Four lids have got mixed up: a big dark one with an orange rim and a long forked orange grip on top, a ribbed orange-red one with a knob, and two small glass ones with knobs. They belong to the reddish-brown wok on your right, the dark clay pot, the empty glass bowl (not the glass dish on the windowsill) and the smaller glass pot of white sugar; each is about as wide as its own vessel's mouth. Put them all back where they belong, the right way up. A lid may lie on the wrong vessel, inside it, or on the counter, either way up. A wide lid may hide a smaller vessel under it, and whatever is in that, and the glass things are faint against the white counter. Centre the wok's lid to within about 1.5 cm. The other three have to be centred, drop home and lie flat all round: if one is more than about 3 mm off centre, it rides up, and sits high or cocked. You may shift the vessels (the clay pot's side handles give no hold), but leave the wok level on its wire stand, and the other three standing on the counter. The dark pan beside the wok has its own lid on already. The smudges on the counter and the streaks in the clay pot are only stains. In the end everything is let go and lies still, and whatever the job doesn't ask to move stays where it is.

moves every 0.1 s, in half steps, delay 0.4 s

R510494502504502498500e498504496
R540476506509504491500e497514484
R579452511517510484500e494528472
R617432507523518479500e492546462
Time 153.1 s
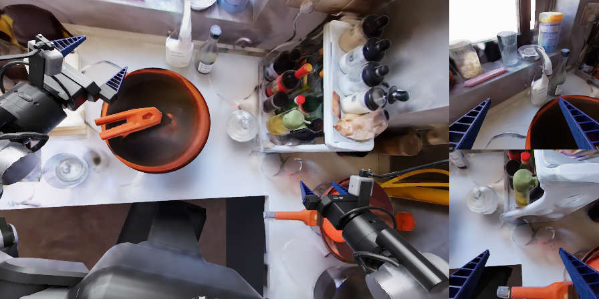C576 R601634231502584554600500496104e614573133 L463632310555526580583500444104e399638200

R645422490529522476500e486564454
R665420468531528475500e481582454
R676430439527536477500e478596461
R674454414525540482500e476608476
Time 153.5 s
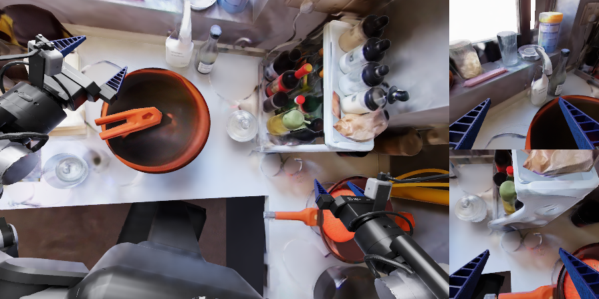C576 R613627233512578561599492491104e613577129 L463632310555526580583500444104e399638200

R660490393520542491500e469620490
R640536383516542502500e467624508
R612578389511538510500e463624525
R579616401506534519500e461618541
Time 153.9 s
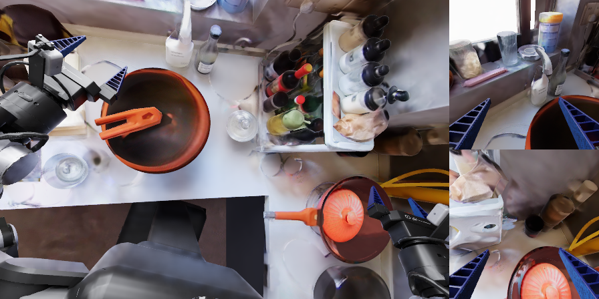C576 R649612223540560569591477466104e609595121 L463632310555526580583500444104e399638200

R544640428502526525500e460606553
R513650455500518529500e459592560
R490644478500512529500e461576559
R477624497498506525500e465558553
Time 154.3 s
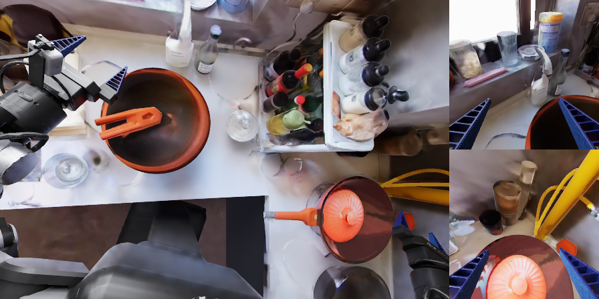C576 R676622199559555559577482439104e602620123 L463632310555526580583500444104e399638200

R474594505498502521500e475540542
R480554509501500513500e485522526
R493522503e493508510
R500504500
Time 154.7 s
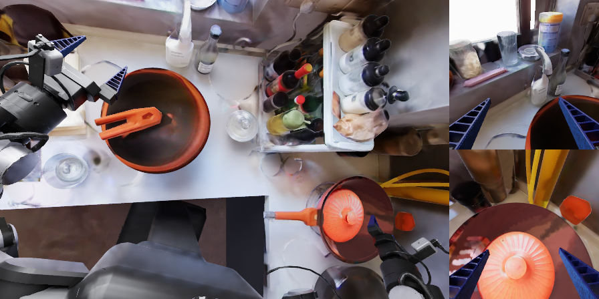C576 R679652189555567551571495430104e594638134 L463632310555526580583500444104e399638200

hold
hold
hold
R497528499498500501484
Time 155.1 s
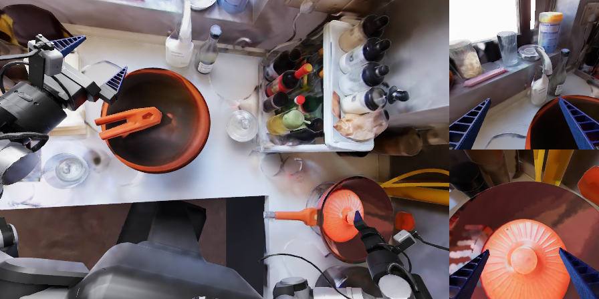C576 R676662190550571550571500430104e590642139 L463632310555526580583500444104e399638200

R496558495497500499484
R491570495498500501484
R494564496498500501491
R497548499498500501495
R497540497
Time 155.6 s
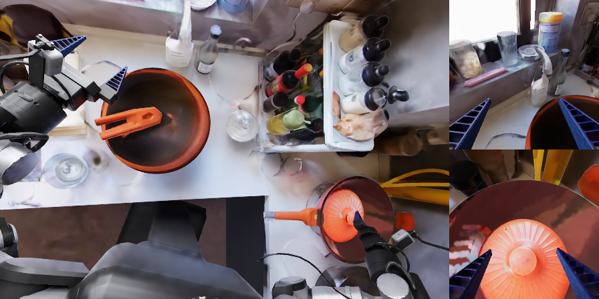C576 R676665190550570550571500430093e589643139 L463632310555526580583500444104e399638200

R497520499500500500460
R497510499499500503460
R499502498498500501460
R499502498500500500460
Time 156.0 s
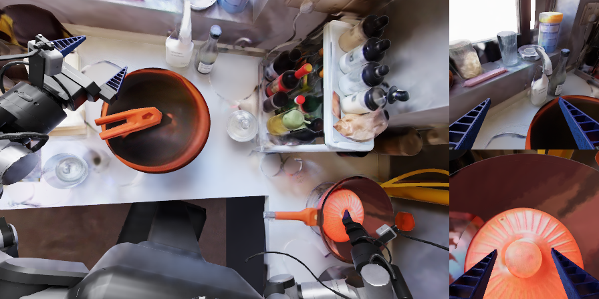C576 R675676189550571550571499430080e584647139 L463632310555526580583500444104e399638200

R499502498500500500460
R499502498500500500460
hold
hold
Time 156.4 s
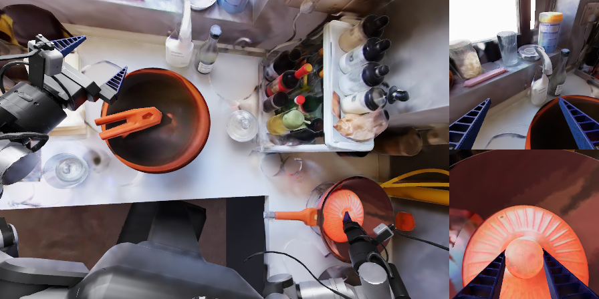C576 R675678189550571550571500430050e583647139 L463632310555526580583500444104e399638200

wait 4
R499472498
R499442498
R503400503
R504374509502496495490
R482370523502486495490
R457378532502478495490
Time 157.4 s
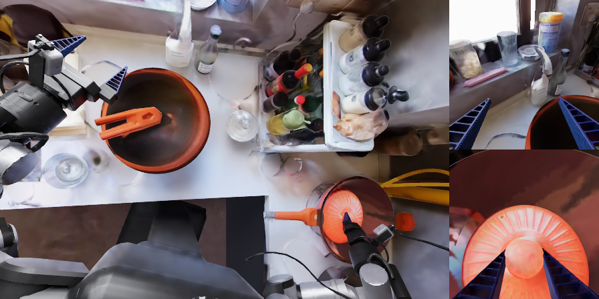C576 R674676189548573549571500429050e585646139 L463632310555526580583500444104e399638200

R426410546505466496490e523460459
R407438552505458496490e508468450
R391472546498454496490
R387478551500450496490
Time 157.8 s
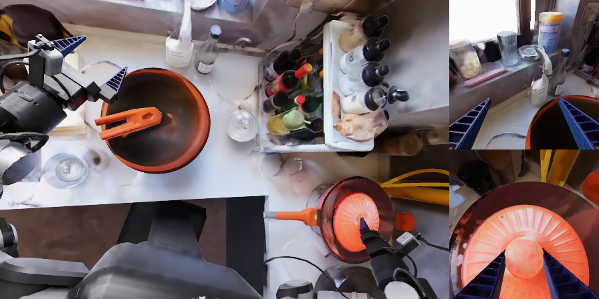C576 R670654191545573552575501434050e593640137 L463632310555526580583500444104e399638200

R383486548502450499490e494488472
R384490545502452499490e495482465
R384496539501452497490
R380496540502450499490
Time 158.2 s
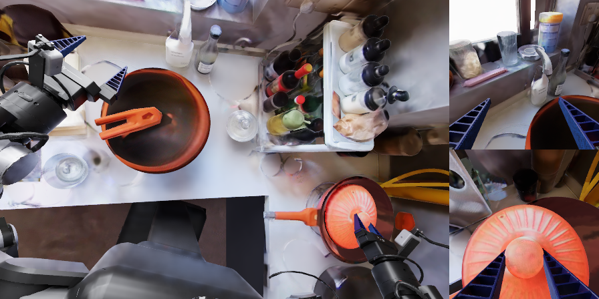C576 R649644201527571565592501461050e595635130 L463632310555526580583500444104e399638200

R378498541502450499490e507484486
R379496543502450499490e514474483
R378502537500450500490
R377500539502450499490
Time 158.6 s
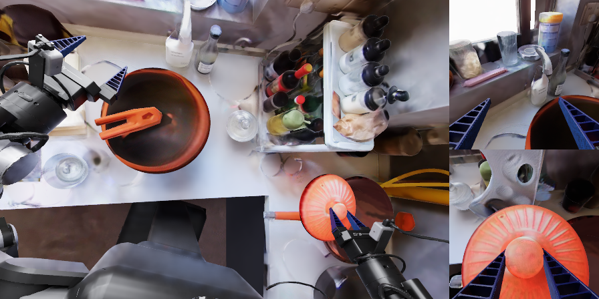C576 R624643209502571570600501496050e594634126 L463632310555526580583500444104e399638200

R376502542504450498490e531478517
R376508540504450500490e538472522
R380530531501452502490
R385542532500454500490
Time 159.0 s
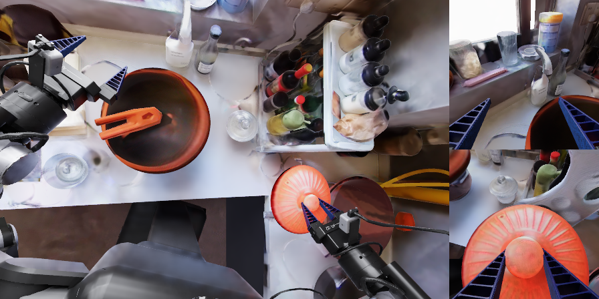C576 R598644217476571566595502532050e596631126 L463632310555526580583500444104e399638200

R394562528500458500490
R400574525501460502490
R409586521501466502490
R417590520501468502490
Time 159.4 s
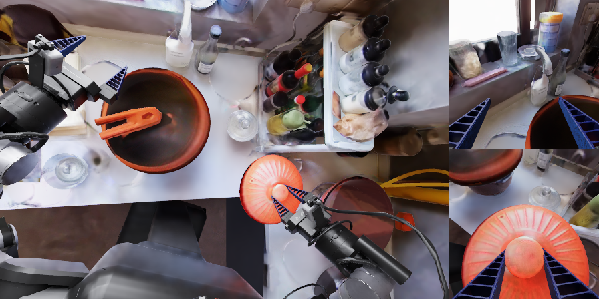C576 R574649225454570555578502563050e601629132 L463632310555526580583500444104e399638200

R433596512499476503490
R450598511499482503490
R472586506499490503490
R486570504
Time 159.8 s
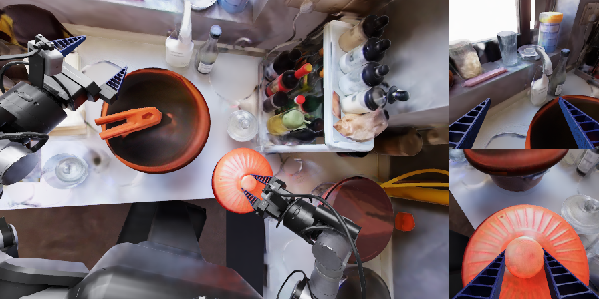C576 R555666230442571541558501582050e600635141 L463632310555526580583500444104e399638200

R495536502
R496508502
R498494505
R496494506
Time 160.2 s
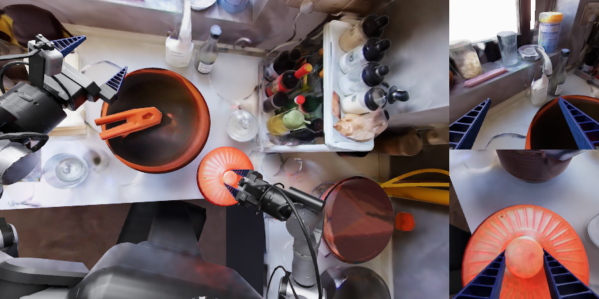C576 R547686231437570534548501588050e594642144 L463632310555526580583500444104e399638200

R496494506
R496494506
R497494503
R498496501
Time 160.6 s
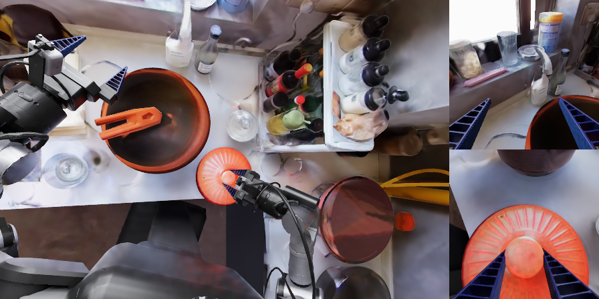C576 R547690231437571533549502587050e592643143 L463632310555526580583500444104e399638200

hold
hold
hold
R500502500
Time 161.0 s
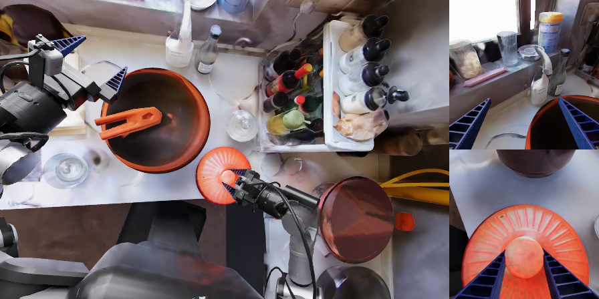C576 R546689231437570534549502587050e592643144 L463632310555526580583500444104e399638200

R500506500
R500508500
R502510499
R501508497e516486497
R499508498e519484498
R501510497
R500510500
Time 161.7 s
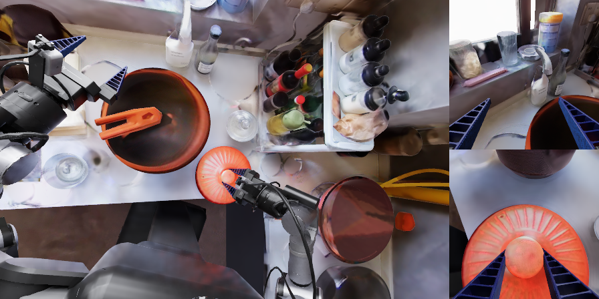C576 R546689232437570534548501588050e592643144 L463632310555526580583500444104e399638200

R501508497
R501508497
R502510499e515488500
R500510500e518484501
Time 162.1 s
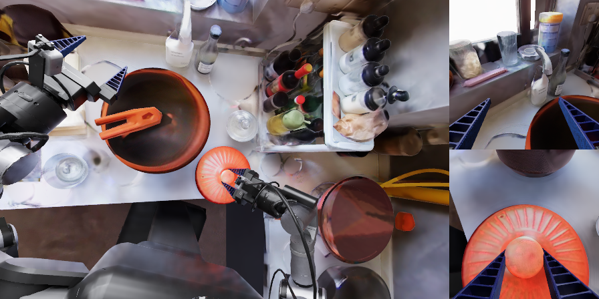C576 R546691232437570534549501587050e594641143 L463632310555526580583500444104e399638200

R501510497
R500512496
R502512495
R501514493
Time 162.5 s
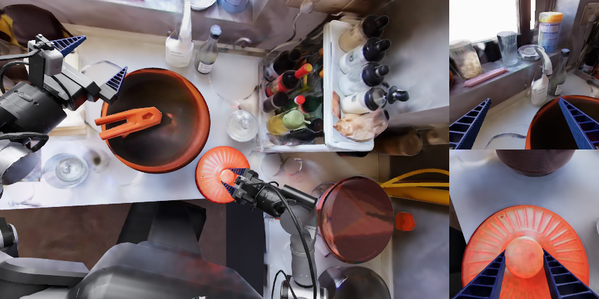C576 R546692232437569534549501587050e595640143 L463632310555526580583500444104e399638200

R501516493e513488499
R503518492e515486500
R507518490
R500500500500500500490
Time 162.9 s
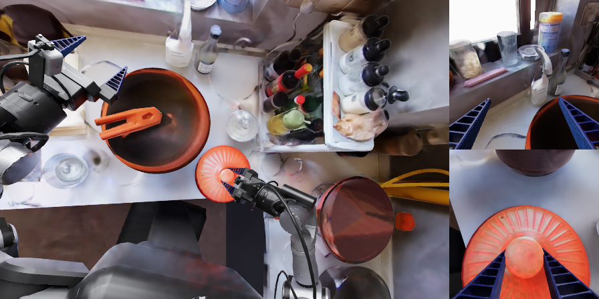C576 R546692233437569535548500588050e597639144 L463632310555526580583500444104e399638200

hold
hold
hold
R502502499500500500531
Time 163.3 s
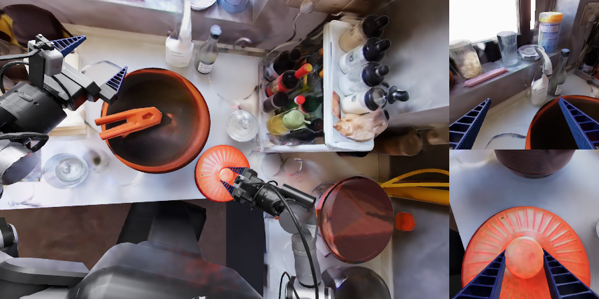C576 R545692233436568535548500587050e598638144 L463632310555526580583500444104e399638200

R502502499500500500531
R501504497499500498525
R501504497497500499506
R499502498
R502502499
hold
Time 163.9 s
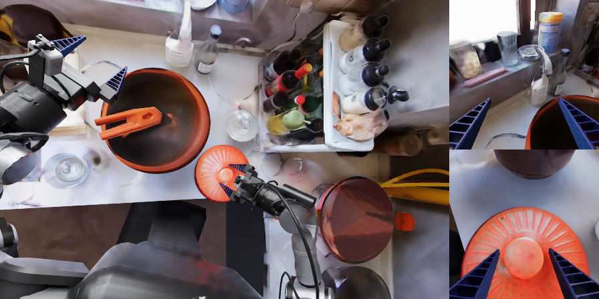C576 R545692233436568536549500587077e598638144 L463632310555526580583500444104e399638200

hold
hold
R498470505
R497440512500498500500
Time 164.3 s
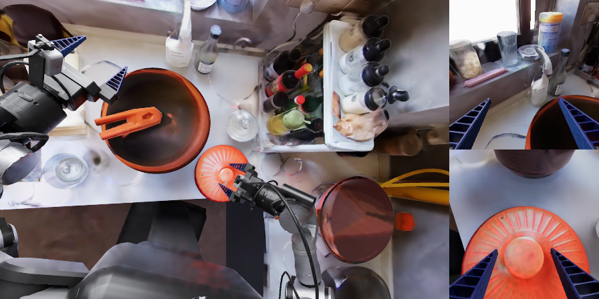C576 R545692233436568535549500587079e599638145 L463632310555526580583500444104e399638200

R491420554504490498500
R490420586502486495500
R483426610502482495500
R477434615500480496500
R463434613500480496500
R449430606499478494500
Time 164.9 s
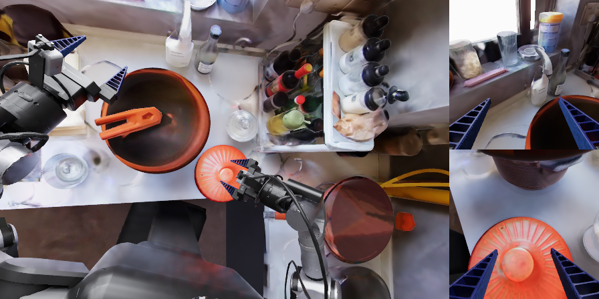C576 R544681239435569532545501589079e601635155 L463632310555526580583500444104e399638200

R431428592499476494500
R420426582499476494500
R408428563498476495500
R400426551499476494500
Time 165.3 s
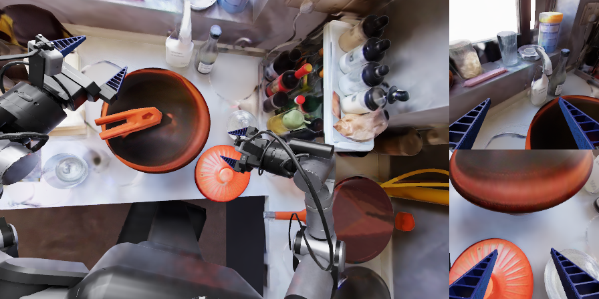C576 R538667262434572522532500595079e599629186 L463632310555526580583500444104e399638200

R391430531499476494500
R387434516499478494500
R386442500499480494500
R388446489500482496500
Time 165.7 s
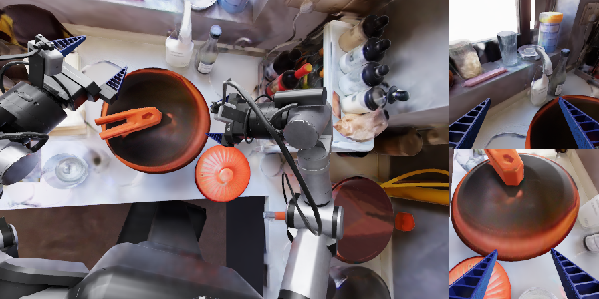C576 R521652277435575509514500599079e585616212 L463632310555526580583500444104e399638200

R407470487500486496500e439446521
R428490491501488497500e453456512
R469502499501494497500
R488500499
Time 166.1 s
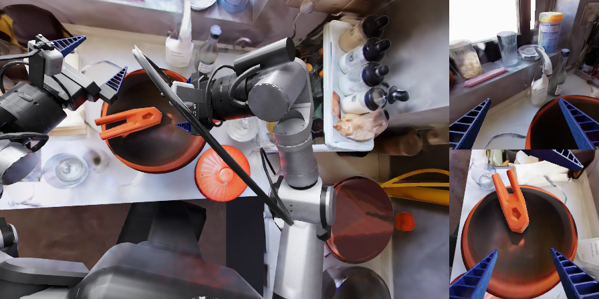C576 R498639280437578499499500600080e567602225 L463632310555526580583500444104e399638200

hold
hold
hold
R497524497500496496500
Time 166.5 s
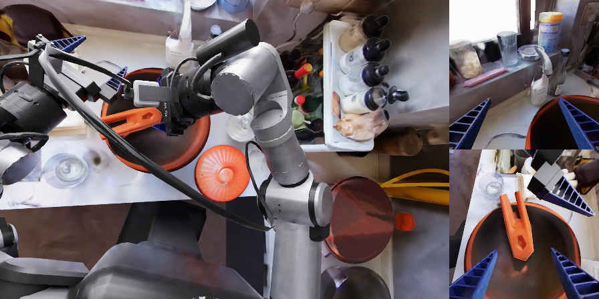C576 R486636278439579495492500600080e558595227 L463632310555526580583500444104e399638200

R496550495500492491500
R495566494501490488500
R497572493501492488500
R498564495499494492500
R499552498e497506499
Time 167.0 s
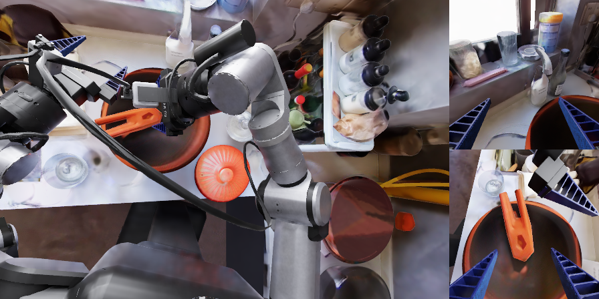C576 R485639278441580494489500599080e557595227 L463632310555526580583500444104e399638200

R502538499e506504499
R508532503
R503516501500500500460
R502506499500500500460
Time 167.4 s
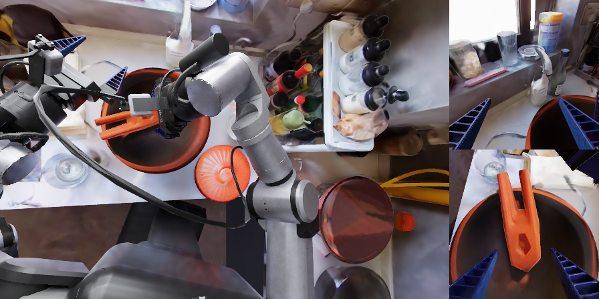C576 R484652276446584491484500599080e553599227 L463632310555526580583500444104e399638200

R500502500500500500460
R500502500500500500460
R502502499500500500460
R502502499500500500460
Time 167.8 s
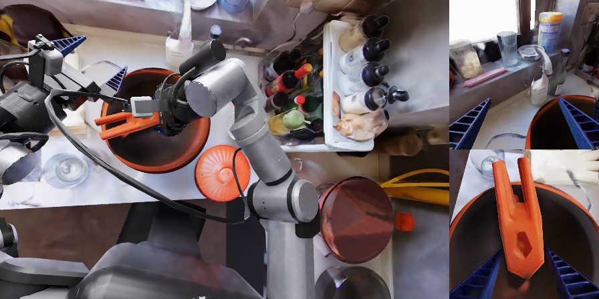C576 R485657277447584491484500599056e553600227 L463632310555526580583500444104e399638200

R500502500500500500460
hold
hold
hold
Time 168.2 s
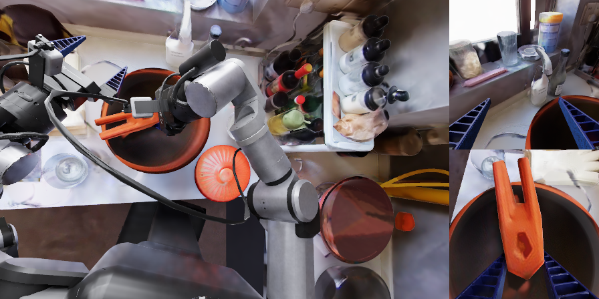C576 R484657277446584491484500599046e554600227 L463632310555526580583500444104e399638200

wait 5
R505472498500502500490
R510444493500504500490
R542438472503516501490
R570450451503526503490
R595474433503530501490
R595480429503532503490
R595482429503532503490
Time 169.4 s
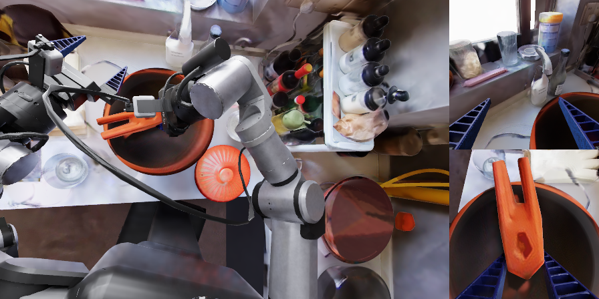C576 R488652275447585493489501599046e559599226 L463632310555526580583500444104e399638200

R597482428503532501490
R595482429503530501490
R595482429503528503490e586508398
R597482428503530503490e578504386
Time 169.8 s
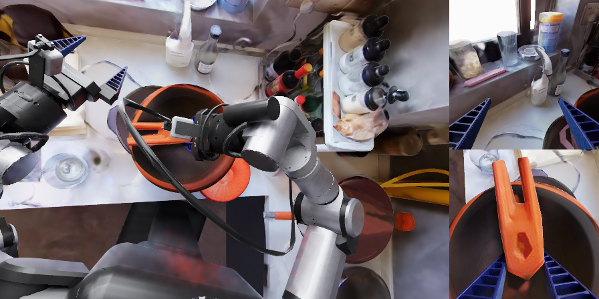C576 R508647262447585506515502599046e587603215 L463632310555526580583500444104e399638200

R600484429503530501490
R598482430504530500490
R598482430503530501490
R599484427502528499490
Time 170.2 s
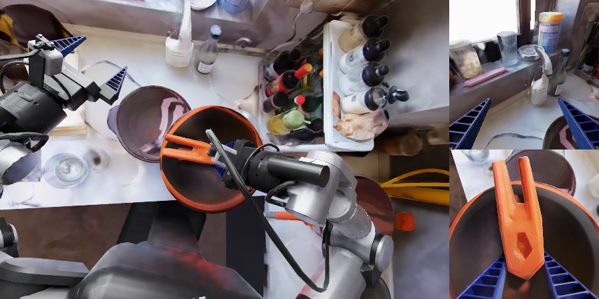C576 R530645247450584519538502593046e608604195 L463632310555526580583500444104e399638200

R602484428502526499490e505460336
R602488428502526499490e479524354
R608492423502528499490e461574368
R615494420502532499490e444586378
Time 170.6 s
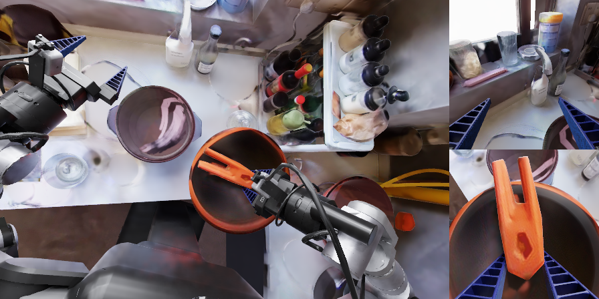C576 R551643232455584530558501582046e619599165 L463632310555526580583500444104e399638200

R613496425502536499490
R614486447502542499490
R618478460503546501490
R625478471503548501490e471478445
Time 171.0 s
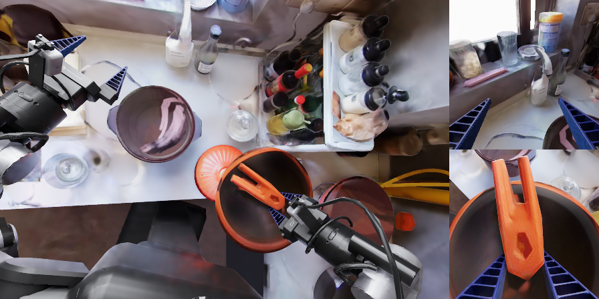C576 R572641217462584538571501570046e616602137 L463632310555526580583500444104e399638200

R626482474502548499490e478460451
R628488473499548498490
R624490473502546499490
R625494477503546501490
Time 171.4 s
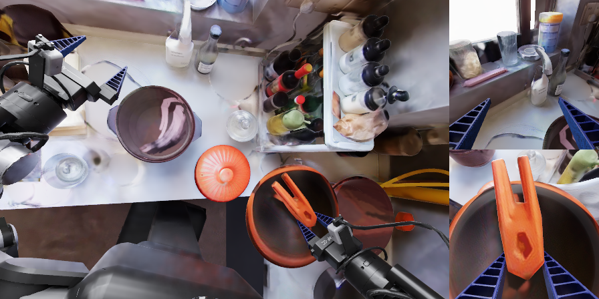C576 R596639205475584548589501546046e606611121 L463632310555526580583500444104e399638200

R626496479503546501490e501468488
R628502487502548499490e506462495
R629508489500552500490
R620512490502550499490
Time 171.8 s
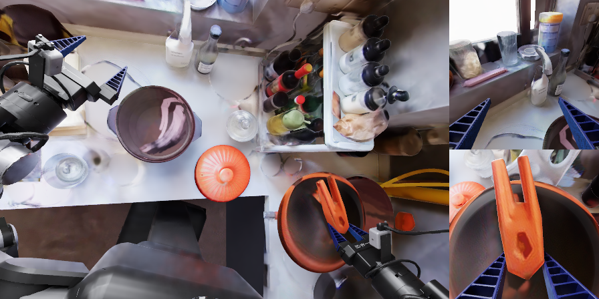C576 R623638199493585553599500513046e603606115 L463632310555526580583500444104e399638200

R616514490502548499490
R594510491502538499490
R576504494502530499490
R540496502502516499490
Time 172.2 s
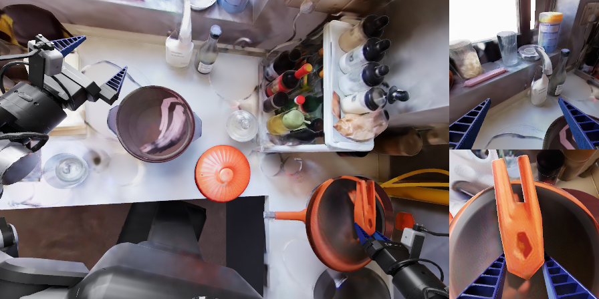C576 R650640195512585552597501476046e604601115 L463632310555526580583500444104e399638200

R513492505
R501490508
R501490508
R501490508
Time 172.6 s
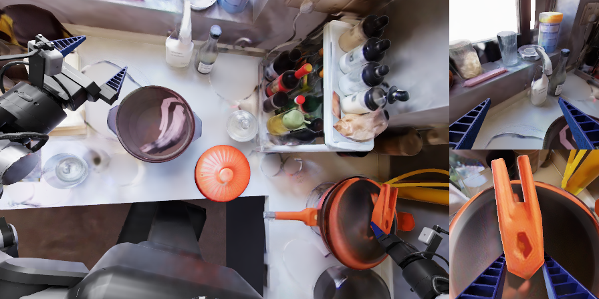C576 R668644192525585546587501451046e607598118 L463632310555526580583500444104e399638200

R501490508
R501492506
R500494504
R500496504
R501498502
hold
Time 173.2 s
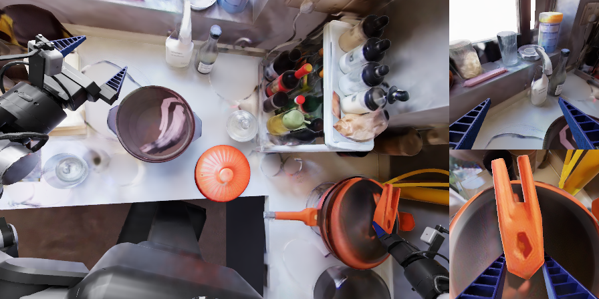C576 R669643192526585546587500450046e608598119 L463632310555526580583500444104e399638200

hold
hold
R517510499
R533520501498500501490
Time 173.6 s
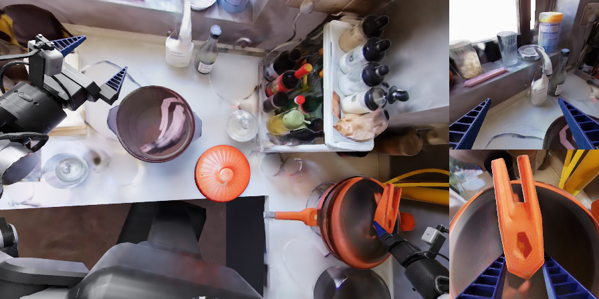C576 R669643193526584547587500451046e608598119 L463632310555526580583500444104e399638200

R528532499
R516536497
R506532495
R500526496
R499518498
R499514498
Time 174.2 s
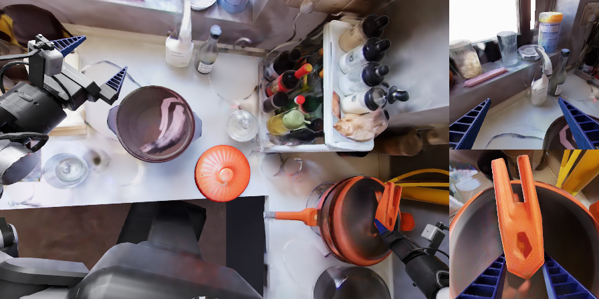C576 R674646193526585547587500451046e609598121 L463632310555526580583500444104e399638200

R503510492
R506512489
R505508491
R500506496
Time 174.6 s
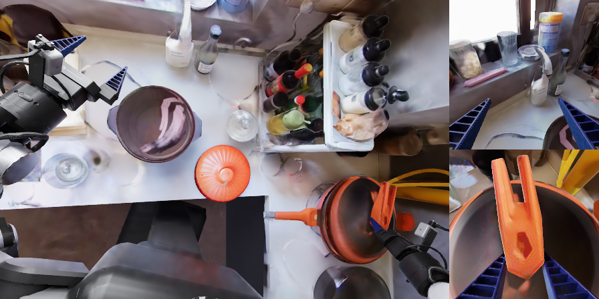C576 R674651193526585546587500451046e609599121 L463632310555526580583500444104e399638200

R498504496
R498504496
R498504496
R498504496
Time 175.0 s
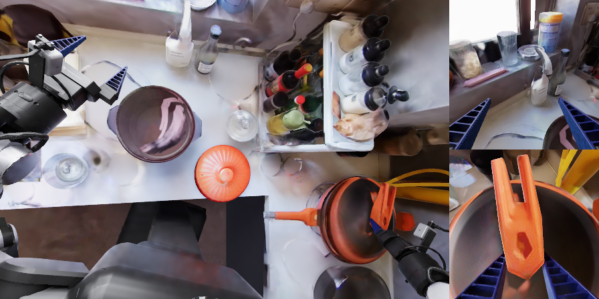C576 R675652192526585546587500451046e609600121 L463632310555526580583500444104e399638200

R498504496
R499504498
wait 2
R501502497498500501537 L522510479497510503500
R501500497498500501537 L546520460492518508500
R500500500498500501531 L569532439488526512495
R498502501501500502511 L585536425486534513495
R497470499 L593540419488538516493
R499438498 L594540416488538518495
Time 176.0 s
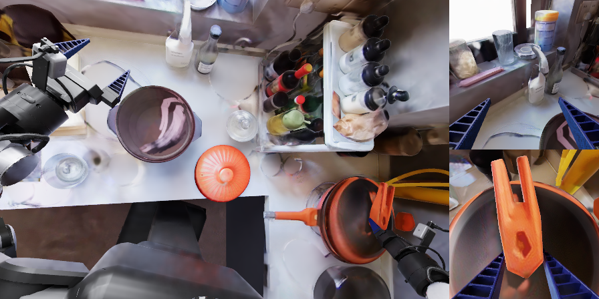C576 R675652192526585546587500451061e609600121 L466633307558528577580500440104e398637200

R503420501 L597540413488538518494
R502424499 L596540416488538518500
R502456499 L596540416491538519494
R502488499 L595538414492538521495
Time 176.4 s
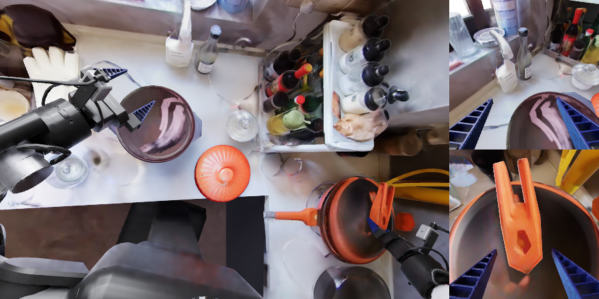C576 R675648191525585546587501451082e609598121 L483641292570542558563501423096e396634206

L594538412492540521494
L594538416494540520500
L595540418496538520495
L596540416496538521500
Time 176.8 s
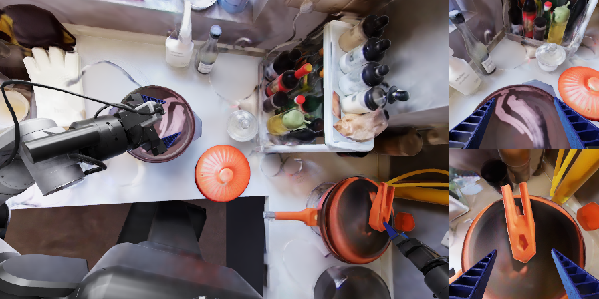C576 R675636192526585547587501451082e611593123 L503650274576556534540501408089e400632220

L593540415499538522500
L592540417501538522500
L589542419500536520500
L585546425501536522500
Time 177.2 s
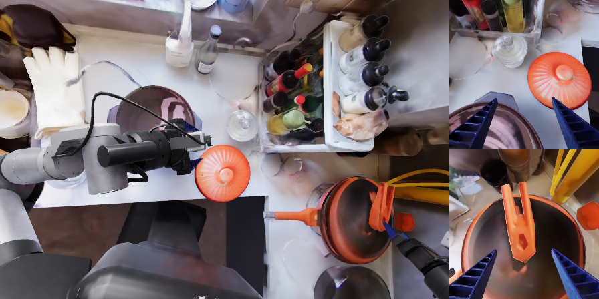C576 R675636191526585546587501451082e611593123 L523659256572569509512501401082e416634237

L560552447501526517500
L539554465500516511500
L517534484500506504500
L505508496
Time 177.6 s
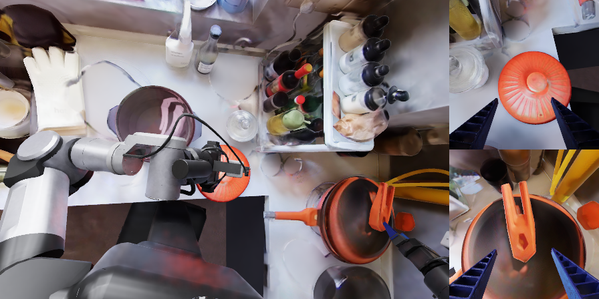C576 R675636191526585546587501451082e611593123 L542667238560579491485501401081e440636246

hold
hold
L505528498502500499500
L511556495504500498500
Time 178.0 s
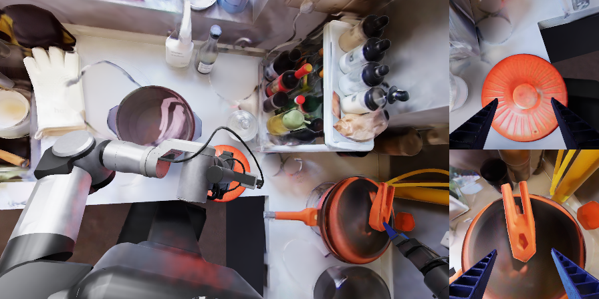C576 R675636191525585546587501451082e611593123 L549675232554583485475500403081e452637246

L506566489
L503558492
L501546497
L499536498
L499520498502500499460
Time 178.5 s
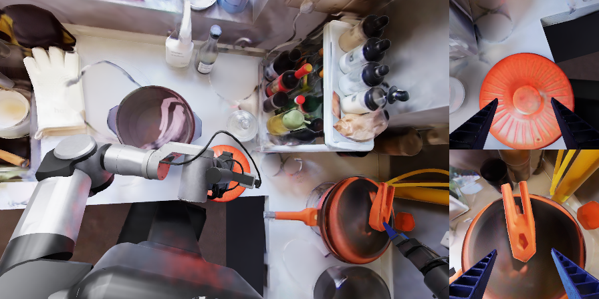C576 R675636191525585546587501451082e611593123 L550682232555583487475502403081e451639244

L501506497502500499460
L501500497500502500460
L502500499500500500460
L502500499500500500460
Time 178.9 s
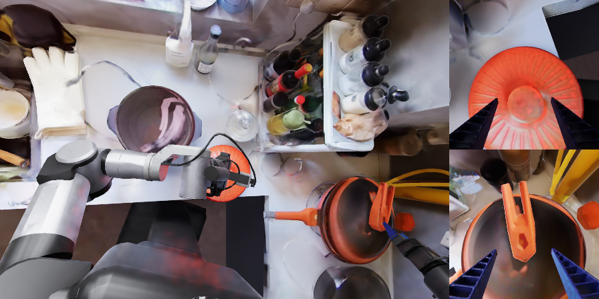C576 R675636191525585546587501451082e611593123 L550691232555583487475502403074e450642241

L502500499500500500460
L501500497
L499500498
L500500500
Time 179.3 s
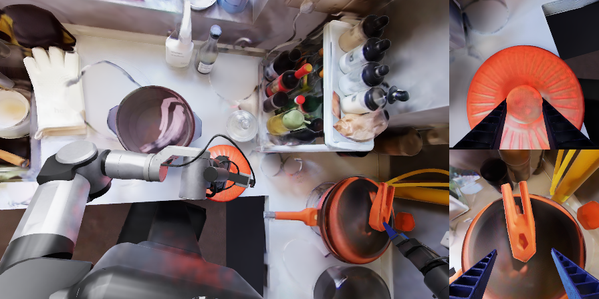C576 R675636191525585546587501451082e611593123 L550691231555583488475502403050e450642241

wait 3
L500468500
L500438500
L508396503
L506376504
L497368519
L485372535502498495490
L457410572503490497490
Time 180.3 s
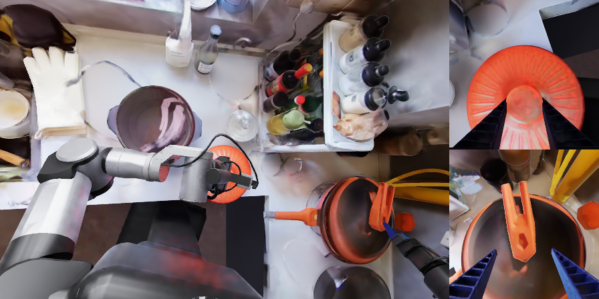C576 R675636191525585546587501451082e611593123 L549684231553584487475501403050e452640243

L438446591503488497490e427452537
L418480600502488499490e397460524
L413488596501488497490
L402494585501486497490
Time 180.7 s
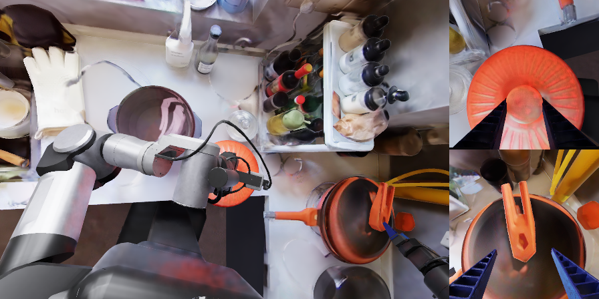C576 R675636191525585546587501451082e611593123 L546660236554583487475501403050e453631250

L397494579501486497490
L391494566502488499490
L387494561502486499490
L383494552501486497490
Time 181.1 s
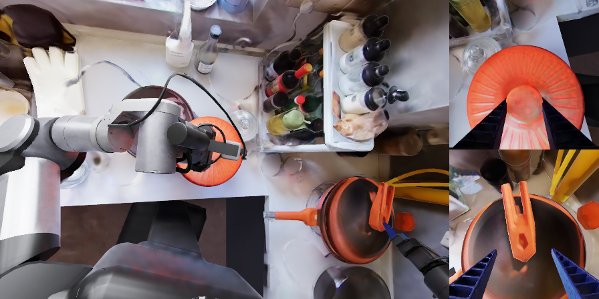C576 R675636191525585546587501451082e611593123 L528656254555583492483502401050e435625253

L380494545501486497490
L379496532500488500490
L380496525502488499490
L402496520502488499490
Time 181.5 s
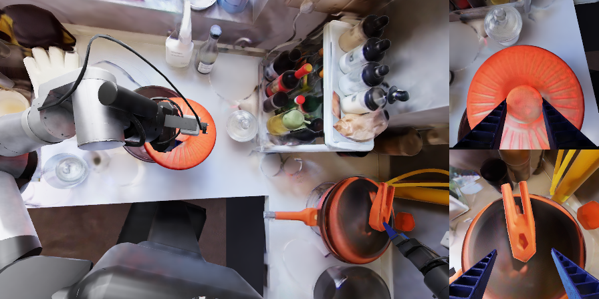C576 R675636191525585546587501451082e611593123 L504656267555583497491502400050e413621246

L420496516500490500490
L458494508
L487496506
L502494504
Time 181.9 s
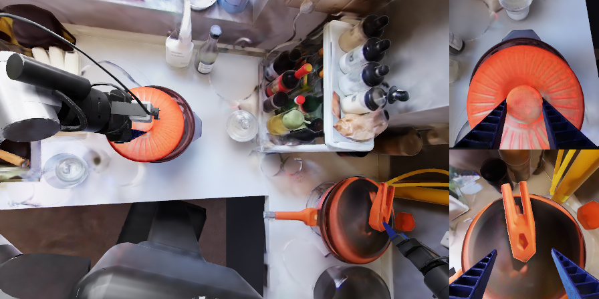C576 R675636191525585546587501451082e611593123 L480656273556583501499502400050e397617233

L502494504
L502494504
L502494504
L502496504
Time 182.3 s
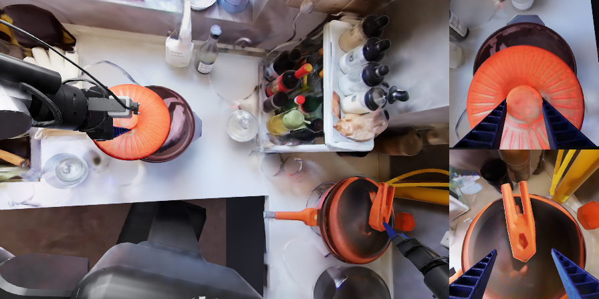C576 R675636191525585546587501451082e611593123 L472656274555583502502501400050e393616228

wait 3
L529500500
L557500501
L571504497
L571510497
L547520497
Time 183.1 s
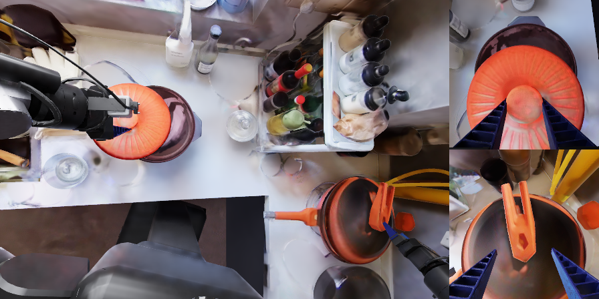C576 R675636191525585546587501451082e611593123 L473656275556583503502502400050e394616229

L525530498
L508528499
L505518496
L504514498
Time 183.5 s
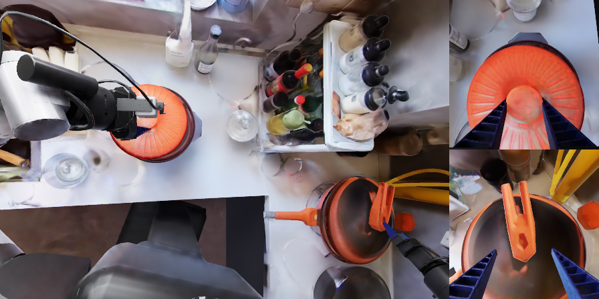C576 R675636191525585546587501451082e611593123 L486657275556583503502502400050e399618236

L505512498
L505512498
L501514497
L499512498
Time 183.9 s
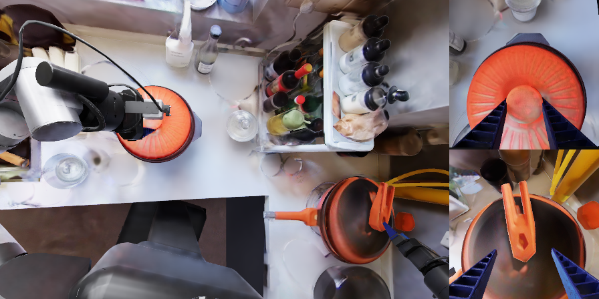C576 R675636191525585546587501451082e611593123 L488661275556583503502502400050e401620236

L499508498
L499504498
L499504498
L499504498
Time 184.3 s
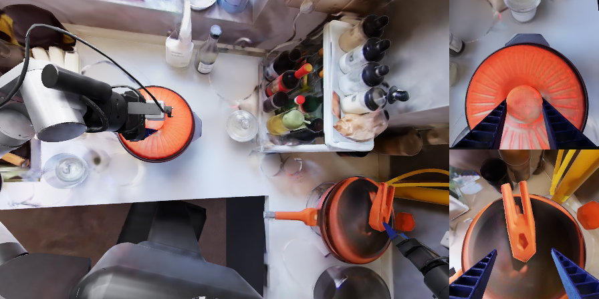C576 R675636191525585546587501451082e611593123 L489662275556583503502502400050e401621236

L499504498
L497504499
L497504499
L499502498500500500531
L499500498500498500531
L499498498500500500526
L500498500500500500507
L495472498
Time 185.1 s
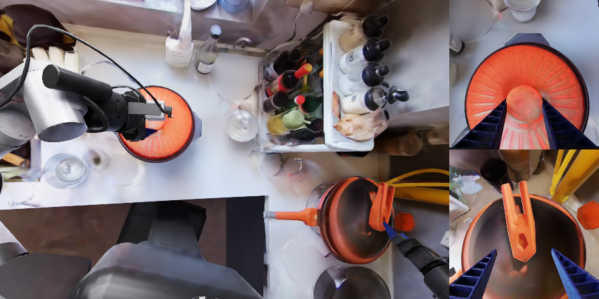C576 R675636191525585546587501451082e611593123 L489663275556583503502502400052e401621236

L489444494501498502500
L453460477502490504493
L418488458501484506493
L399518444498480510488
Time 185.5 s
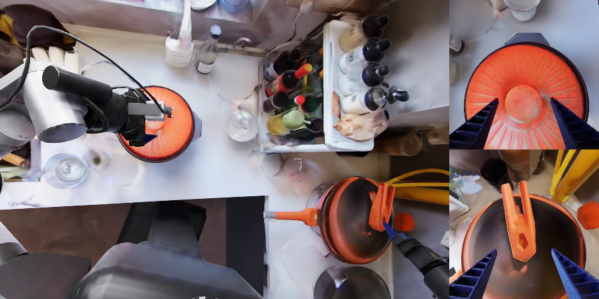C576 R675636191525585546587501451082e611593123 L489662274556583503502502400080e400620235

L396530443498478510491
L395536442496478511489
L395536442496478511492
L396536443497478508489
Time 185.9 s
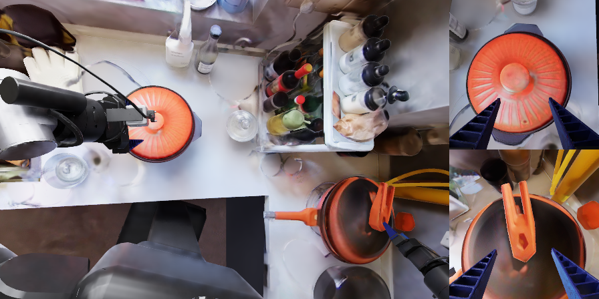C576 R675636191525585546587501451082e611593123 L477657268553585507511502401072e393616227

L393536442497478508493
L393534442495476509493
L395534442495476509500e519482375
L400536444495478509500e525476390
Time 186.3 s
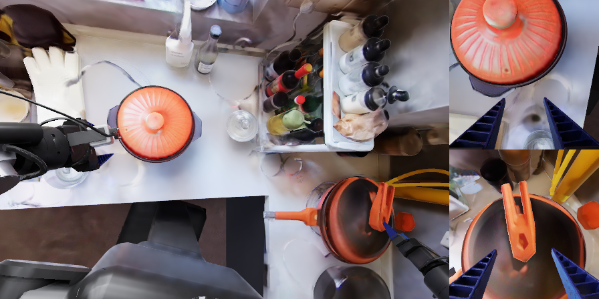C576 R675636191525585546587501451082e611593123 L455664257545588513527501404058e386618201

L404538447495478509500
L431544463496484506500
L457548478497490503500
L484530488
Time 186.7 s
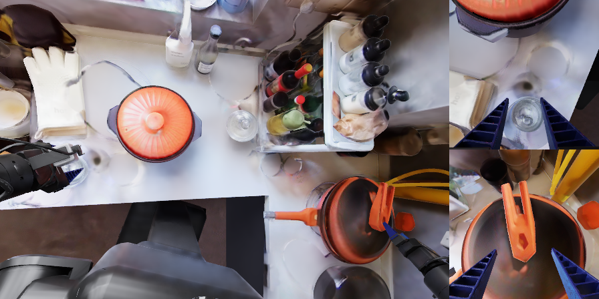C576 R675636191525585546587501451082e611593123 L433672245538591518542500409049e389618174

L498508495
hold
hold
L506518504
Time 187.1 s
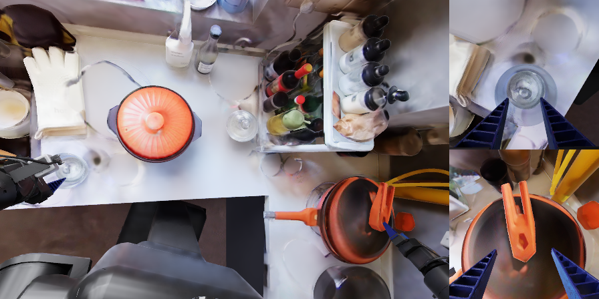C576 R675636191525585546587501451082e611593123 L421680238532593519550501414049e394617162

L511536506
L512540503
L507538501
L503532501e495498504
L503526501e491490504
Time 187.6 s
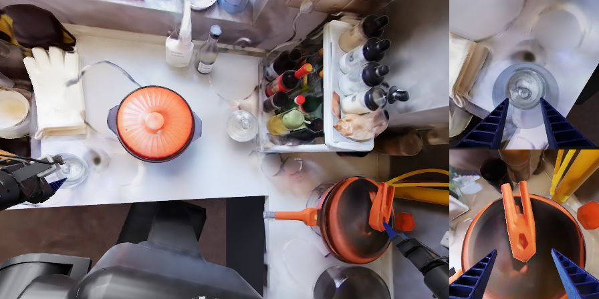C576 R675636191525585546587501451082e611593123 L421683239532593519551501414049e395618162

L499514498498500501460
L499504498498500501460
L499500498500500500466
L500500500500502500477
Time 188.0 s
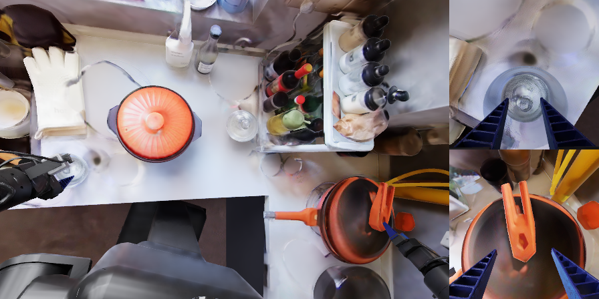C576 R675636191525585546587501451082e611593123 L422691239532593520551501414049e396620162

L500500500500502500477
L500500500500500500477
hold
hold
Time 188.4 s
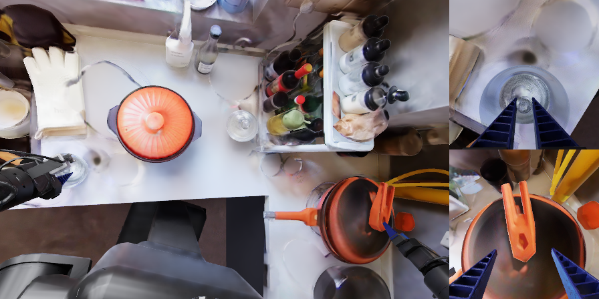C576 R675636191525585546587501451082e611593123 L422692239532593519551500414024e395619162

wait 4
L500470500
L500442500
L499410503
L501392502
L542420512498498486490
L584452517496492471490
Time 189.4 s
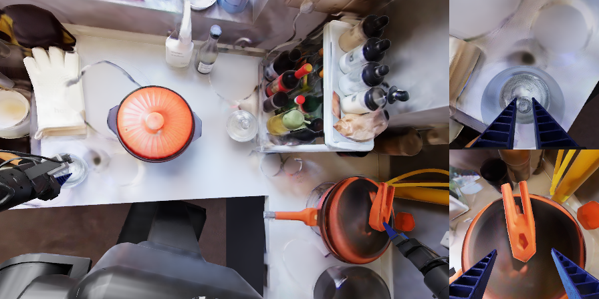C576 R675636191525585546587501451082e611593123 L422688239533593519551499414024e394618162

L610488510492494467490
L621512501490500467490
L620530479489506470490
L613542463488510473490
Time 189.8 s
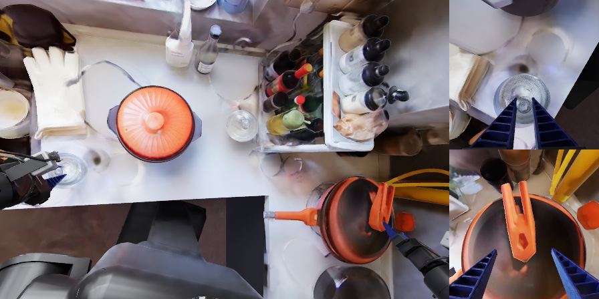C576 R675636191525585546587501451082e611593123 L429671240540590518553494416024e391613165

L611544455486516478490
L609542454486520482490e512540536
L616530461491524489490
L620522469494526496490
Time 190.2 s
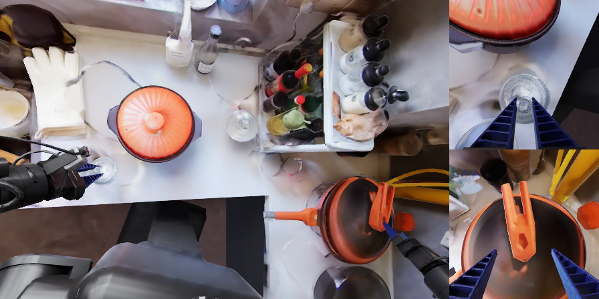C576 R675636191525585546587501451082e611593123 L452674238559580511550475417024e392621171

L625508471498528501490
L625500471502528504490
L627492481505526506490
L627488489508526508490
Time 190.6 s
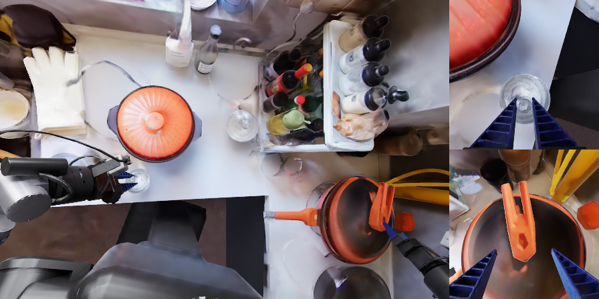C576 R675636191525585546587501451082e611593123 L476683230567574496535464414024e396631180

L626490507514526511490
L622498524517524514490
L615506543523524516490e628486635
L606516556527522521490e623462625
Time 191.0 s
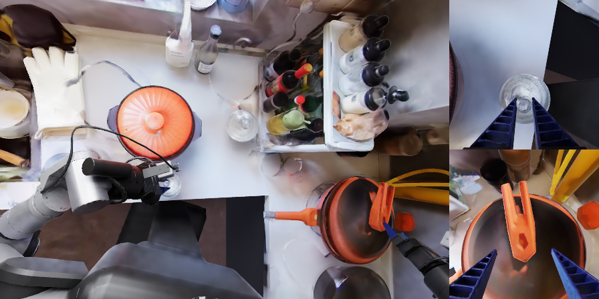C576 R675636191525585546587501451082e611593123 L501683225561578485522466408024e409645203

L597522564531518521490
L591526562530516519490
L558542542519510513490e565464543
L530554524510504509490e524476524
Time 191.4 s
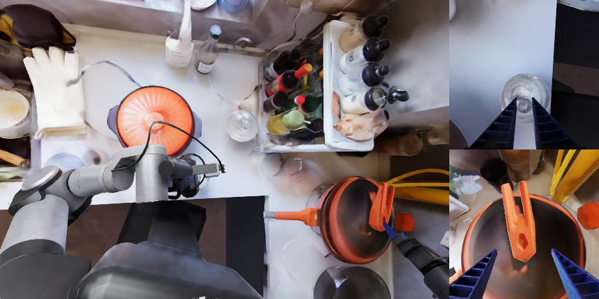C576 R675636191525585546587501451082e611593123 L526684232549586487509481402024e436649228

L504544514507502506490
L502522504
L500514500
L498514501
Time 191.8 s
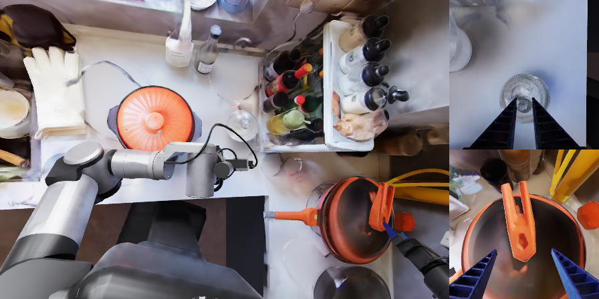C576 R675636191525585546587501451082e611593123 L541691242539592499501498400024e455642240

L498508501e497492508
L498504501e498492510
L496504502
L496504502
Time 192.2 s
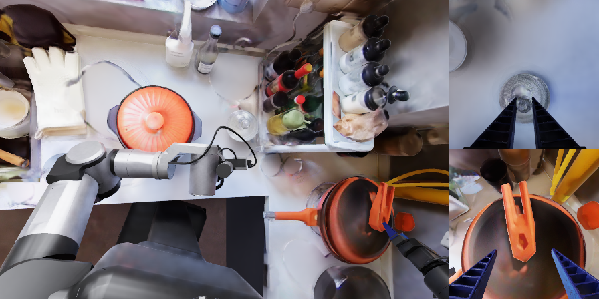C576 R675636191525585546587501451082e611593123 L542696243538593501501501400024e455642241

L496504502
L496504502
L496504502
L496504502
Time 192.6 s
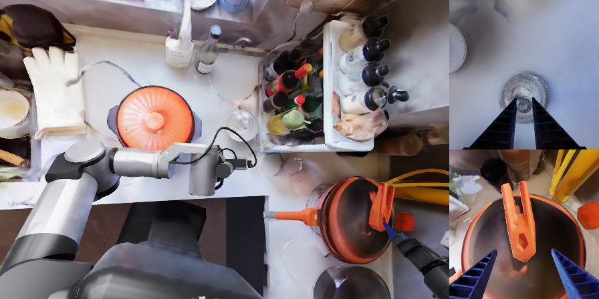C576 R675636191525585546587501451082e611593123 L542696243538592501500501400024e455641242

L496502502499500503525
L496500502499500503525
L496500502500500500520
L502496499
L503470501
L504444505
L521422528501494493500
L532416547500490491500e520454539
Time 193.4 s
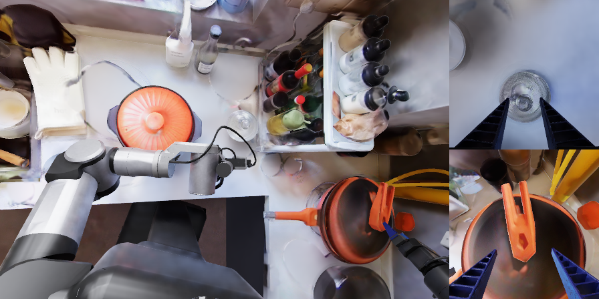C576 R675636191525585546587501451082e611593123 L542697243537593500500500400048e455641242

L547418567501486487509e522448540
L554426586504482485509
L554430587502482486509
L556430582502482484505
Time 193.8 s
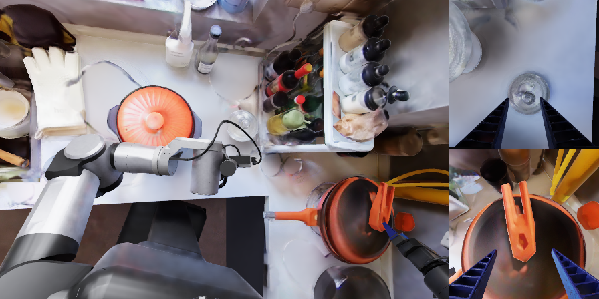C576 R675636191525585546587501451082e611593123 L544686246539592501503500400048e457637245

L553434579502484486500
L551438576503484488500
L540470556501488488500
L529502540500492491500e507486506
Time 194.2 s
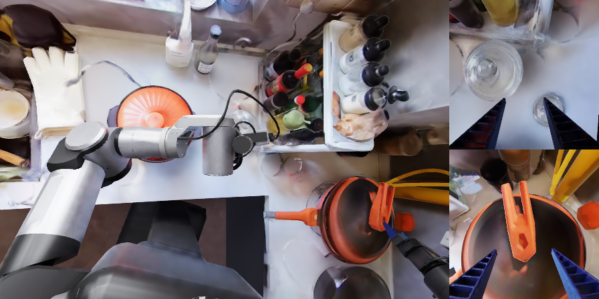C576 R675636191525585546587501451082e611593123 L554671263547588508515500401060e463628251

L513510518e502490504
L501500508
hold
hold
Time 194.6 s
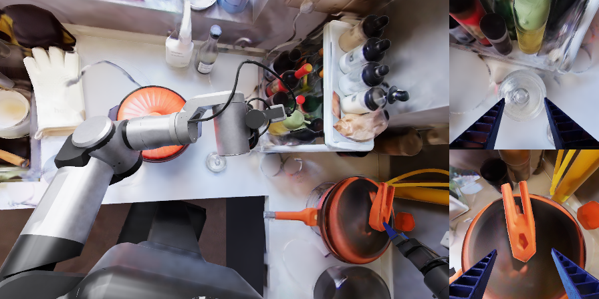C576 R675636191525585546587501451082e611593123 L563663276554583514525500403061e468622253

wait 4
L502522499
L501546497503500501500
L499556494
L502548495
L501538497
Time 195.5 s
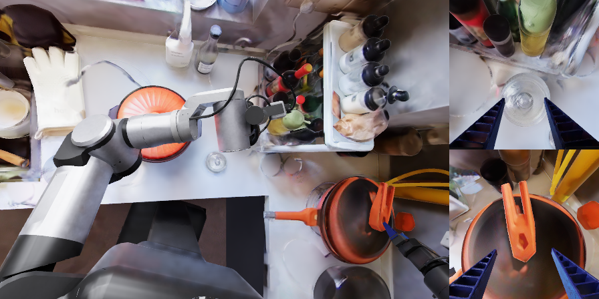C576 R675636191525585546587501451082e611593123 L564664278554583515526500404061e468622254

L500532496
L500518496500500500460e495498502
L501508497500500500460e496494506
L500500500502502499460
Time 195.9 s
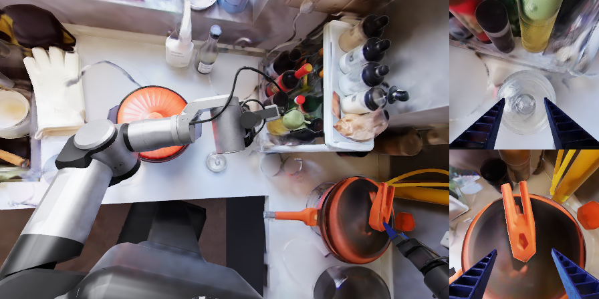C576 R675636191525585546587501451082e611593123 L564673278554583516527501404061e467625252

L501500497500502500469
L502500499500500500469
L502500499500500500469
hold
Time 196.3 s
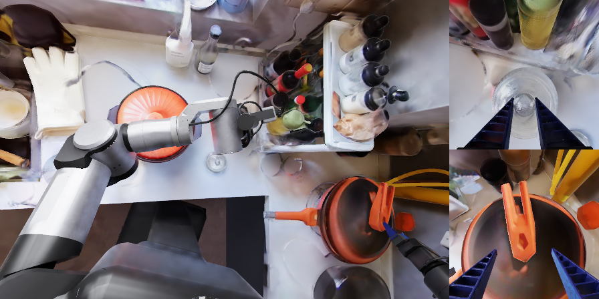C576 R675636191525585546587501451082e611593123 L564676278554583516527501404033e466626252

hold
hold
hold
hold
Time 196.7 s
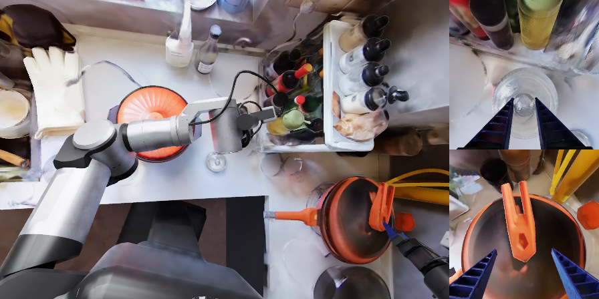C576 R675636191525585546587501451082e611593123 L564676278554583516526501404033e466625252

hold
L492470501
L481440502
L451418513502494499490
L421418514502492499490
L402422515501492497490
L395428514501490497490
L389430517502490499490
L389430517502490499490
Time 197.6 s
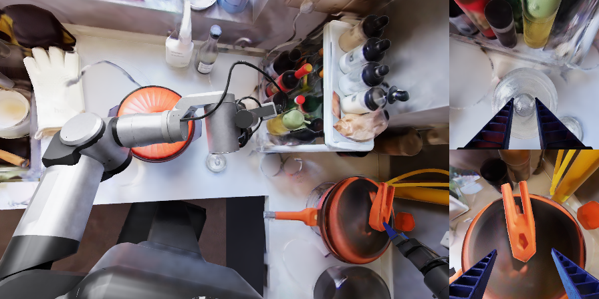C576 R675636191525585546587501451082e611593123 L557665278553583516528501404033e460622255

L387434516502488499490
L384438510502490499490
L380450501502488499490e384456481
L375460494502486499490e373450465
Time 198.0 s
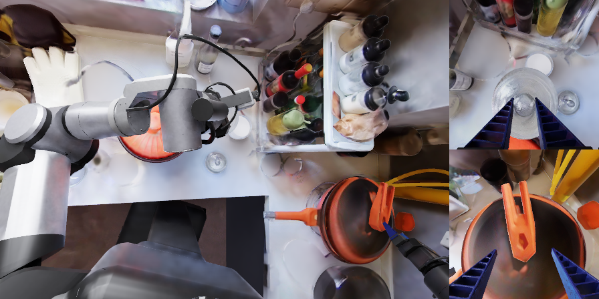C576 R675636191525585546587501451082e611593123 L534650281552583519534500406033e443618258

L374478482502488499490
L374488473502488499490
L373496467503488501490
L372498467503486501490e395486387
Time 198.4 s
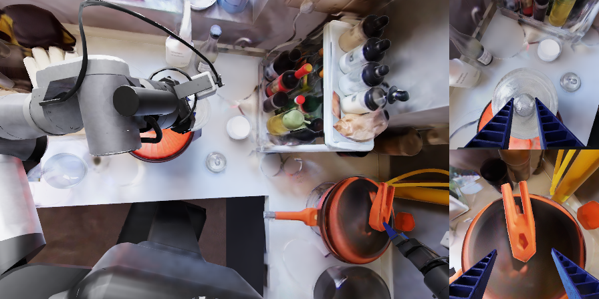C576 R675636191525585546587501451082e611593123 L509639282550583523542500409033e421611255

L371502466501486502490e415510378
L371502466501486502490
L376510457500486500490
L378518452502484499490e477552359
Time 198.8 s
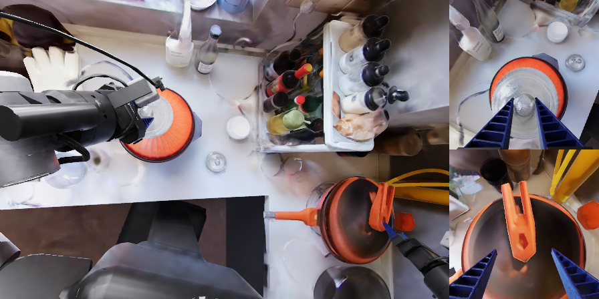C576 R675636191525585546587501451082e611593123 L483636276549583528549500413033e398608239

L387532443500486500490e489542343
L393544436501486502490
L406556426500486500490
L415564422498486501490e551522330
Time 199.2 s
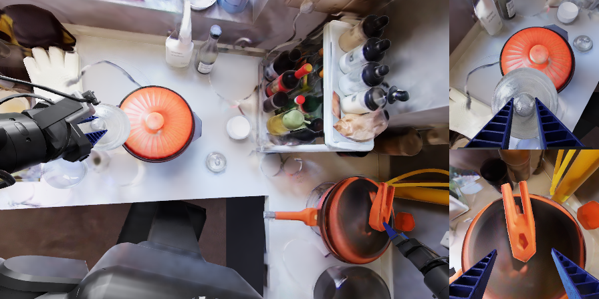C576 R675636191525585546587501451082e611593123 L457638267546583532556501417033e388616213

L417566421498488501490e562496334
L416568419498486501490
L419566422498486501490
L423564425497488499490e568474406
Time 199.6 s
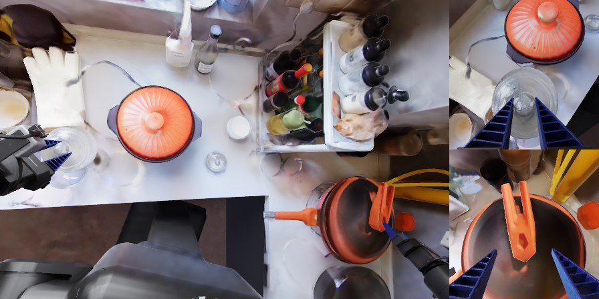C576 R675636191525585546587501451082e611593123 L436648253544582537563501422033e393627181

L435552437497488499490e544458426
L447544445496490500490
L473524473
L491506491e502488490
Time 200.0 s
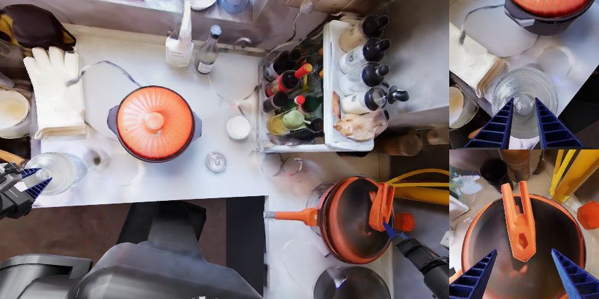C576 R675636191525585546587501451082e611593123 L420662237541582540568502426033e408628155

L499500498e498488495
hold
hold
hold
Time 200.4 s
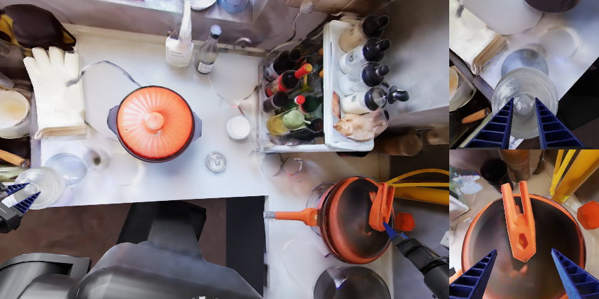C576 R675636191525585546587501451082e611593123 L411669229539583541572501430033e414624146

L521500522
L540502541
L552506549
L551510545e479500516
L535520528503502501490e486492504
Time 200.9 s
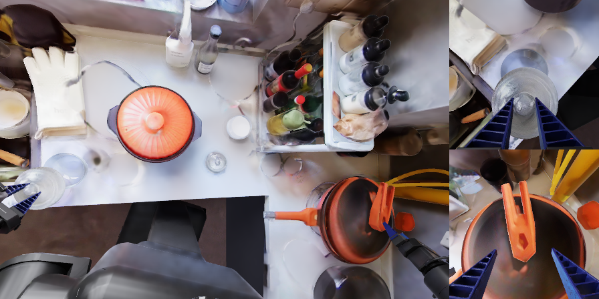C576 R675636191525585546587501451082e611593123 L412669229538583541572501430033e413623146

L517530508
L507520501
L505506502
hold
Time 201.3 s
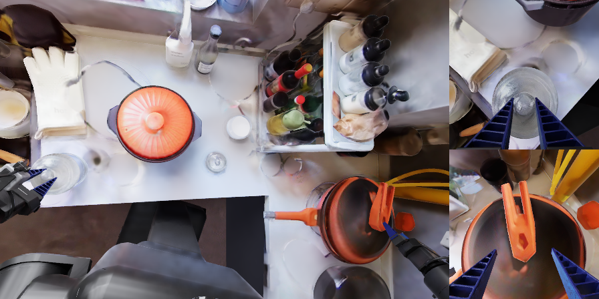C576 R675636191525585546587501451082e611593123 L420671238538583541572502430033e410625149

hold
L500502500
L500506500
L501508502
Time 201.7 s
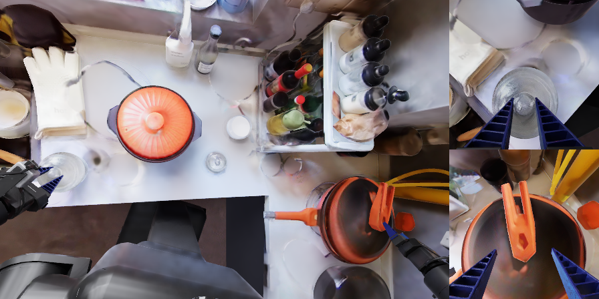C576 R675636191525585546587501451082e611593123 L422674239538583541571502430033e410625149

L501506502e489480494
L500506500e486474493
L500508496
L501506497
L500506500
L500506500e490482498
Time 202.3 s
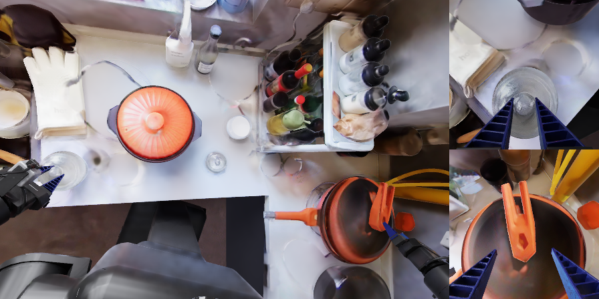C576 R675636191525585546587501451082e611593123 L422675239538583542572502430033e410624149

L500506500e488478497
L498506495
L500500500500500500490
hold
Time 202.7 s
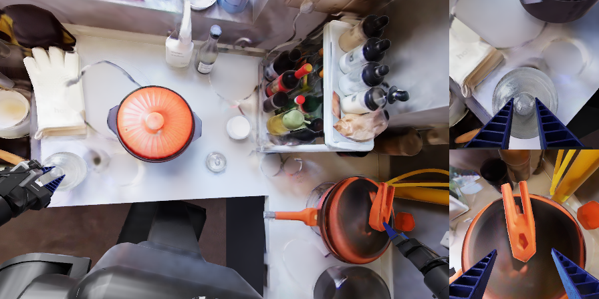C576 R675636191525585546587501451082e611593123 L422676239538583541571502430033e409622148

hold
hold
R473500519500494500500 L500500500500500500531
R449500538500488500500 L500500500500500500531
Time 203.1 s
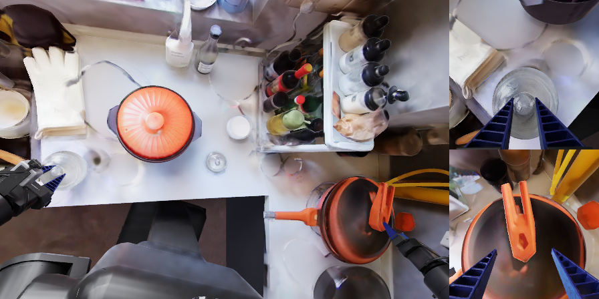C576 R675636191525585546587501451082e611593122 L422676240538582542572502430033e408620148

R420498557499480498494 L500500500500500500525
R404500569499476498494 L500500500500500500506
R393502574500472500493 L500470500e481468497
R392500577502472499500 L500438500e472454497
R388498574501472497494 L497426499
R384498569499470498495 L497426499
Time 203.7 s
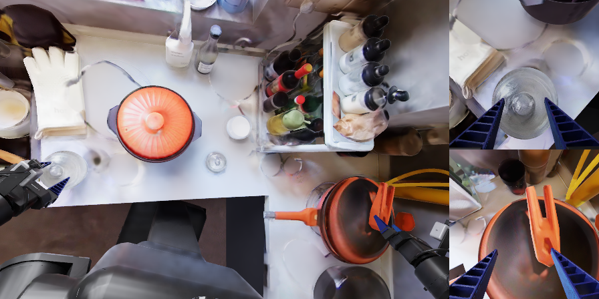C576 R663636200521585549591501459078e611594122 L422676240538582542572502430062e408619148

R380500565500470500493 L496456500
R379500558502472499495e515494528 L496488500
R377500553502470499494e516490532
R374498552501470497495
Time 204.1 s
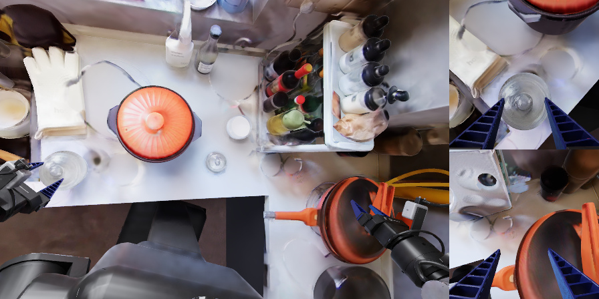C576 R640636215512585552597501477071e612594124 L423664240539582542572502430062e404613147

R374500547499472498493
R374504545500470500495
R376518540500470500494
R378534535499472498500
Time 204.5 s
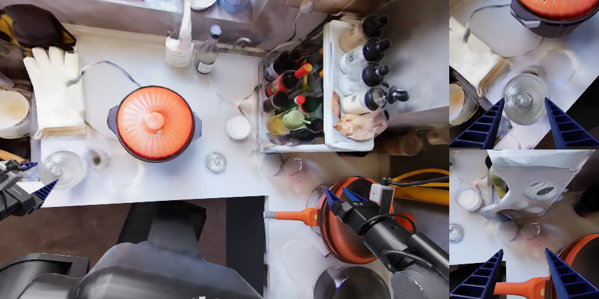C576 R615636227501584554600501497062e615590130 L422661240538582542572503430062e402610148

R385556523499474498500
R392570513499476498500
R399588504496478500500
R401596498496478500500e462458651
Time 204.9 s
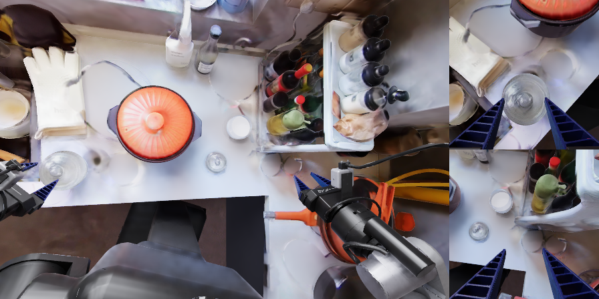C576 R589638238490583554599501517055e617574142 L422661240538582542571503430062e402610147

R398598497496478500500
R391598501498476501500e493568641
R396596498497478503500
R409592503497482503500
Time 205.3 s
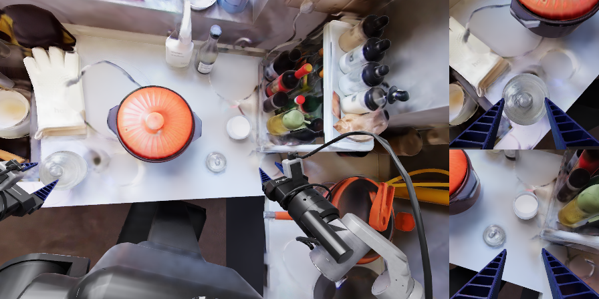C576 R568652243482583554595499532054e609552166 L422661240538582542571503430062e402610147

R436580504498488501500
R460570503500494500500
R481540502
R493512499
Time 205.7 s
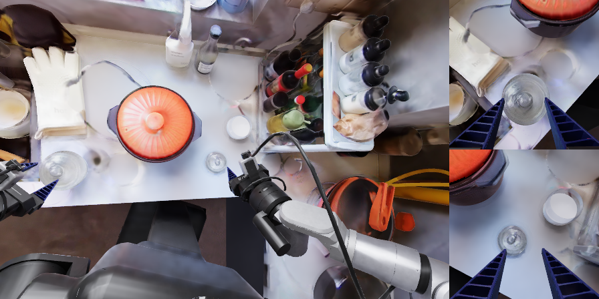C576 R547672244474583550589500546054e606562192 L422661240538582542571503430062e402610147

hold
hold
hold
R497524503497498503500
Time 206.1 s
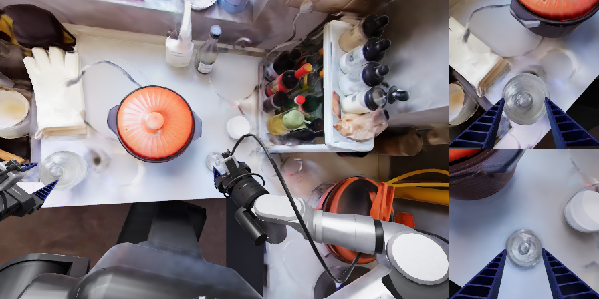C576 R540683244472583548587500550054e603575203 L422661240538582542571503430062e402610147

R498548505495498504500
R501556502
R499552498
R498540496e507546497
R501530497e509540491
R500516500499502503460
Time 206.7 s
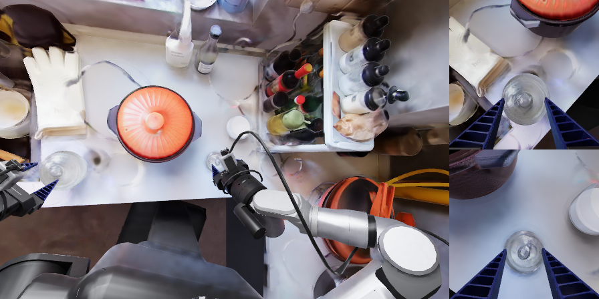C576 R539689245470583547586502551054e603579204 L422661240538582542571503430062e402610147

R501506502501502502460
R500500500500500500461
R502500499500500500477
R502500499500500500477
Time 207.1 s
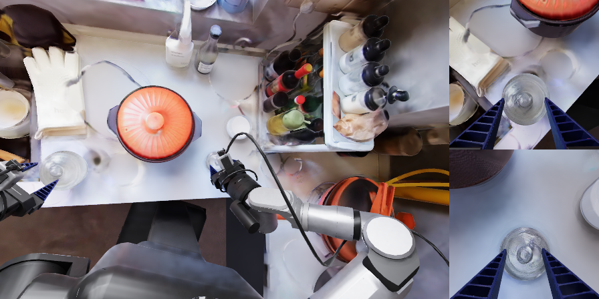C576 R539696245470583546586503551046e604587204 L422661240538582542571503430062e402610147

R501500497500500500477
hold
hold
hold
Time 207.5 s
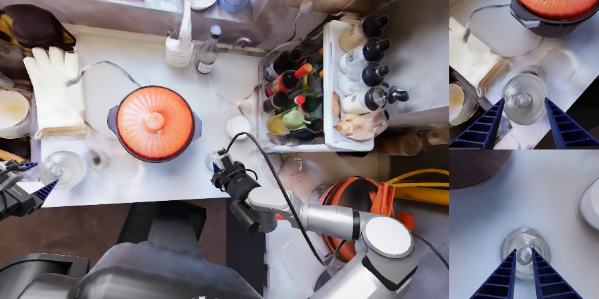C576 R539696245470583547586503550024e604588204 L422661240538582542572503430062e402610147

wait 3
R501476502
R503450503500502500490
R511424515500508500490
R518412520500514500490
R534410537503522501490
R547416547503532501490e506436464
R561448558502540499490
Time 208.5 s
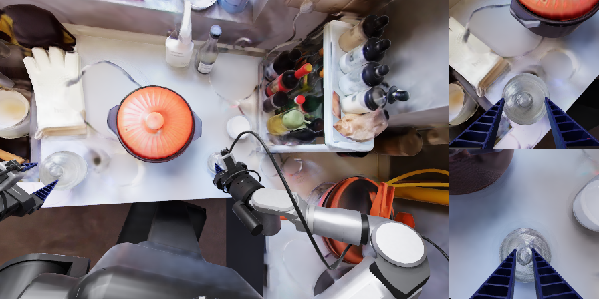C576 R540690245471584546588504548024e605582202 L422661240538582542572503430062e402610147

R563478564502542499490
R561494558502540499490
R549496551502534499490
R526498528502518499490
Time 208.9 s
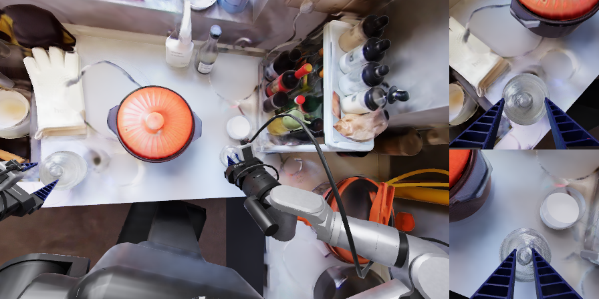C576 R549674252481584551596504529024e605568198 L422661240538582542572503430062e402610147

R507498510
hold
R496498502
R496498502
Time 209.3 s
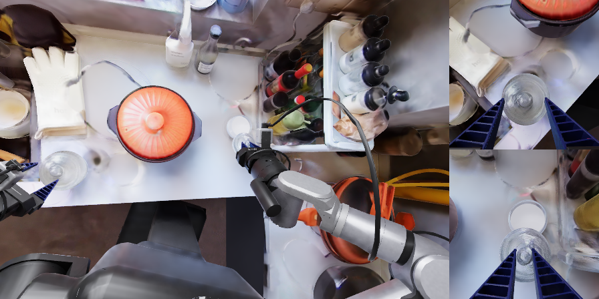C576 R561672262495584555600503503024e605567198 L422661240538582542572503430062e402610147

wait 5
R500500530
R500502559
R506502576
R507506574
R509518549
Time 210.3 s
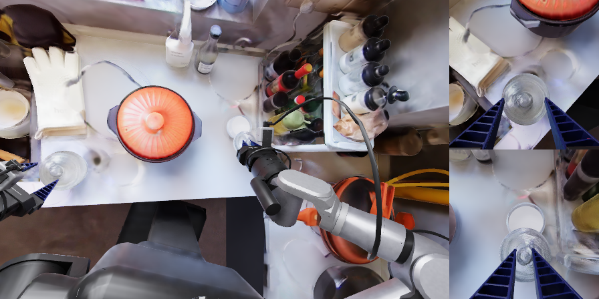C576 R561672264496583555600503502024e604568199 L422661240538582542572503430062e402610147

R508528527
R505522506e506526504
R503508503e507514497
hold
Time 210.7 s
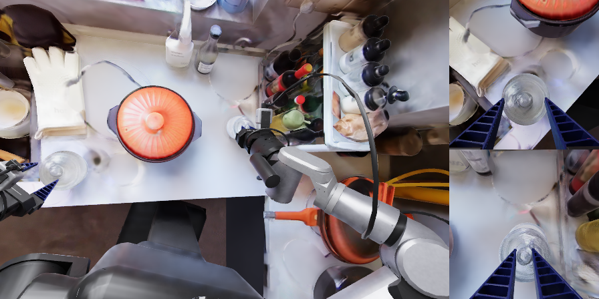C576 R561674277496583555600504503024e599569206 L422661240538582542572503430062e402610147

hold
hold
hold
R502502499
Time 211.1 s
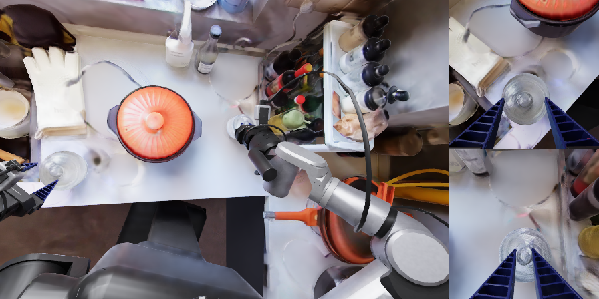C576 R561677279496583555600503503024e598572207 L422661240538582542572503430062e402610147

R502506499
R500504500
R501504502
R498506501
R498508501e507516497
R500508500e509518496
R502506499
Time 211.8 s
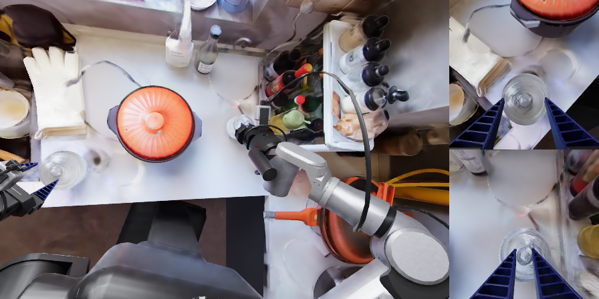C576 R561678279496583555600503502024e599573207 L422661240538582542572503430062e402610147

R503504501
R502504499
R502506499
R501506497
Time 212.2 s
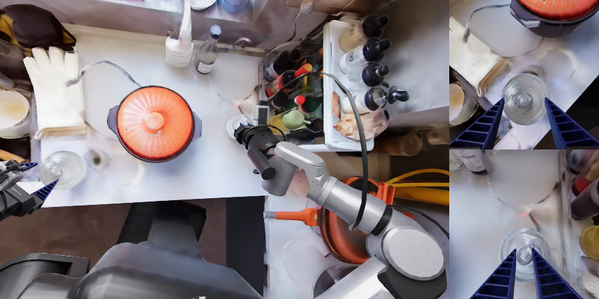C576 R561679279496583555600503503024e599575207 L422661240538582542572503430062e402610147

R501506497
R500500500
hold
hold
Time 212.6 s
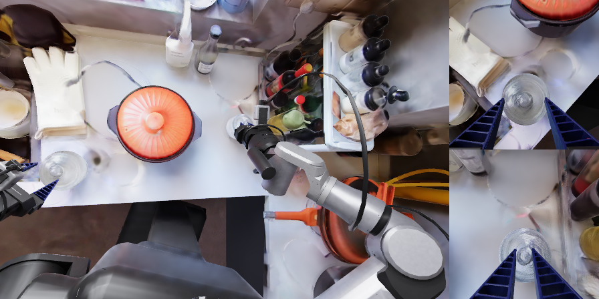C576 R561679280496583556600503502024e600576207 L422661240538582542572502430062e402610147

hold
hold
R500500500500500500529
R500500500500500500529
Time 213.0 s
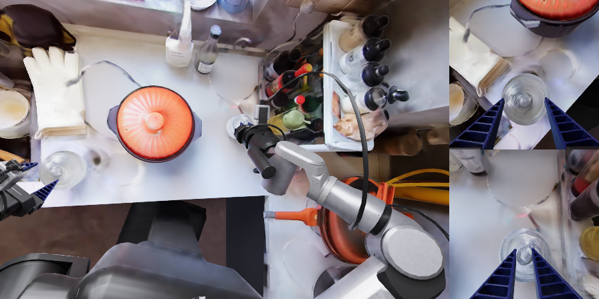C576 R561679280496583555600504502024e599576207 L422661240538582542572502430062e402610147

R500500500500500500523
R500500500500500500505
hold
hold
hold
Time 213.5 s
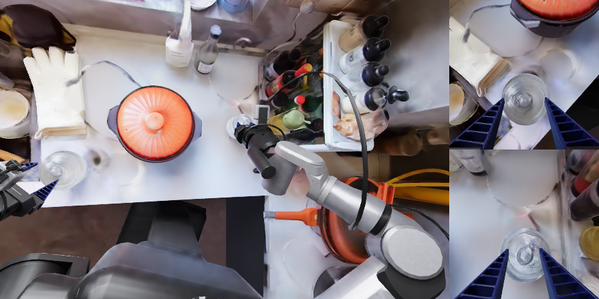C576 R561679280496583555600503502049e599576207 L422661240538582542572502430062e402610147

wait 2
R499482494
R499464487
R499446483
R496438480
R495442485
R496450486
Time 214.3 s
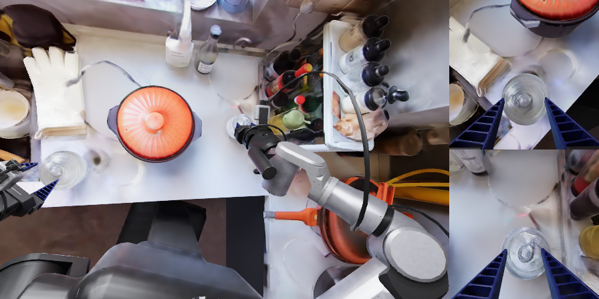C576 R561677279496583555600504502052e600574206 L422661240538582542572502430062e402610147

R499472492e511490484
R499490498e508504492
hold
hold
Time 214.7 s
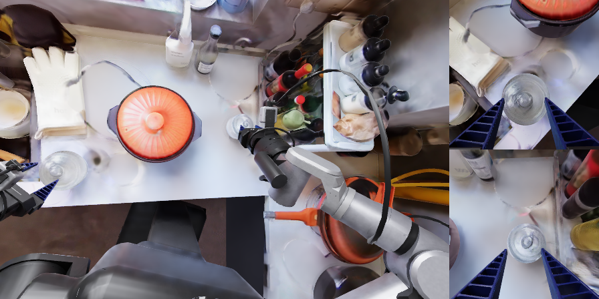C576 R561666275496583555600503502052e601567202 L422661240538582542572502430062e402610147

hold
hold
hold
hold
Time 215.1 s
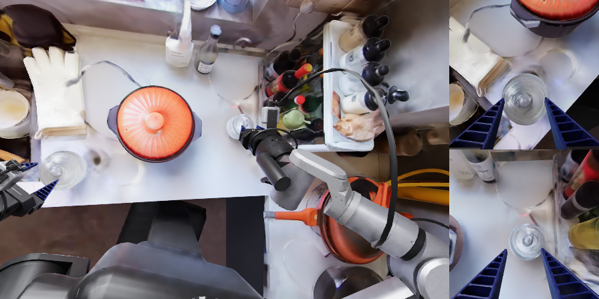C576 R560663275496583555600503502052e602566200 L422661240538582542572502430062e402610147

hold
hold
hold
hold
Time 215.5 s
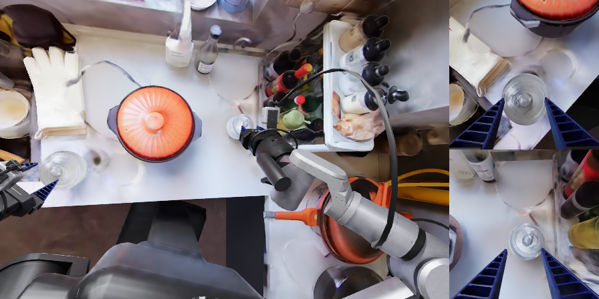C576 R560663274496583555600503502052e602566200 L422661240538582542572502430062e402610147

hold
hold
hold
hold
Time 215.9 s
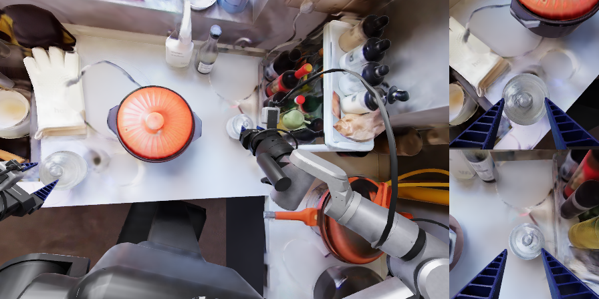C576 R560663274496583555600503502052e602566200 L422661240538582542572502430062e402610147

done
